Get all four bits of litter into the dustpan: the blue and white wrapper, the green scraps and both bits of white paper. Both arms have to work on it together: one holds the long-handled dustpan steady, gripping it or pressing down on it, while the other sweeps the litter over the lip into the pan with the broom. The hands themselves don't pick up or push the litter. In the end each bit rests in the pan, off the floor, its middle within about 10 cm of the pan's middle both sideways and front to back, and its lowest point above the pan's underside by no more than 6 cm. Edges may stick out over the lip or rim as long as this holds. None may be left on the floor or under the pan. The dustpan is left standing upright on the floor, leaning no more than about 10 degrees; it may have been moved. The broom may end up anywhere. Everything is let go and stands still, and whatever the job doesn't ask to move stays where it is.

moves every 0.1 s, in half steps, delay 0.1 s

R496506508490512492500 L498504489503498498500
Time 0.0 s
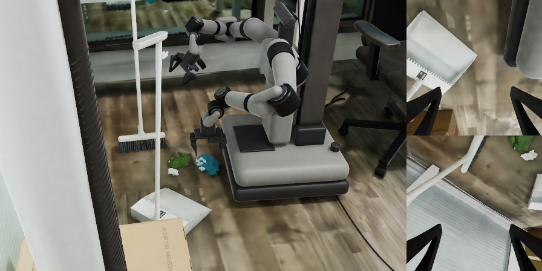C534 R471720683443582496556535425089e535691752 L506760602502600498599499511089e563672553

R491514516480524482500 L493506476507494495500
R488524528471536472500 L488510457513490494500
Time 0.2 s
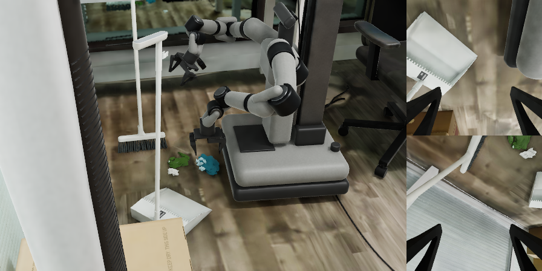C534 R470721684446584495552528419089e536692752 L504759600502600500599498513089e564671553

R487526531466542468500e525482519 L493514451516488491500
R485526532463544467500e525480519 L493516444524482493500e528478495
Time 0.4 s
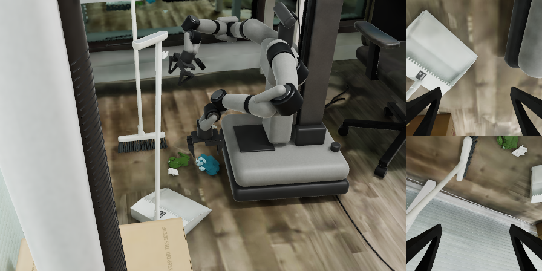C534 R468722686453588492544516412089e537691753 L503760597504600505599495515089e566671552

R485526535465544466500 L490516446529478497500e527478496
R484528533463544464500 L483510444528476502500
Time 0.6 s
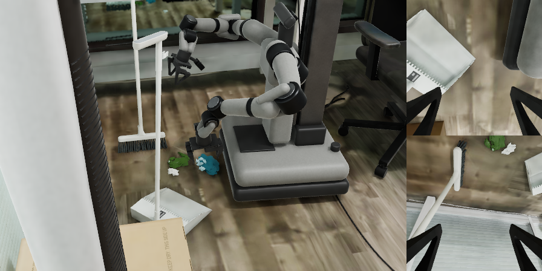C534 R467725689462591486531499405089e539689755 L503762593507598516597490520089e568669552

R484524530461542464500 L479504451531478506500
R486522529459540465500 L487510456532478507500
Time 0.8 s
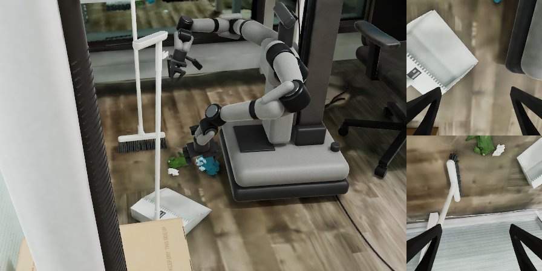C534 R465728693473593476511478403089e541689756 L499762587502595531595489528089e571667551

R484522530460540467500 L487512456531476510500
R484524530459540465500 L481510458528474512500
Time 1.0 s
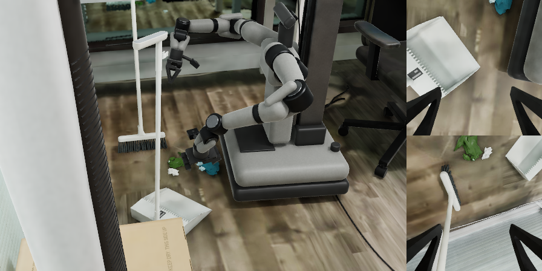C534 R463730696480592466494464407089e542689757 L497763583496591542593488534089e573667551

R484524530459540465500 L477510455526474513500
R484526530458538463500 L475510457526476516500
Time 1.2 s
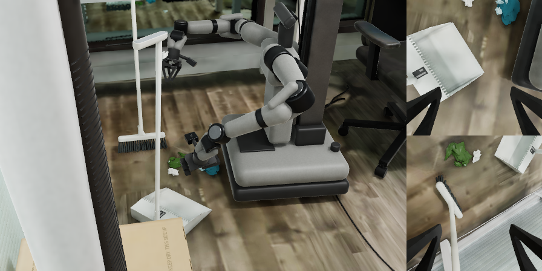C534 R461731699485588454477452415089e543690757 L494763580487585551590489541089e574668550

R486526529458536463500 L475510454525474519500
R482524530456538465500 L475512454524474520500
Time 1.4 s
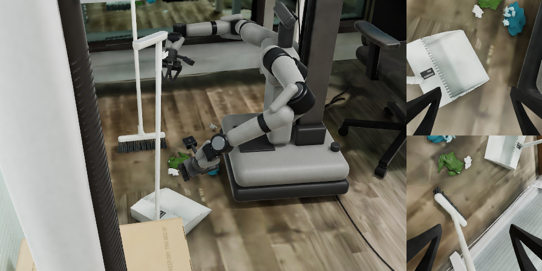C534 R460733701489584446464446424089e543690757 L492763577480581556588490546089e574669550

R481524525455536466500 L473512453522474519500
R480528528455536466500 L470512453522476521500
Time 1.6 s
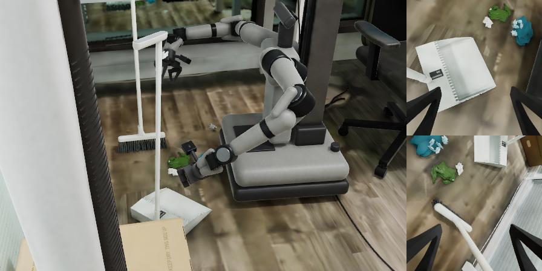C534 R458735704491575435448441439089e543692757 L489764572469573560584492554089e574671550

R480530528455536466500 L468514454520476525500
R479532529455536466500 L468518461520476525500
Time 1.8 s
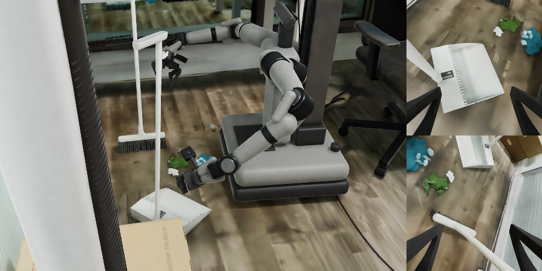C534 R456737708490564424434439457089e543695756 L485764567457565562580495560089e573674549

R476534529455536466500 L468520461520478525500
R476538529455536466500 L468518464518480526500
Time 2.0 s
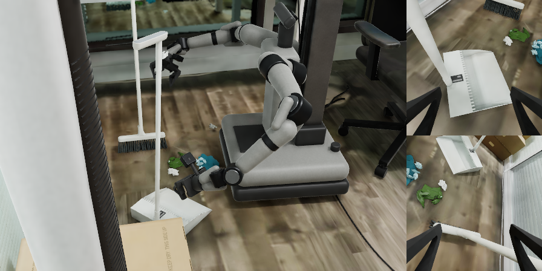C534 R452740712484550415420443481089e543700755 L481765561444554563574498568089e572681549

R473538528455534466500 L470518470516480527500
R470540528456534465500 L474518479515484526500
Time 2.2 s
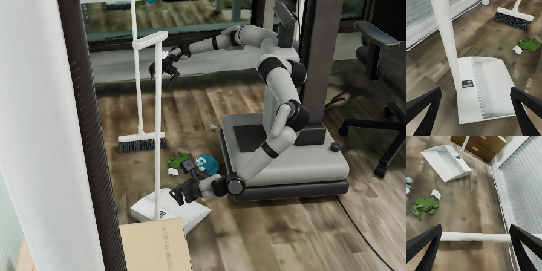C534 R450743714480540411414449496089e543703754 L478766558436546562570501571089e571685549

R467540523456536465500 L477518484513486523500
R464540518458534463500 L482514488511488519500
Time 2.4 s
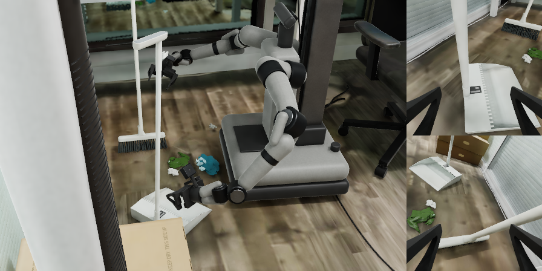C534 R447746717472529408409460515089e543708752 L475767556429537560565503576089e569691549

R461542517458534461500 L485512493510490518500
R461536510462530463500 L489510495507494514500
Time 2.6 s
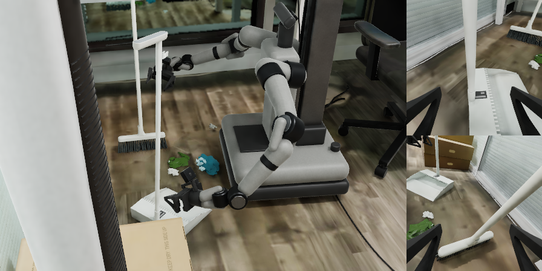C534 R442751720462518409408481535089e542712750 L472768554423528558561506579089e569697550

R463532506469526466500 L492510498506494513500
R470524502476520473500 L497506499503498508500
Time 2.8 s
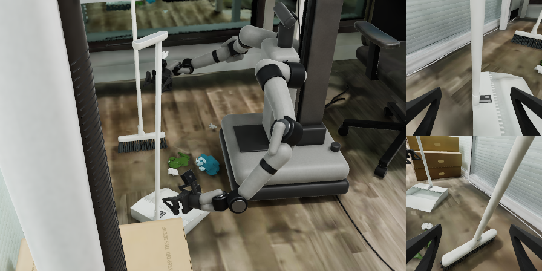C534 R438755721456514411410497544089e541714749 L471769554420523556559507581089e568701551

R473514499482514478500 L501504502
R484504499489508488500
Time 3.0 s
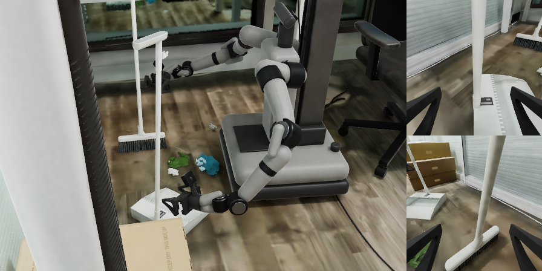C534 R436757721452512413413507549089e540715748 L471770554420522556558506581089e568702551

R494500499496502498500
hold
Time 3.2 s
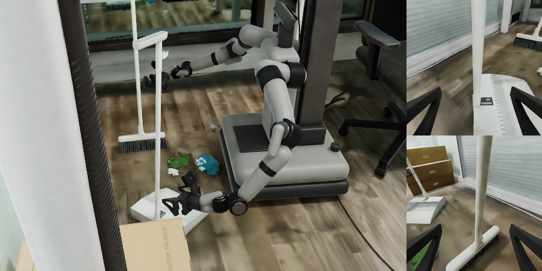C534 R435757721451512414414509550089e540715747 L471770554420522556558506581089e568702551

hold
hold
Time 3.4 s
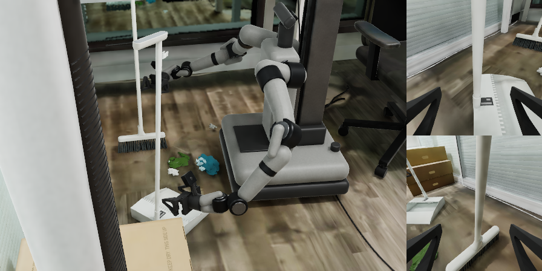C534 R435757721451511414414509550089e540715747 L471769554420522556558507581089e568702551

hold
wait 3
R482512474500500500474 L478508520499510498474
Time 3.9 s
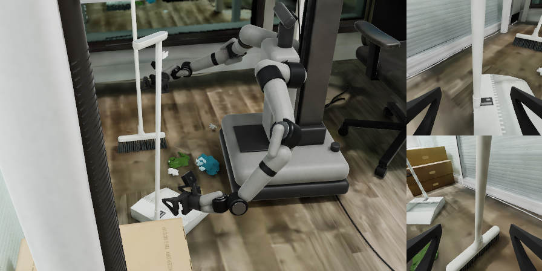C534 R435757721451511413414509550089e539715746 L471769554420522556559507581089e568703552

R466524448500500500474 L452514540499520498474
R455528424497500499477 L434520560502526499476
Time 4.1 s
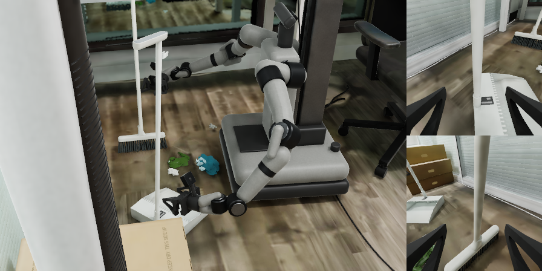C534 R432760717452512413414509549061e537717743 L468772556424524561564507577061e565706553

R449528423497502499492 L429516566502528499492
R458522439497502499484 L443516554502522499484
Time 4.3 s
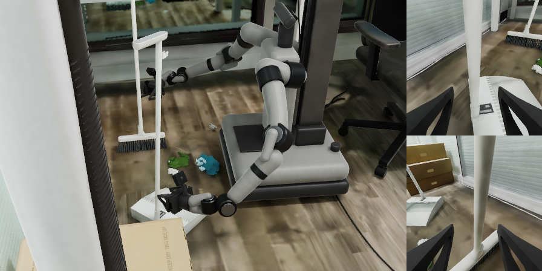C534 R428764709452513413414510549053e532719737 L461773562431524568571507570052e559711557

R466514451497502502488 L453510545500518500489
R480504475499500503460 L472506526502510499460
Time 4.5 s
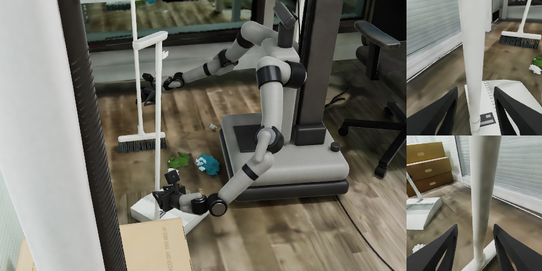C534 R425766705451512413414511550043e529720733 L458774565434524571575508566043e555714560

R492496491499500503461 L487500513502504499460
R497494502499500503476 L496500505499500498475
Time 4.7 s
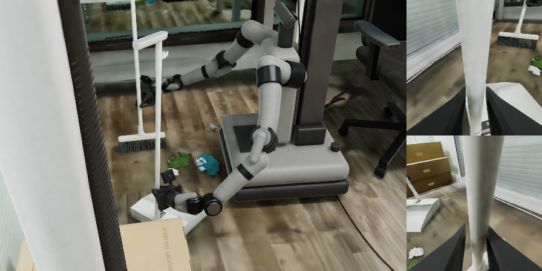C534 R424766703452512413414510550017e527721730 L455775568436523574577507564018e552716563

R498494504498502501484 L498500501499500498483
R497494502501500502484 L502502499499500498483
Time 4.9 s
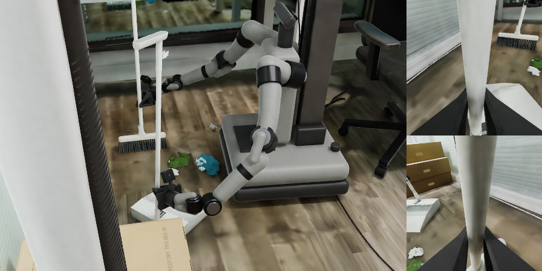C534 R424767703451512413414510550017e527721730 L456775568437523574577507564018e552716563

R497496502500500500484 L499502498499500498483
R506488498501502502490 L493486497501500497490
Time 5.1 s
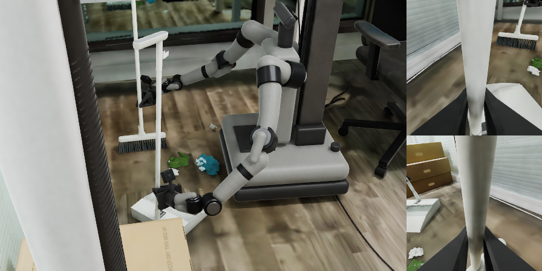C534 R424766703451512413414510550017e527721731 L456775568437523574577507564018e552716562

R515480494504504502490 L489470498503500498490
R529480497506508501490 L500468493504486499490
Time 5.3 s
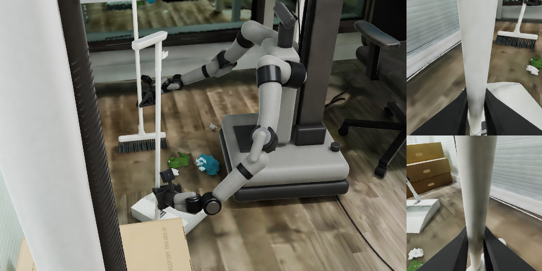C534 R426765701451512414414509550017e531720735 L456774568438525575578505563018e553714561

R538484506506512498490 L508468487502470503490
R547488504509512499490 L522476482499456503490
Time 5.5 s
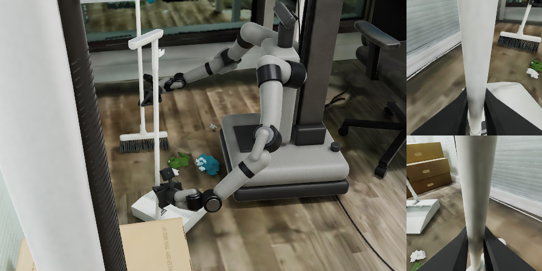C534 R429762700447513416416508554017e536719741 L456771568431524568571504570018e557710558

R553490500509512499490 L529484478498448501490
R560492495509514499490 L528482481498446504490
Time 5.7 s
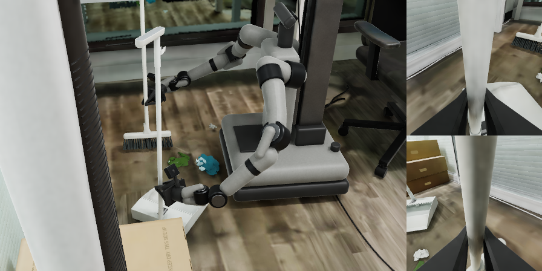C534 R434762699444516419418507557017e541716747 L460772566420526554557504582018e563704554

R563490493510516500490 L523478484499446506490
R562492491511514502490 L519478489499452506490
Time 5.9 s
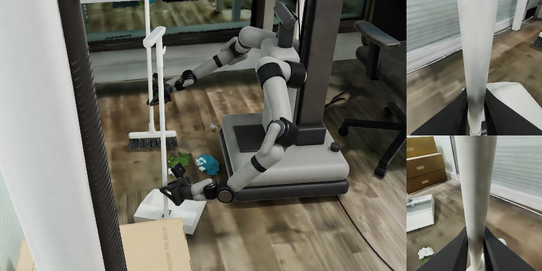C534 R441761698440519423422505562017e546711752 L463772564411527537540505592018e566700552

R558494492511514502490 L518484495499456506490
R549500493510512500490 L514488495497468507490
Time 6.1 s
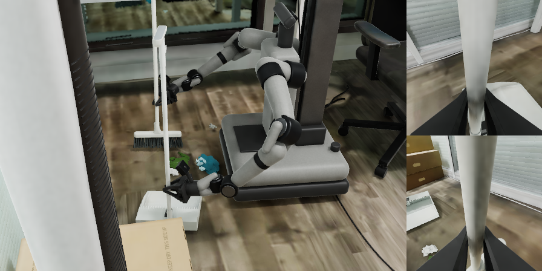C534 R445761697437520425424503565017e549708755 L465772564407527526528505596018e567699551

R546502490508510502490 L511492498499478506490
R536504492507510503490 L502498499501488504490
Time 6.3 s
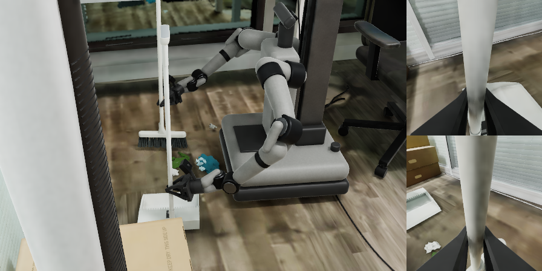C534 R451761696433523430428501569017e551704757 L467772563405526514516507598018e568699551

R532506493506508501490 L498504504
R524508496504506502490 L496510501
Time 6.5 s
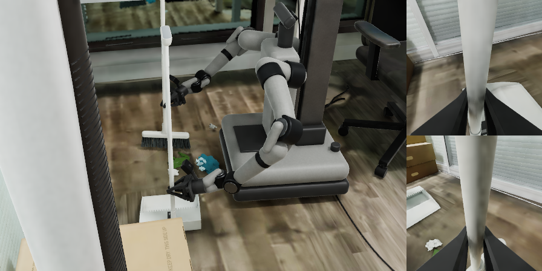C534 R455762695431525432430500572017e552702758 L468773563404527512515508599018e568699552

R518506495 L493516500
R509502496 L494510502501500504528
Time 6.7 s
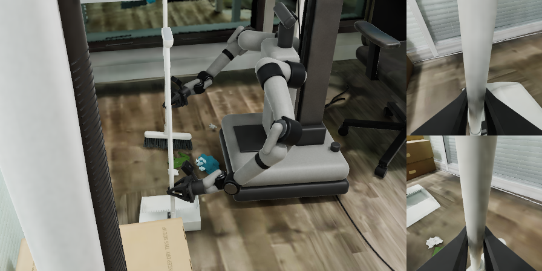C534 R456764695430525434431498572017e553702758 L467774563404525512514508599018e568701552

R503496498 L496500501499500503528
R499492498 L498496501501500502524
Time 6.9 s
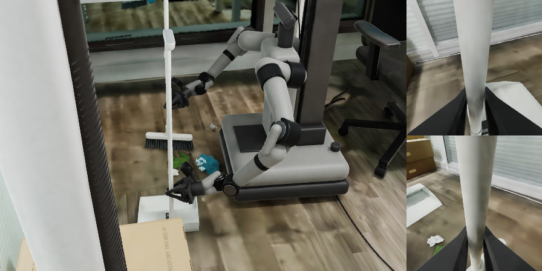C534 R457764695430526433431499572017e553702758 L467775563404525512515508599040e567702552

R499492498 L498496501501500502505
R498492497
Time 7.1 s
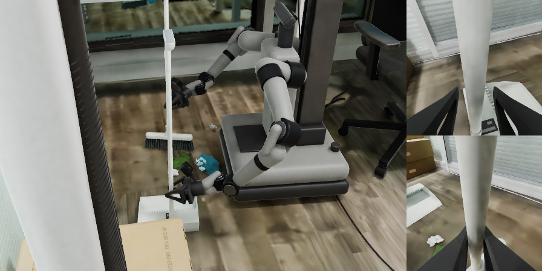C534 R457764695430526433431499572017e553702758 L467775563404525512515508599045e567702552

R499492498
R499494498 L497496499
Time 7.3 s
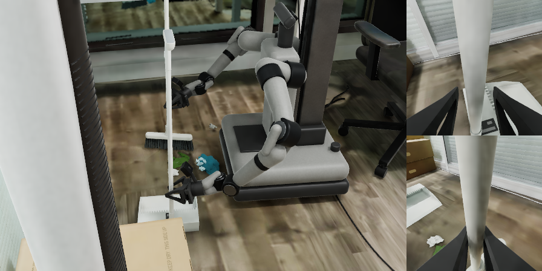C534 R457764695430525433431498572017e553702758 L467775563404525512514508599045e567702552

R497496499 L501498502500518500500
L502500506501536497500
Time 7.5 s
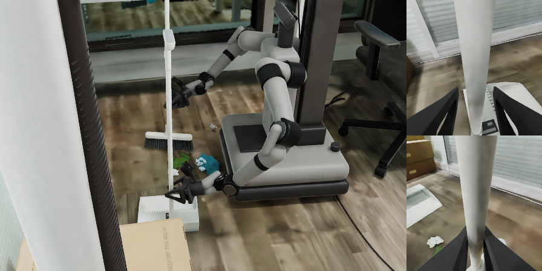C534 R457764694430525433431498572017e553702758 L466774564404524515517508598045e567702552

L504504499499548496500
L507504495499554496500
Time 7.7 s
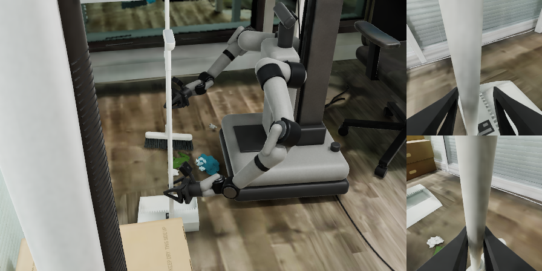C534 R457764694430525433431498572017e553702758 L466774566408525530533507594045e567702552

L507504500499554496500
L507504507501552494500
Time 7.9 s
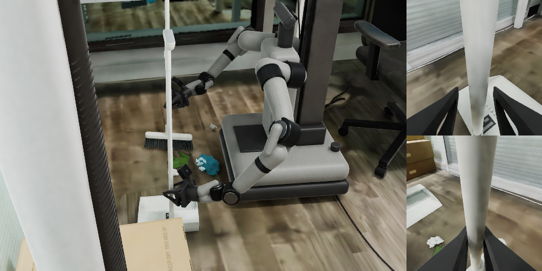C534 R457763694430525433431498572017e553702758 L467774564418528551555508583045e566703552

L505506511502542496500
L505504507501532497500
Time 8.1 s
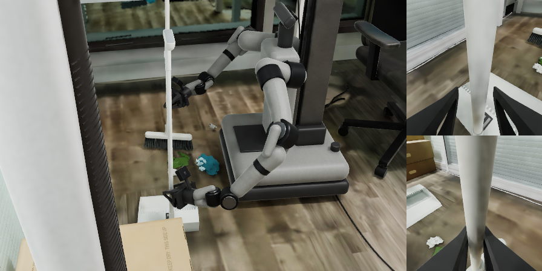C534 R457763694430525433431498572017e553702758 L467774565426528561565507575045e565704553

L503504508502518499460
L500502507502506499460
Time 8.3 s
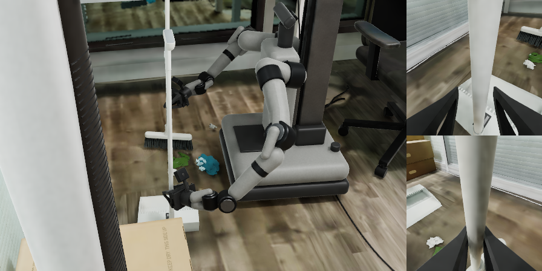C534 R457763694430525433431498572017e553702758 L468774565433529568572506569030e564706554

L502502506500502500471
L501502502500500500484
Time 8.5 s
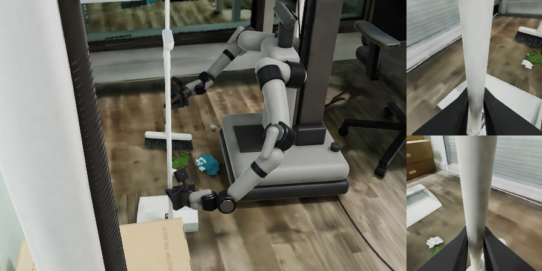C534 R457763694430525433431498572017e553702758 L468774565433528569573506568017e563707554

L501502502499500498484
L501502502500500500484
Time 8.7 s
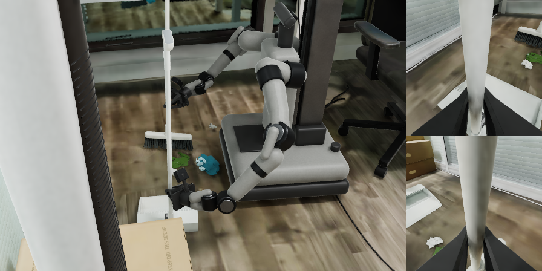C534 R457763694430525433431498572017e553702758 L468774565433528569573506568017e563707554

L502506503
L502506506499502498490
L501504504
L501504504
L501504502
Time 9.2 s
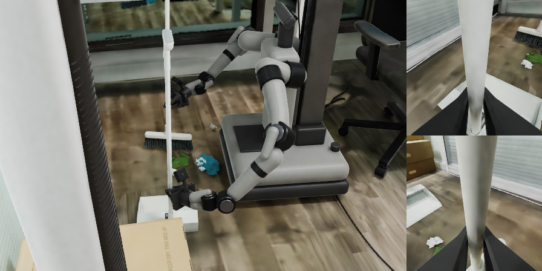C534 R457763694430525433431498572017e553702758 L468774565433528569573506568017e563707554

L501504502
L501504502
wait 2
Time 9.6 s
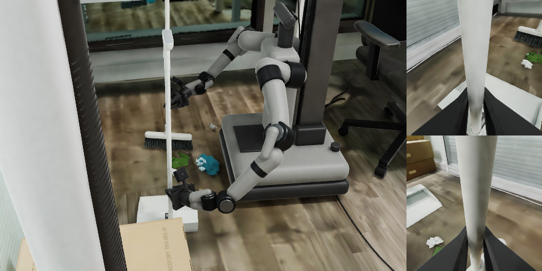C534 R457763694430525433431498572017e553702758 L467774565433529569573506568017e563707554

hold
R504506478502498499490
R509510453
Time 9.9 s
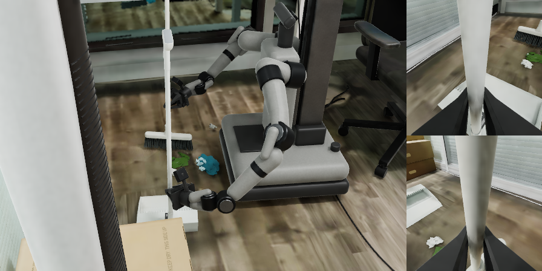C534 R457764694430526434431497572017e553703758 L467774565434529569573507568017e563707554

R513502416499492498490
R516494392496488498490
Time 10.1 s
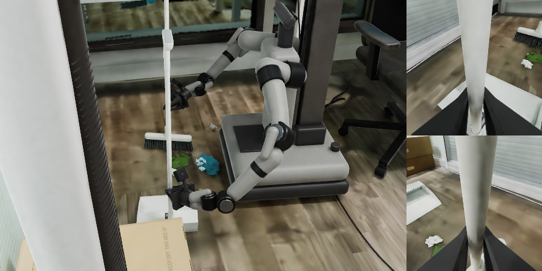C534 R457765690430527434430496572017e552704757 L467774565434529569573507568017e563707554

R507490386496490501490
R501490388494492502490
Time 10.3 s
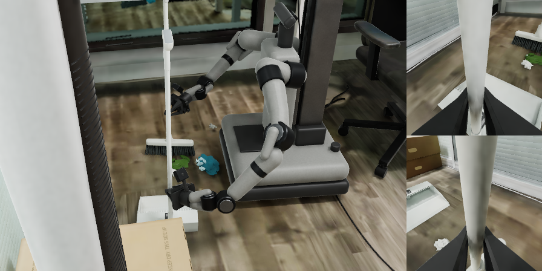C534 R458765677433528431427496568017e551710754 L467774565434529569573507568017e563707554

R500492384496492501490
R502492382496490501490
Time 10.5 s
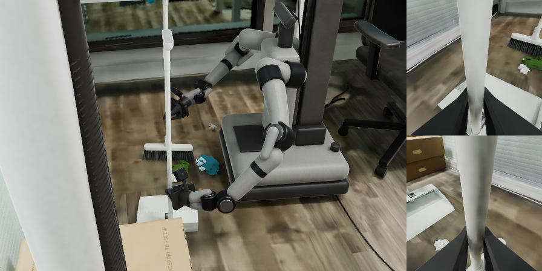C534 R458765667435527429426496567017e549715751 L467774565434529569573507568017e563707554

R500490381496490501490
R500494384496492501490
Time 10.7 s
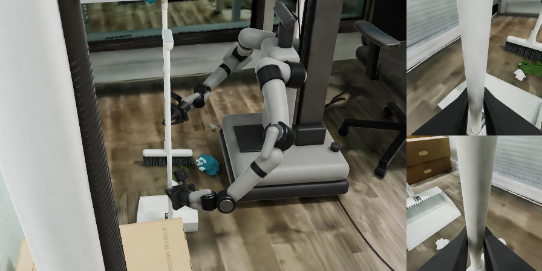C534 R458765658437527427424497565017e547719747 L467774565434529569573507568017e563707554

R501494385496492501490
R503494388496492501490
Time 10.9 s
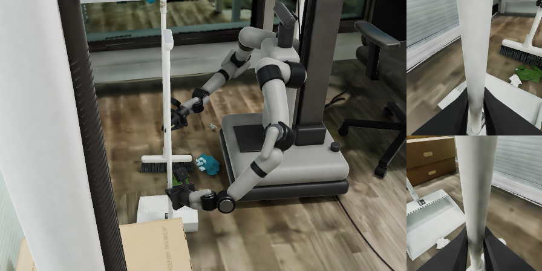C534 R457766645439527425422496562017e544726740 L467774565434529569573507568017e563707554

R505494397497492499490
R506494403497492499490
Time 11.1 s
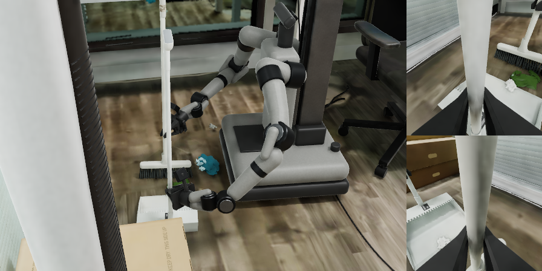C534 R458766635441527424420497560017e541729734 L467774565434529569573507568017e563707554

R508494412496494501490
R509492418496496501490
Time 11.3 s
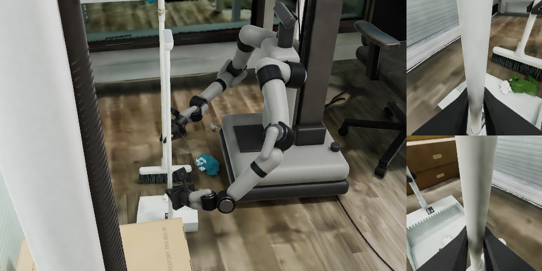C534 R457766629442527423420497559017e539731730 L467774565434529569573507568017e563707554

R514494422
R517492423
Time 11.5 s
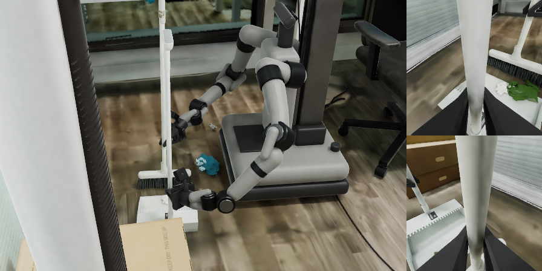C534 R458766621443527423419497559017e538734724 L467774565434529569573507568017e563707554

R518486427e503528447
R519478426e504528446
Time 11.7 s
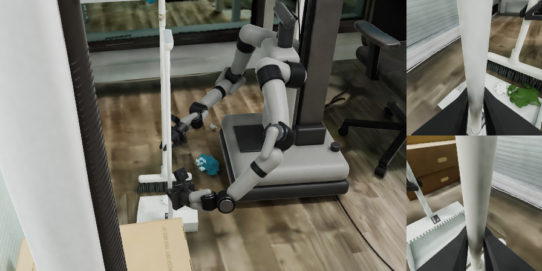C534 R459766614443527423419496558017e537737719 L467774565434529569573507568017e563707554

R518478424
R514480422
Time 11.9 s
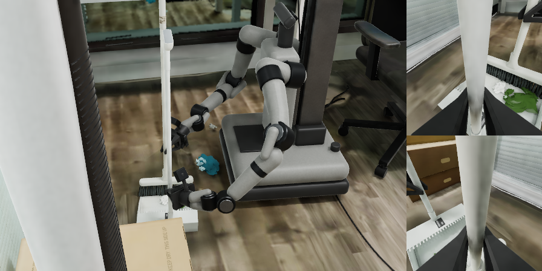C534 R460765610443527423419496559017e538738715 L467774565434529569573507568017e563707554

R512486426
R514484429
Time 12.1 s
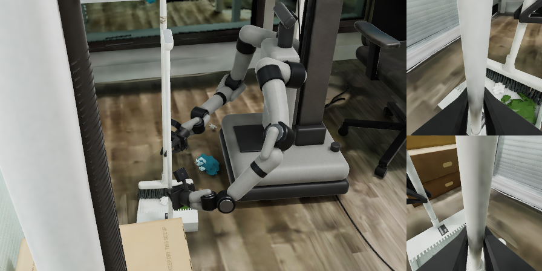C534 R460764603442527423419497559017e537739710 L467774565434529569573507568017e563707554

R514472442e508516451
R512464453e512516460
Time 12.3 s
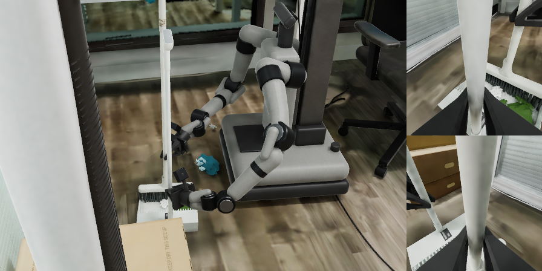C534 R461762597442527423419495559017e536741704 L467774565434529569573507568017e563707554

R508460497494496499490
R505464535
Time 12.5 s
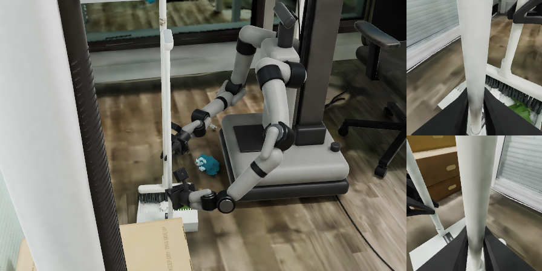C534 R462759595443526422419497558017e537741704 L467774565434529569573507568017e563707554

R495478581
R497500604e534500581
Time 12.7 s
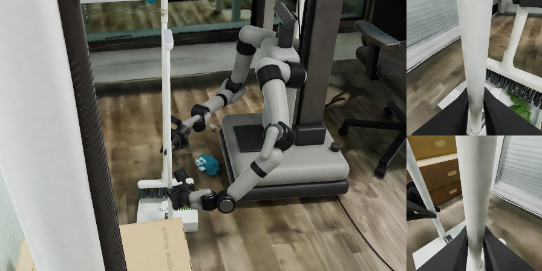C534 R461755600443524422419497558017e538741707 L467774565434529569573507568017e563707554

R500512607e540500579
R505514596
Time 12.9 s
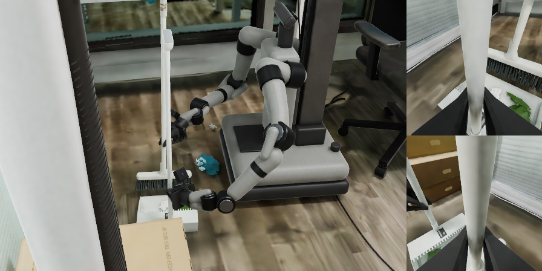C534 R458756615442526423420496559017e541740718 L467774565434529569573507568017e563707554

R510510568
R505498550
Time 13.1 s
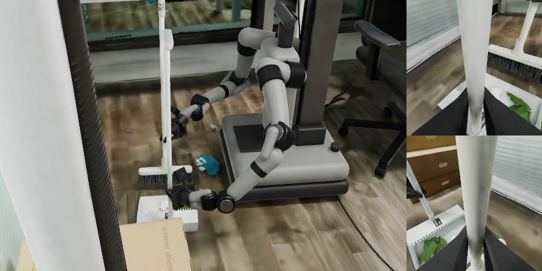C534 R458758624442527423419496559017e544739724 L467774565434529569573507568017e563707554

R508494519
R509494499
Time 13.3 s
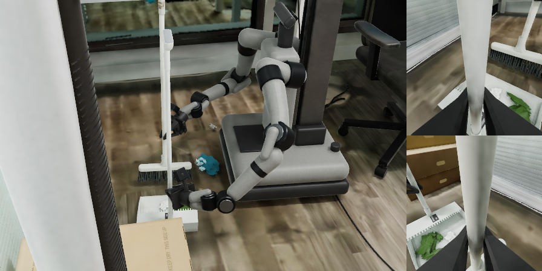C534 R458758627442527423419496559017e545739726 L467774565434529569573507568017e563707554

R512492489
R509492489
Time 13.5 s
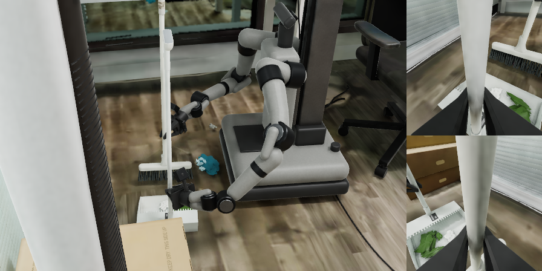C534 R458758628442527423419496559017e545738727 L467774565434529569573507568017e563707554

R509492489
R509492489
R509494492
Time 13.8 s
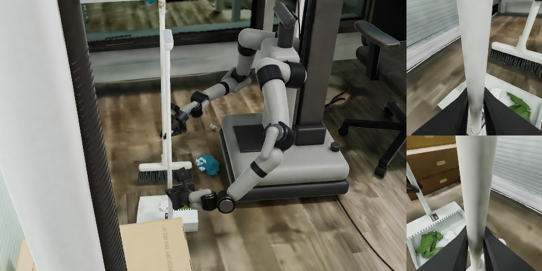C534 R459758627443527422419497559017e545738727 L467774565434529569573507568017e563707554

R505494494
R502498496
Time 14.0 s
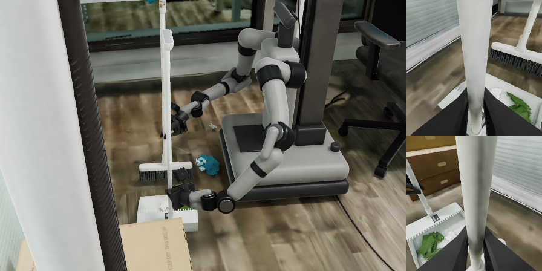C534 R459757627443526422419497558017e545738727 L467774565434529569573507568017e563707554

R503500498
R502500499
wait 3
R498498526 L502486499503500501490
R495500552 L505470497
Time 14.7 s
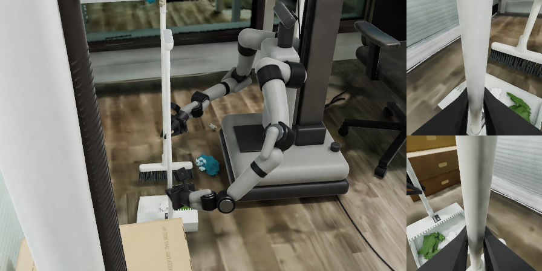C534 R460757627444525421418498557017e546738728 L467774566434529569573506568017e563706554

R490504584503504501490 L522470500507498500490
R490512602504504499490 L533472499509496503490
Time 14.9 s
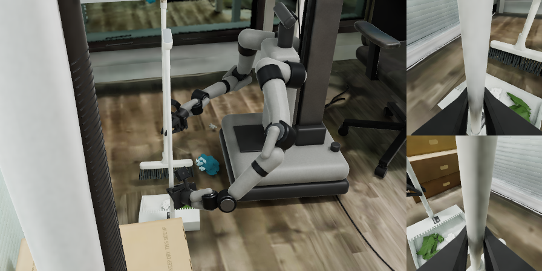C534 R459756632444524421418498558017e547737731 L470774566435529570574504567017e564705553

R497510604 L550474509509494506490
R497512609 L561474521506492505490
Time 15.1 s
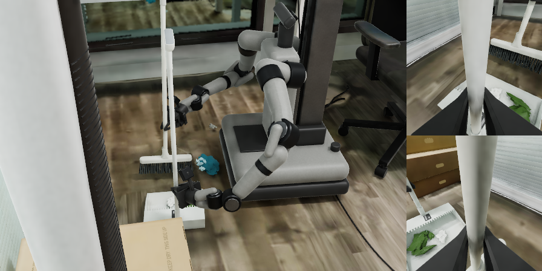C534 R458756644443524421419499558017e551733739 L477773568434527570573501568017e568701551

R497512609504504499490 L568476528503494505490
R499512608 L568474528499494506490
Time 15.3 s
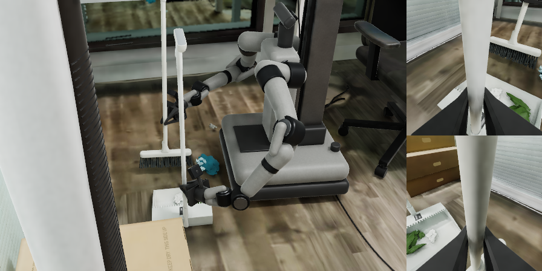C534 R457756655442524422420498559017e554729744 L485773572433526569572499570017e571697550

R502512608 L567476534496494505490
R503512610 L560476538496494505490
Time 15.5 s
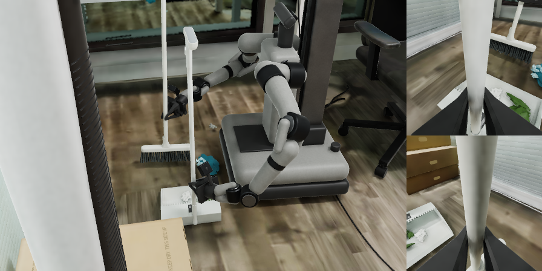C534 R457756666442524422420499560017e556724750 L493772576432527568570500571017e574692549

R505516603 L547482536496494505490
R507522602504502499490 L536482531495496506490
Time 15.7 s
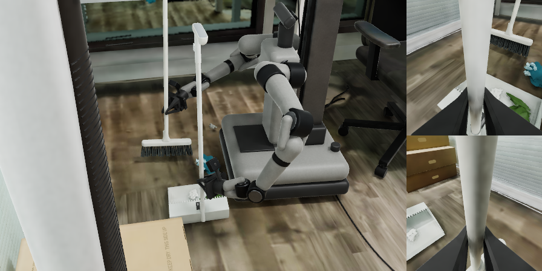C534 R457756675442523422420498559017e558719754 L499773580431529566569501572017e576689549

R514522590503504498490 L520482525495496506490
R517520578505502497490 L511484524495496506490
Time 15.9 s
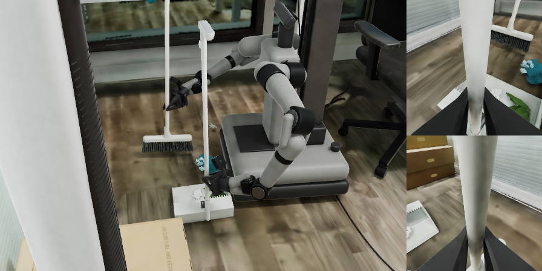C534 R458757682441523423420498560017e560715757 L502773582430531565569503573017e576688549

R527518554 L499492513498498504490
R533518541 L492502503
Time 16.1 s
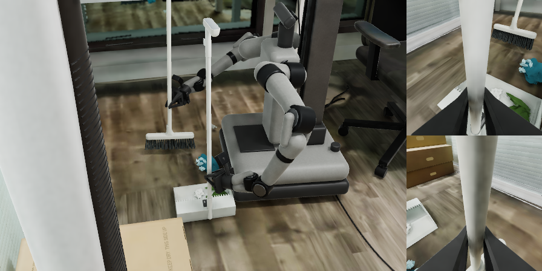C534 R461758689441524423420498560017e561709760 L504773584430531564568506573017e577687549

R532516522 L491514497
R528510510 L491520497
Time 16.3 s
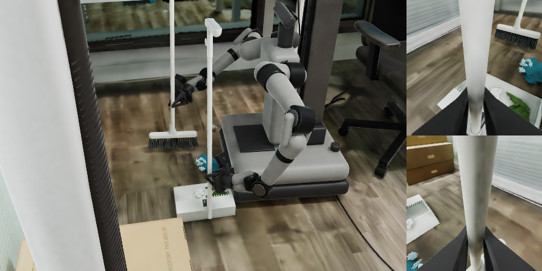C534 R465760691442525422420499560017e561704761 L503774584429531563568506573017e577688549

R512502506 L492510498
R500500507 L497506499
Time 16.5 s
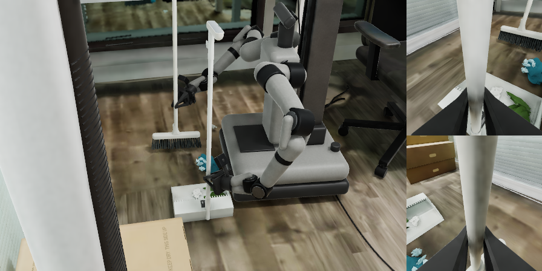C534 R467760691442525422420499559017e560702762 L502774584428529563568507573017e576690549

R496500508 L502506499
R495500506 L502506499
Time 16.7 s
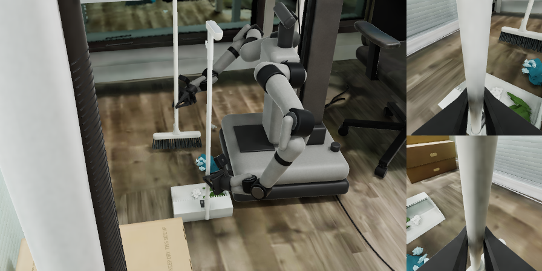C534 R467760691442525422420499560017e560702762 L502774584428529563568507573017e576690549

R495498506 L501506497
R495498506 L501506497
R496500505 L502506499
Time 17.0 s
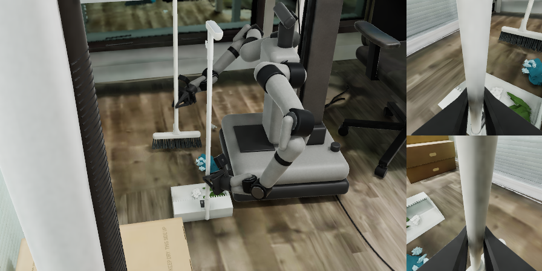C534 R467760692442525423420498560017e560701762 L502774584428529563568507573017e576690549

R498500504 L502506499
L501506497
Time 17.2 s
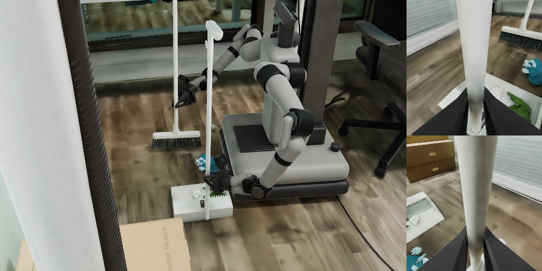C534 R467760692442525423420498560017e560701762 L502774584428529563568507573017e576690549

L501506497
L502506499
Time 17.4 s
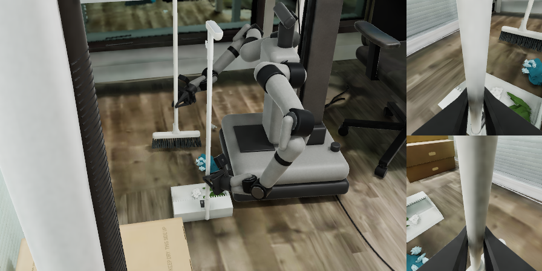C534 R467760692442526423420498560017e560701762 L502774584428529563568507573017e576690549

L502506499
L502506499
R513500513496506501490 L502492492502500499490
R528500522493512500490 L501480484504500499490
R551512525492514498490 L501476470506502501490
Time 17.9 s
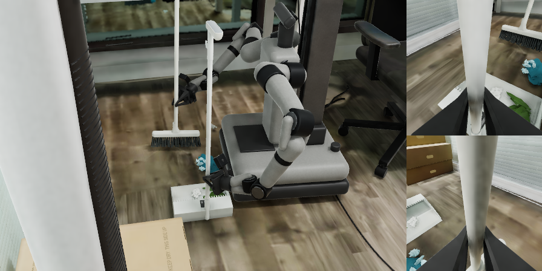C534 R468758695437522426423498564017e558696762 L503774583429530564568505573017e576689549

R564518526489514498490 L498476455504502502490
R566522530486516497490 L495478450502504503490
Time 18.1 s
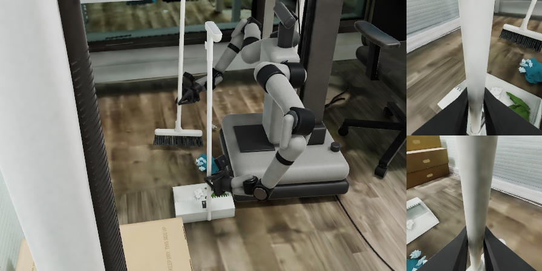C534 R472759697434519428426500567017e557693763 L504774581430529565569503572017e577689549

R567520527487516499490 L492482450499504506490
R561518521488514501490 L491486462496502505490
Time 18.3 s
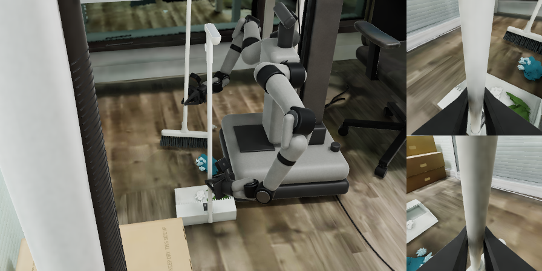C534 R479761701429516431431504572017e556691762 L504773576432530567570503571017e577688549

R554520519487514499490 L491488480496502505490
R543516517490512500490 L490496492
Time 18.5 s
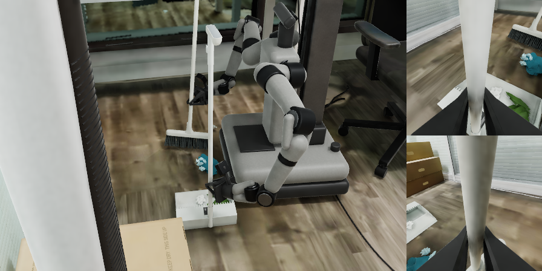C534 R484762703425512435435508576017e556691762 L505774573432531567571504570017e577688548

R536512514493510500490 L489502498
R512502482496506498490 L489504498
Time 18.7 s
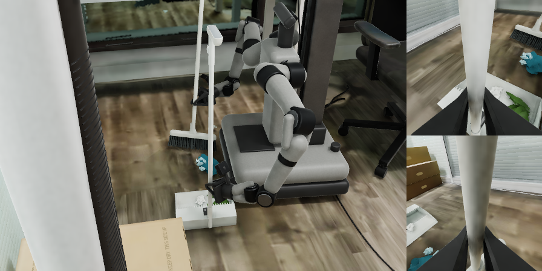C534 R488764704423510438438510578017e557692762 L504774572432531567571505570017e577689548

R491494455499504498490 L491508501
R483492436 L496506501
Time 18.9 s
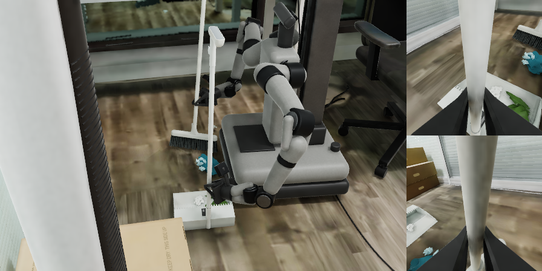C534 R489764703421511440441511580017e558694762 L503774572432530567571506570017e576690549

R479492437497502502490 L497504499
R481498438498504501490
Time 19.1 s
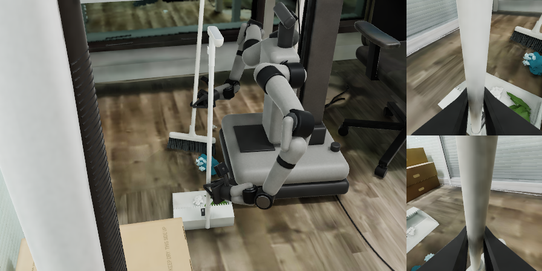C534 R487764697420510440441511580017e561697762 L503774572432529567571507570017e576691549

R485496435
R487494436497504502490
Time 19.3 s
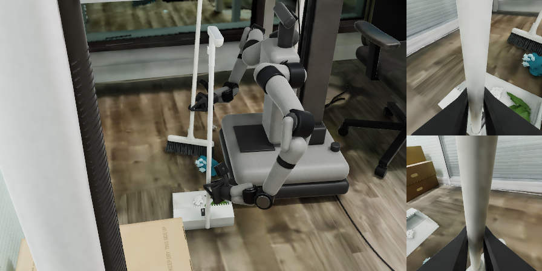C534 R484764690420511442442510581017e565705761 L503774572432529567571507570017e576691549

R487494436
R491502438497504502490e522564472
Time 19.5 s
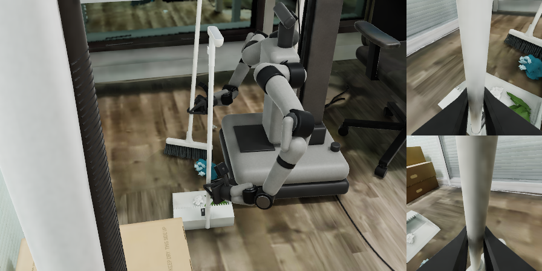C534 R483765684419511443444510582017e569712759 L503774572432529567571507570017e576691549

R496510442e519564468
R495504465
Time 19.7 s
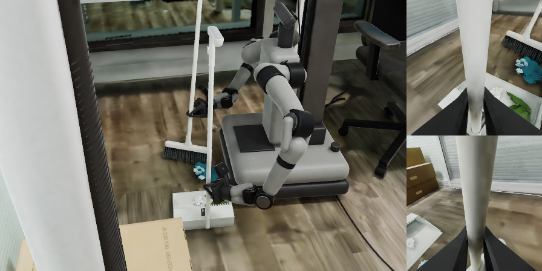C534 R483765679418510444445511582017e570716758 L503774572432529567571507570017e576691549

R495496489
R499498496
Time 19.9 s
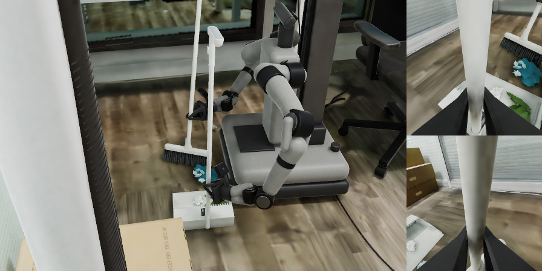C534 R483766677417509445446512583017e572720756 L503774572432529567571507570017e576691549

R501500494
R501500494
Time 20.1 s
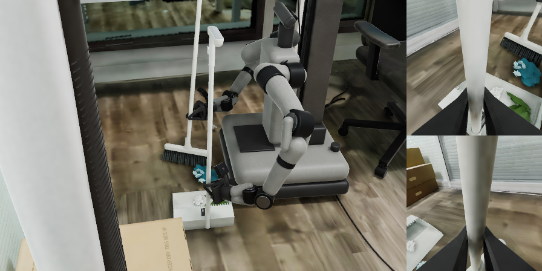C534 R483766677417509445446512583017e572720756 L503774572432529567571507570017e576691549

R501500494
R501500494
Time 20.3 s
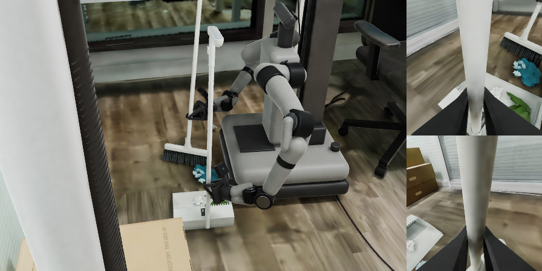C534 R483766677417510444445511583017e572720756 L503774572432529567571507570017e576691549

R502500496
hold
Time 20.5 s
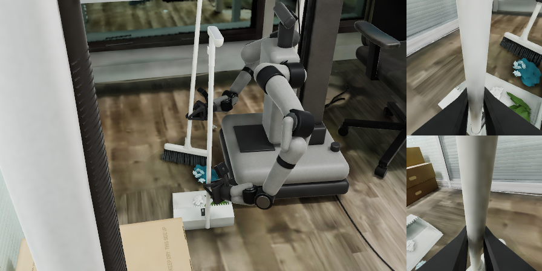C534 R483766677418510444445511583017e572720756 L503774572432529567571507570017e576691549

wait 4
R499490474500506500490
R499482450500512500490
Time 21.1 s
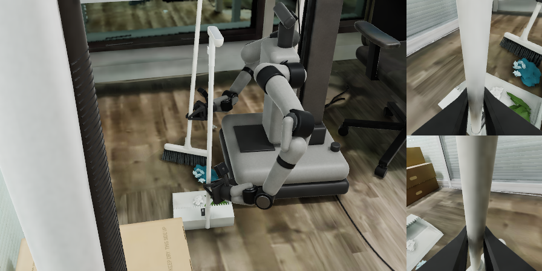C534 R483766675417510445445509583017e573722754 L503774572432529567571507570017e576691549

R501480434497512499490
R497488436498508501490
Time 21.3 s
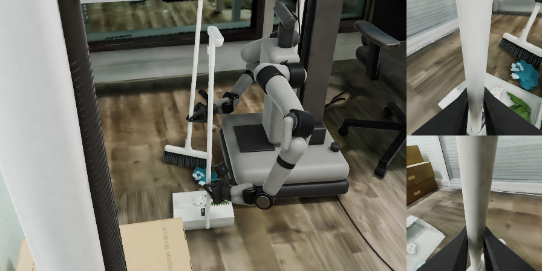C534 R483764668416510448448510585017e574727751 L503774572432529567571507570017e576691549

R496490435502502499490e535566442
R497490436505498497490e534560440
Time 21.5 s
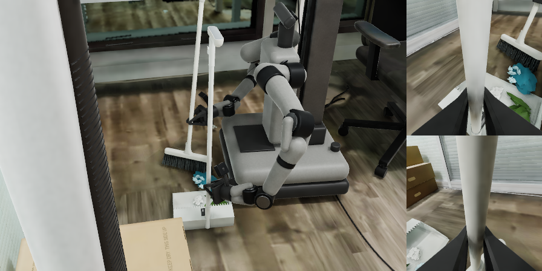C534 R483764661415512448449508586017e577734745 L503774572432529567571507570017e576691549

R505492433506490498490
R511496432506480498490
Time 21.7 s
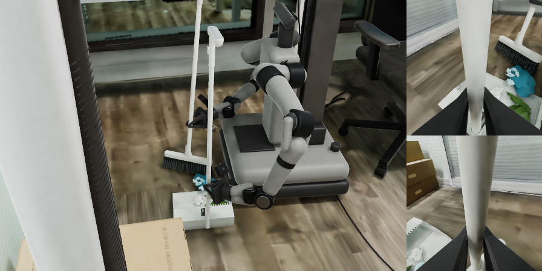C534 R484764656416514447447507585017e579737742 L503774572432529567571507570017e576691549

R512498433509476499490
R510500437512476499490e491518477
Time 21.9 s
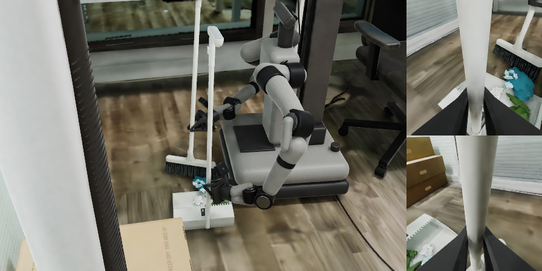C534 R485764647422517439439505579017e577739739 L503774572432529567571507570017e576691549

R515500434509476499490e493520473
R520496433506476498490
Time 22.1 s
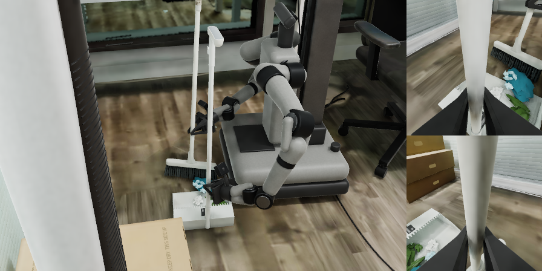C534 R487765641428521433432502573017e576741737 L503774572432529567571507570017e576691549

R525496434507472500490
R522500441510472500490
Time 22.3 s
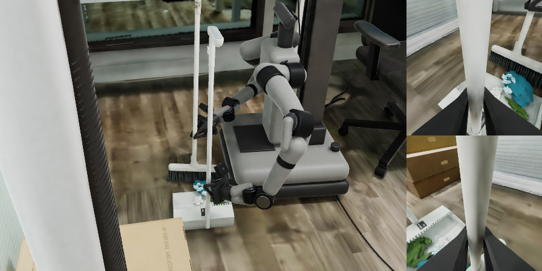C534 R490765634436523427425500566017e573742735 L503774572432529567571507570017e576691549

R524500440508476502490
R523496435504480502490
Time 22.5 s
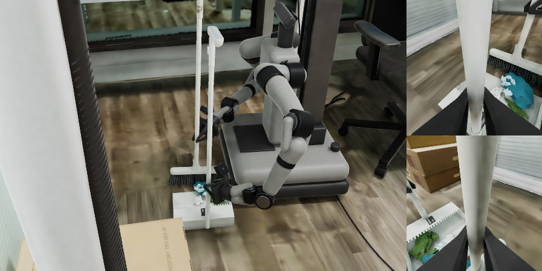C534 R493765628443525422419498558017e571742734 L503774572432529567571507570017e576691549

R515488437501490502490
R507484439
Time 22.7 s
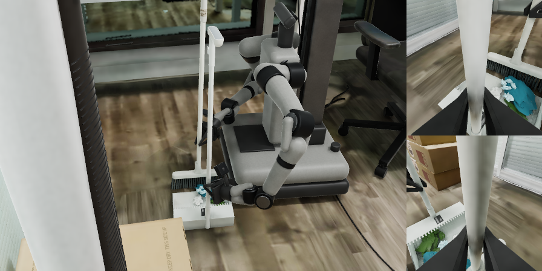C534 R495765621447526419416497554017e569744730 L503774572432529567571507570017e576691549

R503482437
R501486438
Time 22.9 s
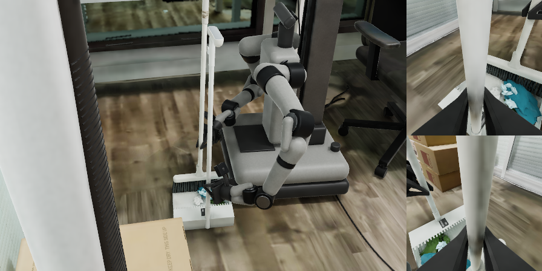C534 R496764615448526419416497554017e567746725 L503774572432529567571507570017e576691549

R503486444
R502482450
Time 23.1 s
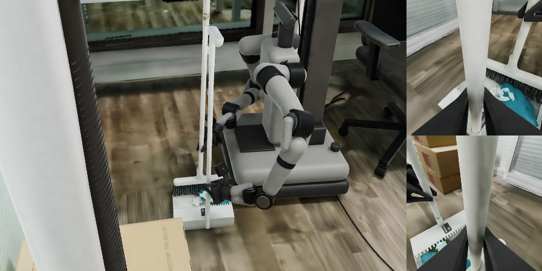C534 R497763610448526419416497554017e567748722 L503774572432529567571507570017e576691549

R498476480
R495472503e510504493
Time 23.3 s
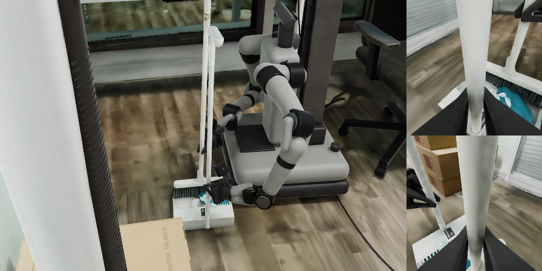C534 R497761605448526419416497554017e566749718 L503774572432529567571507570017e576691549

R492476552e519492535
R490484587
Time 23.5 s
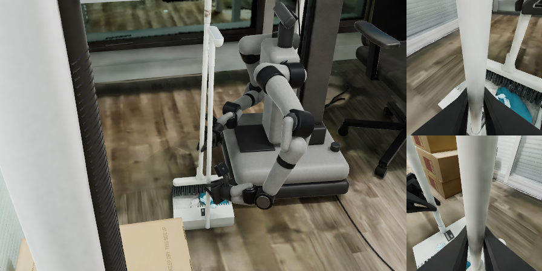C534 R496757609446524419416497555017e567748721 L503774572432529567571507570017e576691549

R485508619
R483516631501496497490
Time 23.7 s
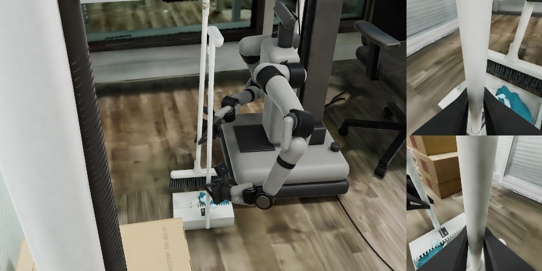C534 R493756621446524420417497555017e569745729 L503774572432529567571507570017e576691549

R479522643e500410624
R480522647501494497490e486386624
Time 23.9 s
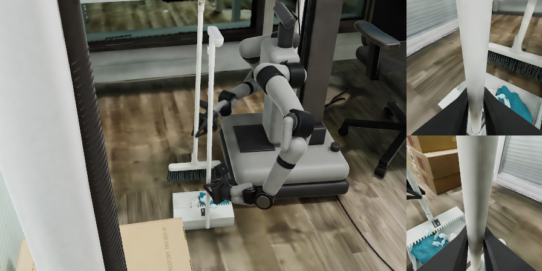C534 R490758635447524419416498554017e570736741 L503774572432529567571507570017e576691549

R475520653504494499490
R475518653504496499490
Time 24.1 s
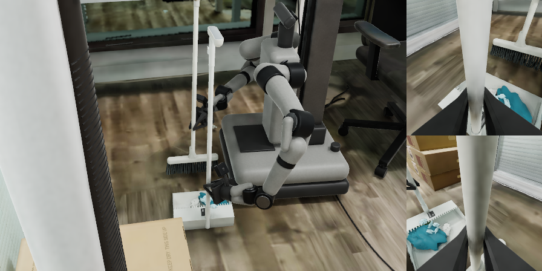C534 R486758651448523418415497553017e568724752 L503774572432529567571507570017e576691549

R479524653502496496490
R477528654504496495490e446352545
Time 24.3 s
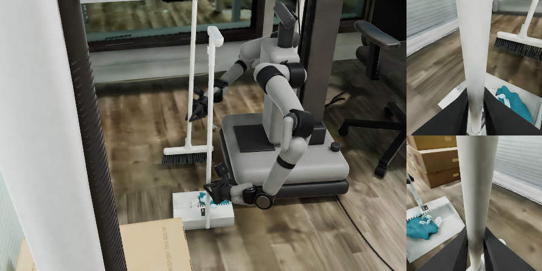C534 R483758663448522417415497552017e565714758 L503774572432529567571507570017e576691549

R472522657505498497490e443368522
R463510661507498500490
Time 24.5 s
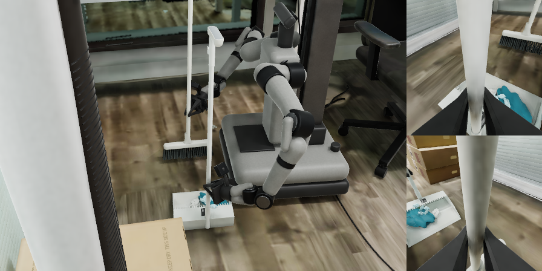C534 R482761678450524417414499551017e561701762 L503774572432529567571507570017e576691549

R456498659
R461498655
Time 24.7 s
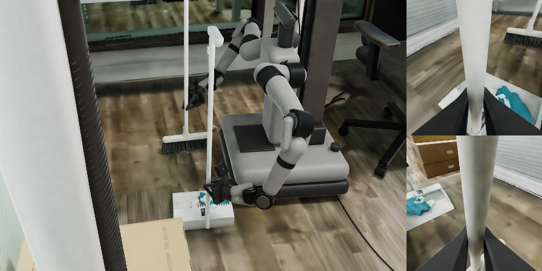C534 R476762699451525417414498550017e556691762 L503774572432529567571507570017e576691549

R470502657506502501490
R472502660511504502490
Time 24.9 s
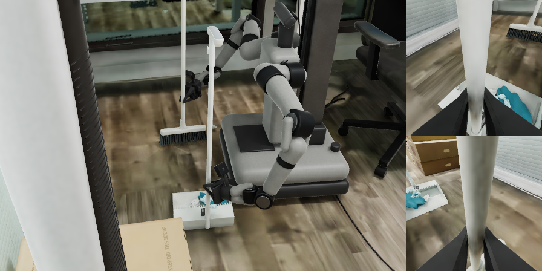C534 R474762713451526416413498550017e556689762 L503774572432529567571507570017e576691549

R489504653518508505490
R507504641521510505490
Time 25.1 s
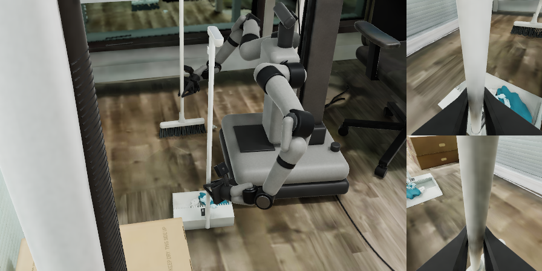C534 R472763730449530420415494552017e555688762 L503774572432529567571507570017e576691549

R553506612518522502490
R589508594514536500490
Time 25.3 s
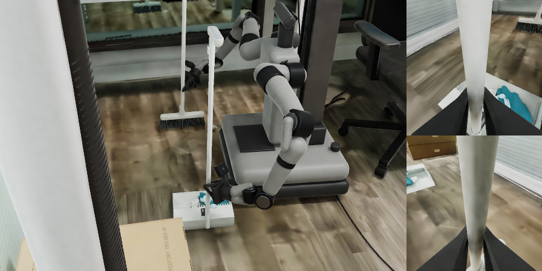C534 R475763739445533423417490555017e555685762 L503774572432529567571507570017e576691549

R605506564509544499490
R600496543506546501490
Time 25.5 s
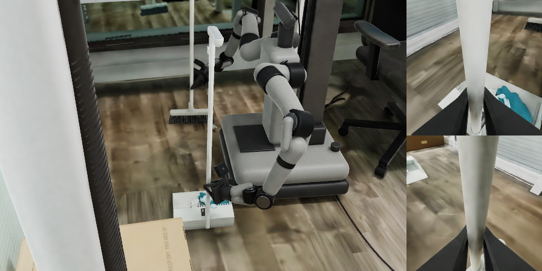C534 R486766747435537433426489566017e553679761 L503774572432529567571507570017e576691549

R577488520502538503490
R561492519501534502490
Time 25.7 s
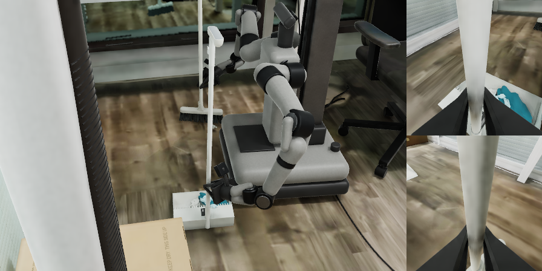C534 R499766750424538447439488578017e553675760 L503774572432529567571507570017e576691549

R527492511501520502490
R506494508501506502490
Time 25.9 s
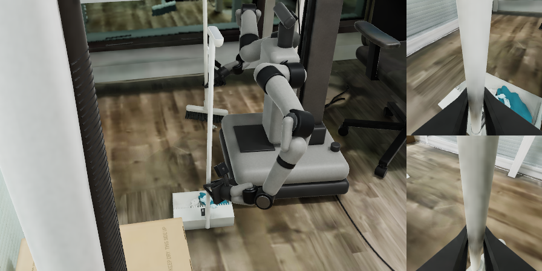C534 R503766750420537453446489583017e553674759 L503774572432529567571507570017e576691549

R494494509e508496502
R496494508
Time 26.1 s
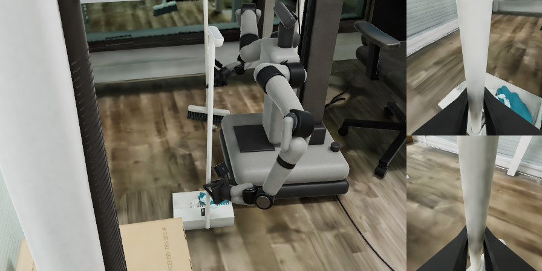C534 R503765750420537453446488583017e553674759 L503774572432529567571507570017e576691549

R495496506
R497500507
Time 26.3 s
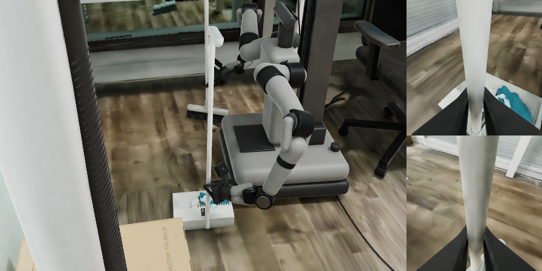C534 R502765751420536453446488583017e554674759 L503774572432529567571507570017e576691549

R499500506
R498498504
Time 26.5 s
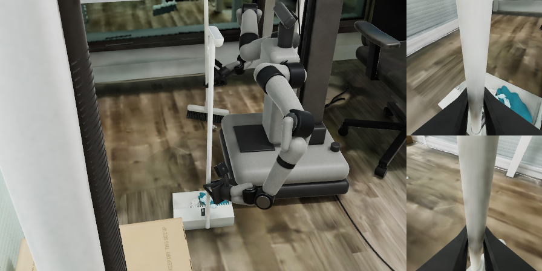C534 R502765751420536453446488583017e554674759 L503774572432529567571507570017e576691549

R498498504
hold
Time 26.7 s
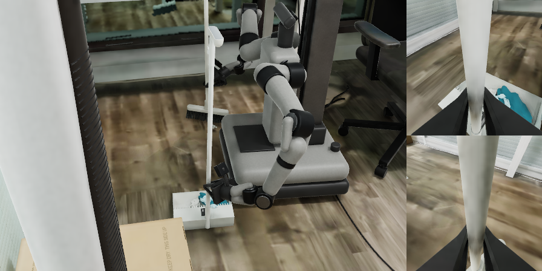C534 R502765751420536453446488583017e554674759 L503774572432529567571507570017e576691549

hold
hold
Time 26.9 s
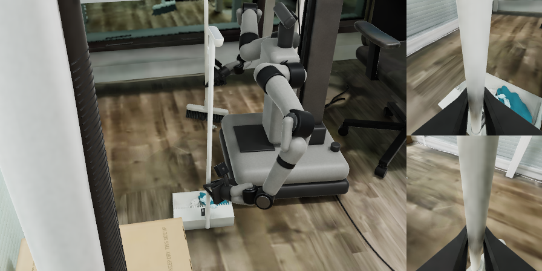C534 R502765751420536453446487583017e554674759 L503774572432529567571507570017e576691549

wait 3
R507502478496500501490
R514506457492500503490
R504502429485498506490
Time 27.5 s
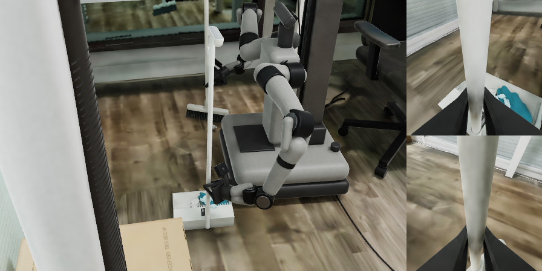C534 R503765750419536453446487583017e554674760 L503774572432529567571507570017e576691549

R493494415480498506490
R477488417483498504490
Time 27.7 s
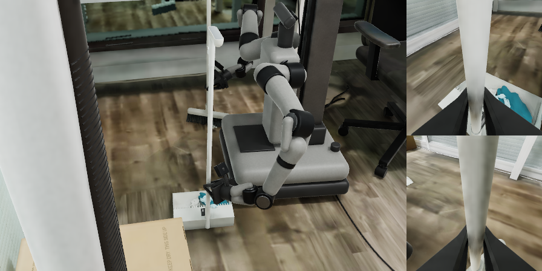C534 R503765740419531450445492584017e555676760 L503774572432529567571507570017e576691549

R464488420486498505490
R458488422492496506490e513512505
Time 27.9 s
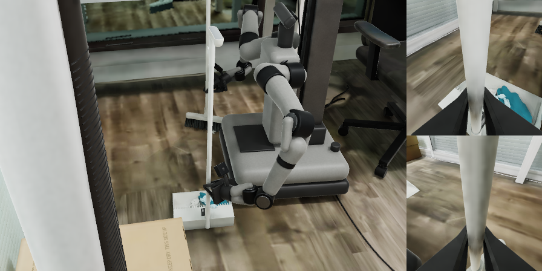C534 R501765735419529449445495584017e555676760 L503774572432529567571507570017e576691549

R462492420493494505490
R459490416493494505490
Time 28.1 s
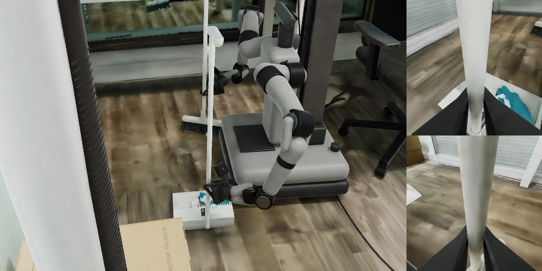C534 R497765726420528447444496583017e557678761 L503774572432529567571507570017e576691549

R458486415493494505490
R467490413495492503490
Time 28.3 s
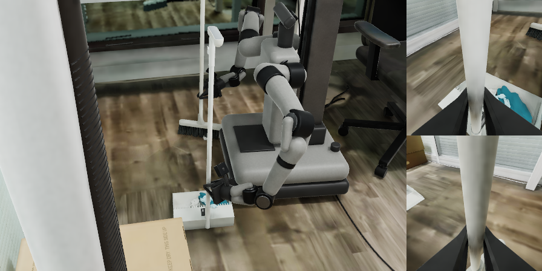C534 R494765720421527445443497582017e557679761 L503774572432529567571507570017e576691549

R471492416497490502490
R474492413497490502490
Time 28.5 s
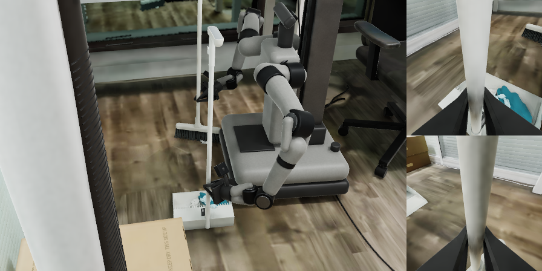C534 R490765710423527443440497580017e557682761 L503774572432529567571507570017e576691549

R480490407495488503490
R484490406495488503490
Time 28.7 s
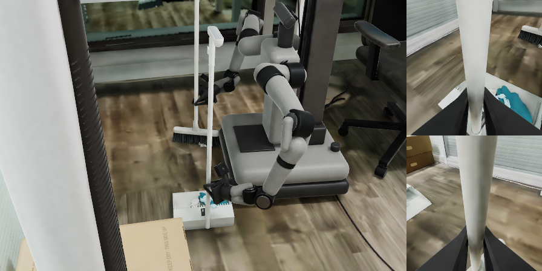C534 R489765704424527440437497578017e557684761 L503774572432529567571507570017e576691549

R486490410498490504490
R490488408498490504490
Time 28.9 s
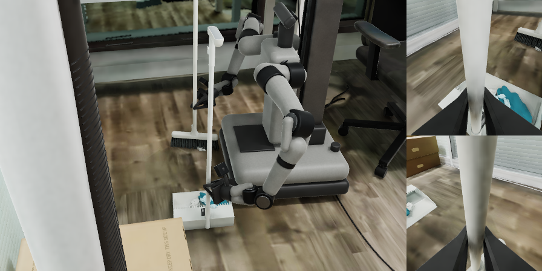C534 R487765695427527437435498576017e558688761 L503774572432529567571507570017e576691549

R493488408495488503490
R498488409495488503490
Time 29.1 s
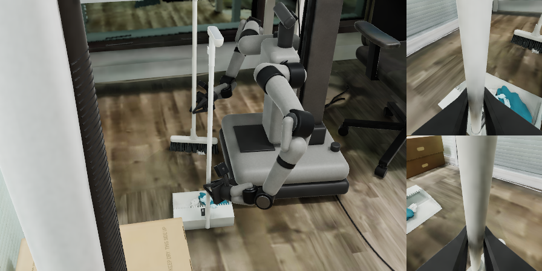C534 R487766687429527435432497573017e558693761 L503774572432529567571507570017e576691549

R504488407497486502490
R510486406497486502490e491544484
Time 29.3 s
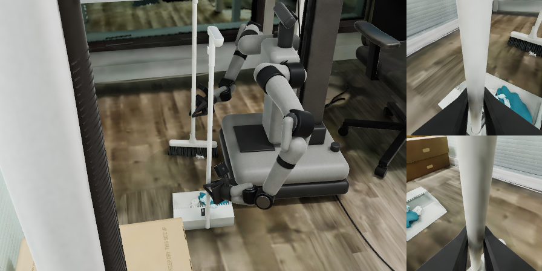C534 R487766677432527432429497570017e558699760 L503774572432529567571507570017e576691549

R511486407497486502490e489544481
R508486409498488504490
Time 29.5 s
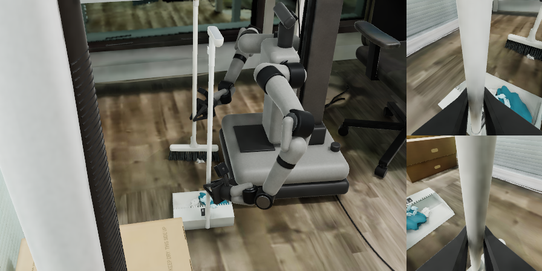C534 R489766668436527428425498566017e557704758 L503774572432529567571507570017e576691549

R508486412496488505490
R516484407494488502490
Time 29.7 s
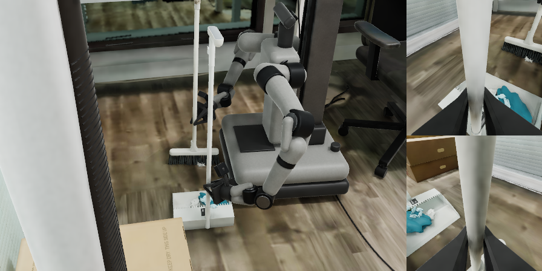C534 R489766660438527426423496564017e557709756 L503774572432529567571507570017e576691549

R516486407496488501490
R514484408497488502490
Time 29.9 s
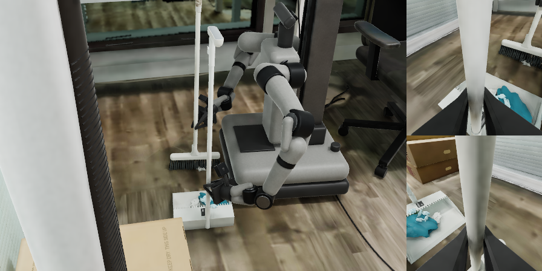C534 R490766652441527424421497561017e556715753 L503774572432529567571507570017e576691549

R512486412495490503490
R511488417494492502490
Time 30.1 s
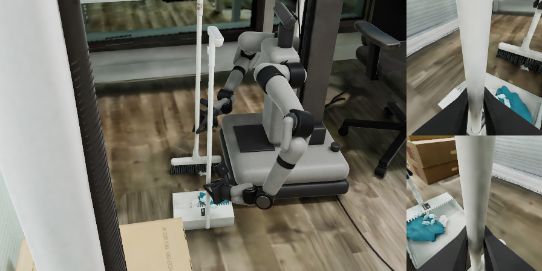C534 R492765643443526422419497558017e556720750 L503774572432529567571507570017e576691549

R509488421496494501490
R508486424
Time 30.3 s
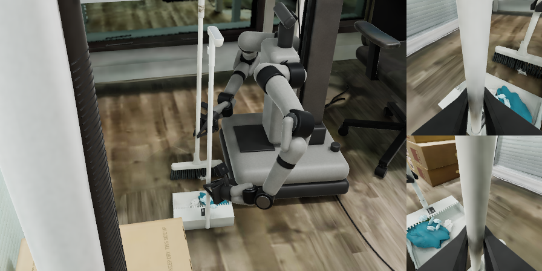C534 R493765638444526421418497557017e555724747 L503774572432529567571507570017e576691549

R508486427
R506486428e516562445
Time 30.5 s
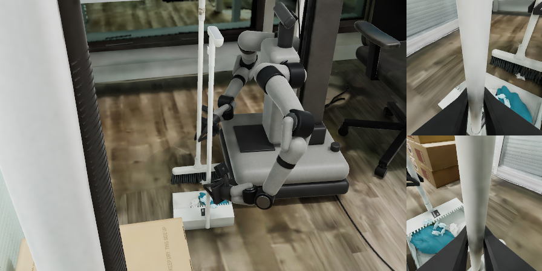C534 R494765631446526420417498556017e555729742 L503774572432529567571507570017e576691549

R504486429e522564441
R509478428
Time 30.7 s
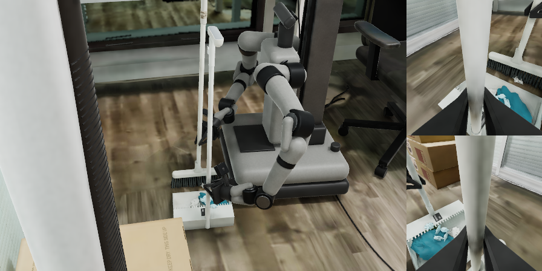C534 R494766624445527421417496556017e556734737 L503774572432529567571507570017e576691549

R510474430
R507476429
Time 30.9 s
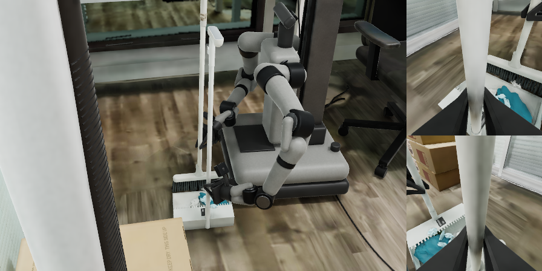C534 R496765616446527420417498555017e556740730 L503774572432529567571507570017e576691549

R501478431e528548427
R503476437e538548428
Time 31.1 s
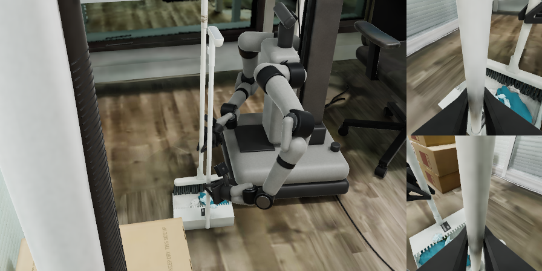C534 R496764609446526420417496555017e558744724 L503774572432529567571507570017e576691549

R508474441494500499490
R504466471
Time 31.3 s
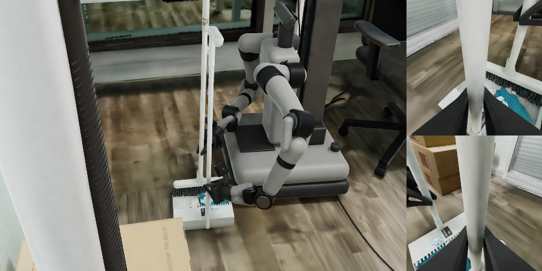C534 R496763605445527421417496556017e560747720 L503774572432529567571507570017e576691549

R502460496e523512487
R495460545e536500528
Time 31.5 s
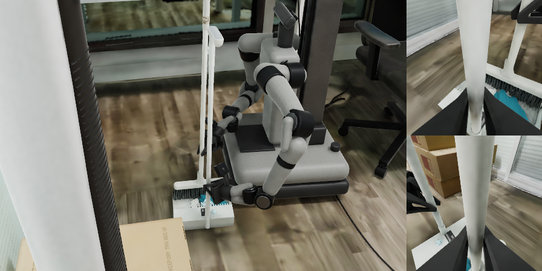C534 R497760603446527420417496555017e562748718 L503774572432529567571507570017e576691549

R489472583
R488492606
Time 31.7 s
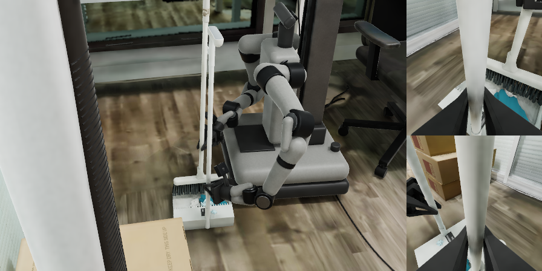C534 R496757608446525420417498556017e564747720 L503774572432529567571507570017e576691549

R493500607
R498498586
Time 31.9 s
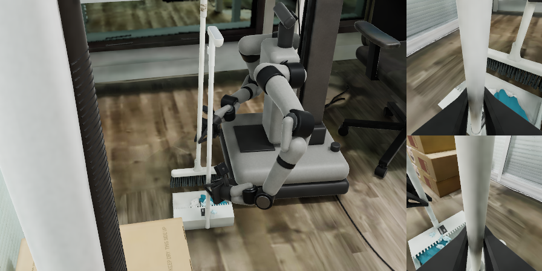C534 R494757620445525420417497556017e566744729 L503774572432529567571507570017e576691549

R500500570
R502494535
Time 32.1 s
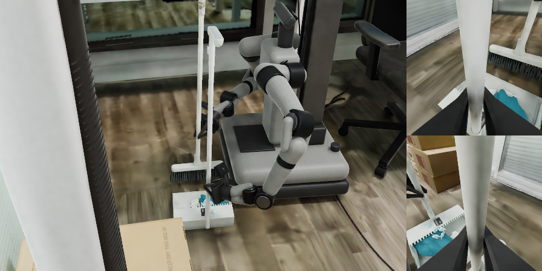C534 R493758629445526421417497556017e568739737 L503774572432529567571507570017e576691549

R503490508e496486515
R505486494e493494505
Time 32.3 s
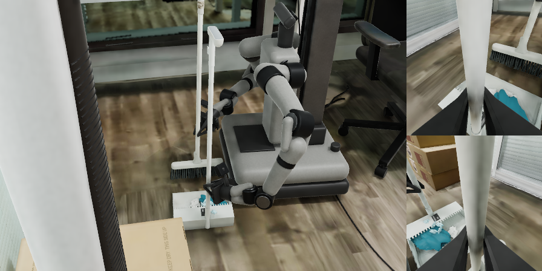C534 R493759632446527420417497555017e568737740 L503774572432529567571507570017e576691549

R501486497
R497490499
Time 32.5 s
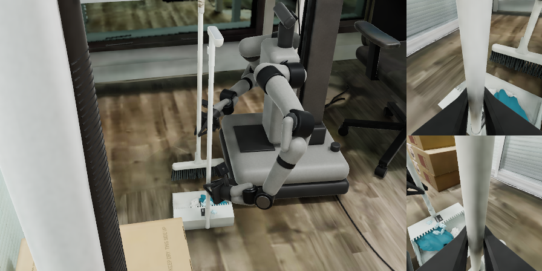C534 R494758631446526420417498555017e568737740 L503774572432529567571507570017e576691549

R497490499
R500492500
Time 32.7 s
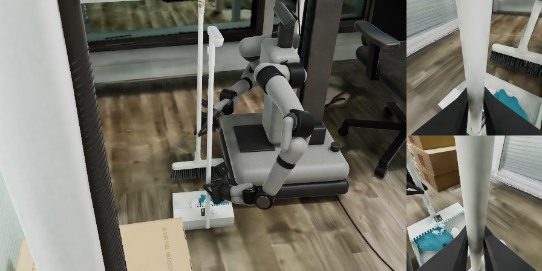C534 R494758631446526420417498555017e567737740 L503774572432529567571507570017e576691549

R500494500
R502494499
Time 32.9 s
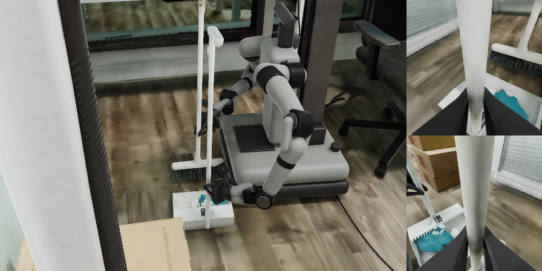C534 R493757631446526420417498555017e567737740 L503774572432529567571507570017e576691549

R500496500
hold
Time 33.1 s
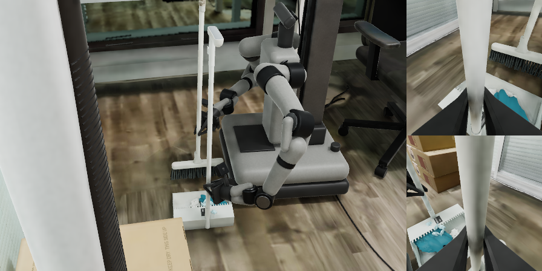C534 R493757631446525420417498555017e568737740 L503774572432529567571507570017e576691549

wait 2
R480500521498500501490
R459500543496500501490
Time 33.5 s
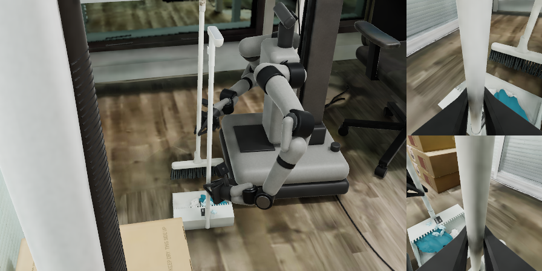C534 R492756632446524420417499556017e567736741 L503774572432529567571507570017e576691549

R433508568497498499490
R425516581498496497490e459446543
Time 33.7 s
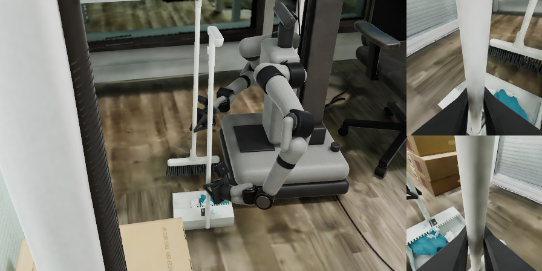C534 R486756639446522419417500556017e565733744 L503774572432529567571507570017e576691549

R413516592498496501490e455442541
R408516595498496501490
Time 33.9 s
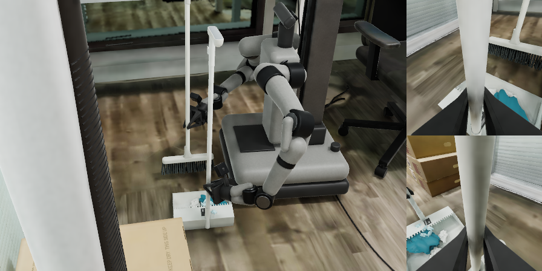C534 R480757646447521418416502555017e563729747 L503774572432529567571507570017e576691549

R407512593
R411512590497498499490
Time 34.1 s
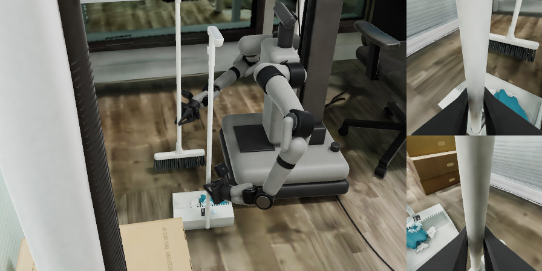C534 R470759655447520417416502554017e560725750 L503774572432529567571507570017e576691549

R411512593496498501490
R408510592494498499490
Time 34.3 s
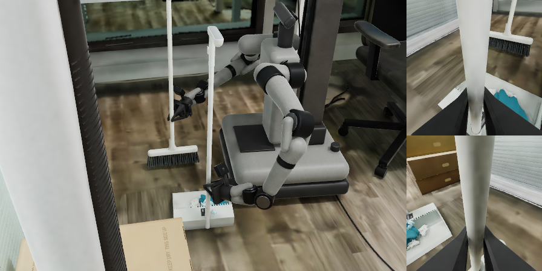C534 R460761667448519416415504553017e557724750 L503774572432529567571507570017e576691549

R407508591493498500490
R404502590494498502490
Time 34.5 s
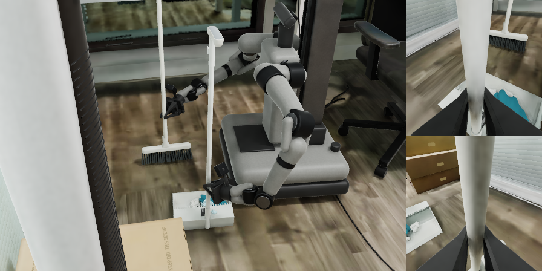C534 R453763674449519416415505553017e554725748 L503774572432529567571507570017e576691549

R404496586492500503490
R404496586491500501490
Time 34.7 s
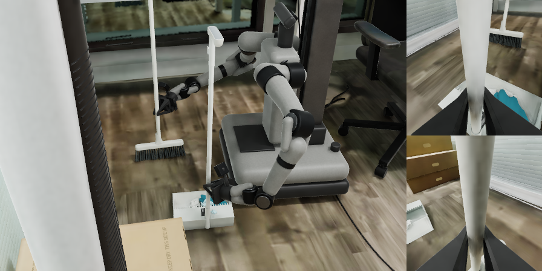C534 R442765686450517415415507552017e549726744 L503774572432529567571507570017e576691549

R414494576493498500490
R423492565494498502490
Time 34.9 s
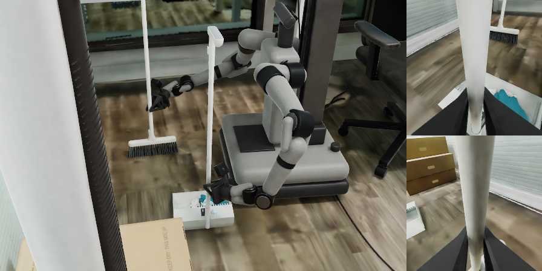C534 R433765695450514415415509551017e542727740 L503774572432529567571507570017e576691549

R439492549
R453492535496500501490
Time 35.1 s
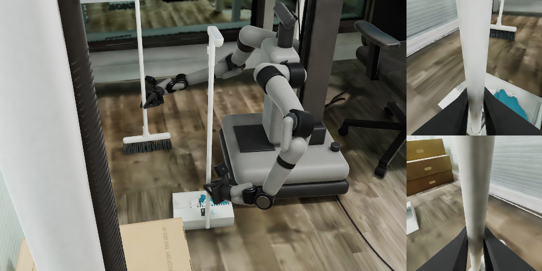C534 R427765701450513415415509552017e536726735 L503774572432529567571507570017e576691549

R476498514
R488500504496498501490
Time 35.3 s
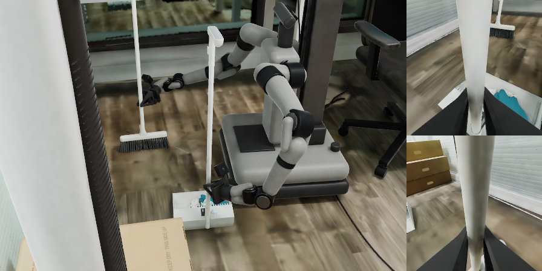C534 R424765704450513415415509552017e532725732 L503774572432529567571507570017e576691549

R497506499
R497504502
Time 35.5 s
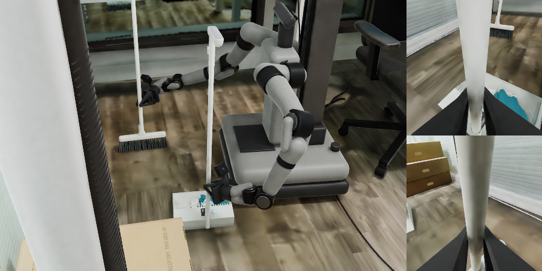C534 R424766703451511414414510550017e530725731 L503774572432529567571507570017e576691549

R498504504499500498525 L500504500499498498525
R499502503499500498525 L500504500499498498525
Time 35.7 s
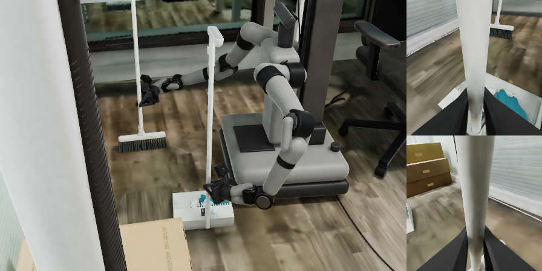C534 R424766703451511414414509550020e530725730 L503775572432530567571507570020e576691549

R501502502499500498521 L500502500500500500520
R501506502 L496494498
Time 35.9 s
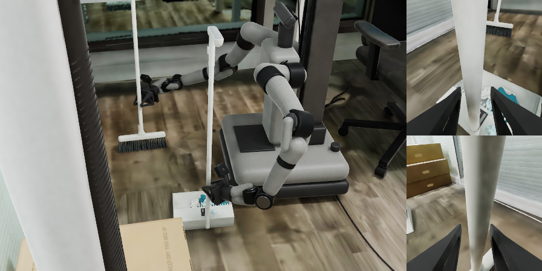C534 R423765703451511414414509550038e529725730 L503776572432531567572506569039e576691549

R502508503 L497496499
R504508502 L497494499
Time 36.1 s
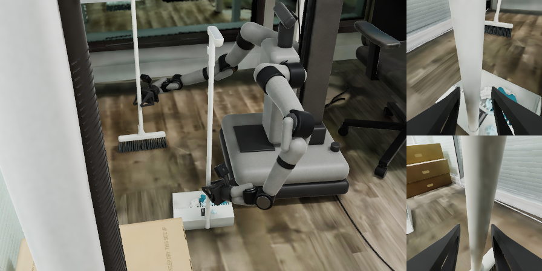C534 R423765703451511414414509550040e529725730 L504776572432531567572506570040e576691549

R502506503 L497494499
R516494527501500497520 L517486479500500500520
R531482552502500499520 L539480461500500500520
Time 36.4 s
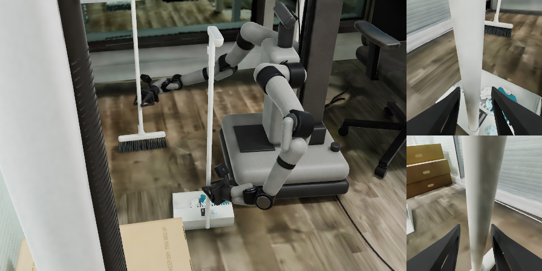C534 R424764704451509413414510550049e531725732 L503774572431529567571507570049e577690549

R542476578502500499530 L560478442499500498530
R548478588502502496521 L571482437498500497521
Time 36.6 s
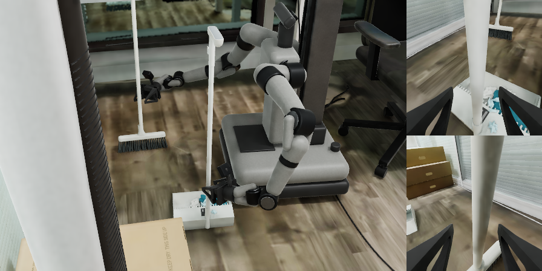C534 R427761709451509413414509550063e534724735 L507772567431528567571507570063e577689548

R544482574502500496522 L562484445498500497522
R535486558503500498513 L550486456499500498512
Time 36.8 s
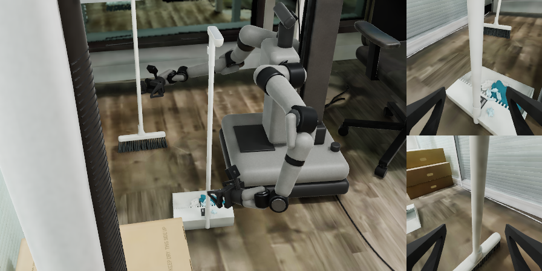C534 R432758719451510414414509550083e539723742 L514769560431530566571507570084e579686548

R520494530502500499507 L528494481501502497506
R512504506 L514502495
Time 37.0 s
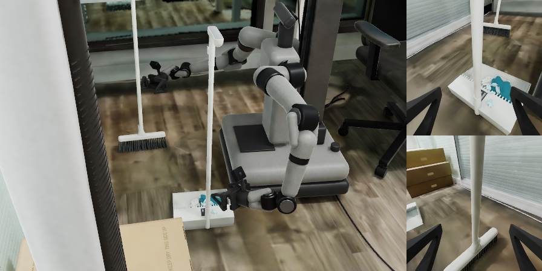C534 R434757722450510414414509551089e541722744 L517768557431530566571508570089e579685548

R504504499 L506502501
hold
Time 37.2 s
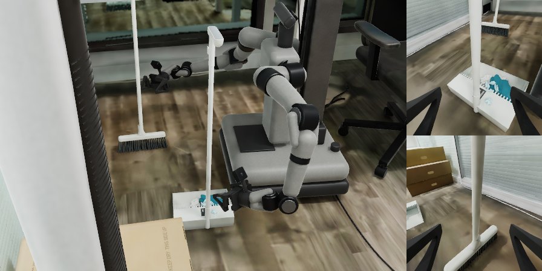C534 R434757723450511414414509551089e542722744 L518768557432530567571507570089e579685548

L504502502
L503504501
L503502501
hold
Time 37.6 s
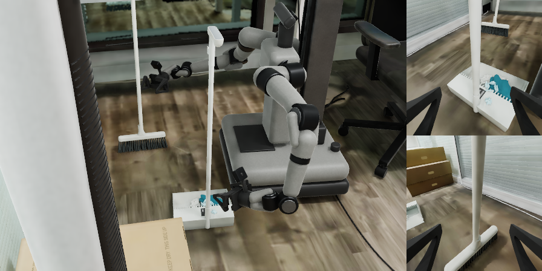C534 R434757723450511414414509551089e542722744 L518768557432530567571507570089e579685548

hold
hold
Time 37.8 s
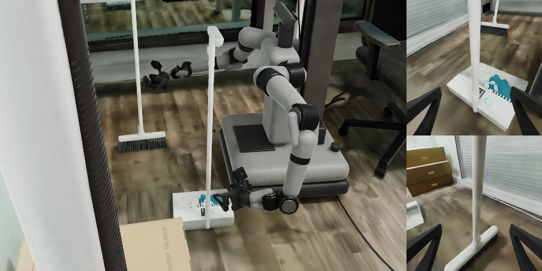C534 R434757723450511414414509551089e542722744 L518768557432530567571507570089e579685548

hold
hold
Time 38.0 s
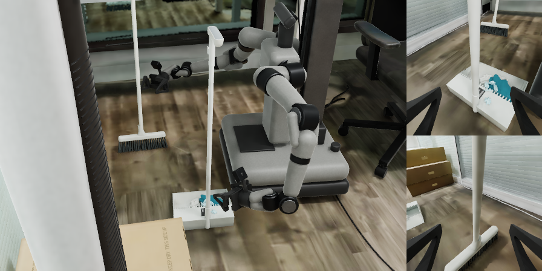C534 R434757723450511414414509551089e542722744 L518768557432530567571507570089e579685548

hold
hold
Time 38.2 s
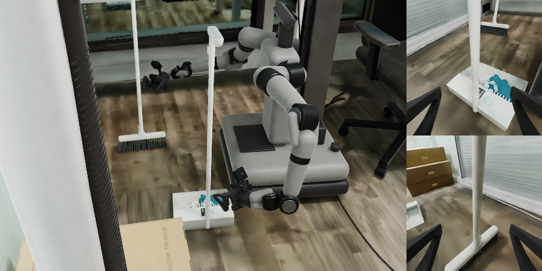C534 R434757723450511414414509551089e542722744 L518768557432530567571507570089e579685548

hold
hold
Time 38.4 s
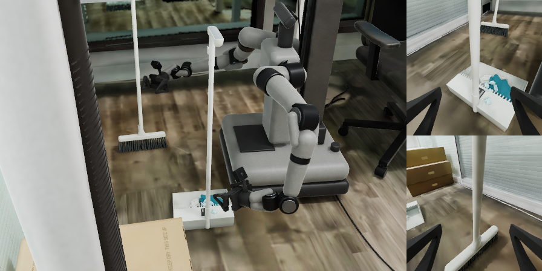C534 R434757723450511414414509551089e542722744 L518768557432530567571507570089e579685548

hold
hold
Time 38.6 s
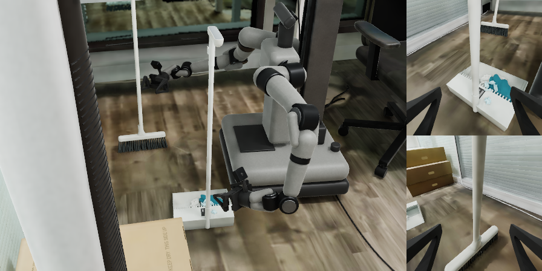C534 R434757723450511414414509551089e542722744 L518768557432530567571507570089e579685548

hold
hold
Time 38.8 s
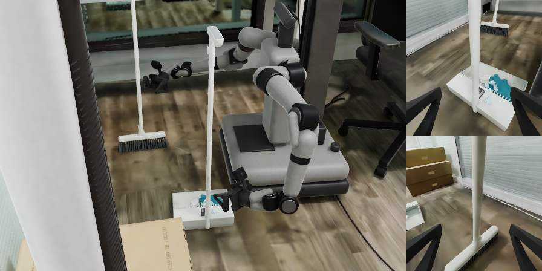C534 R434757723450511414414509551089e542722744 L518768557432530567571507570089e579685548

done
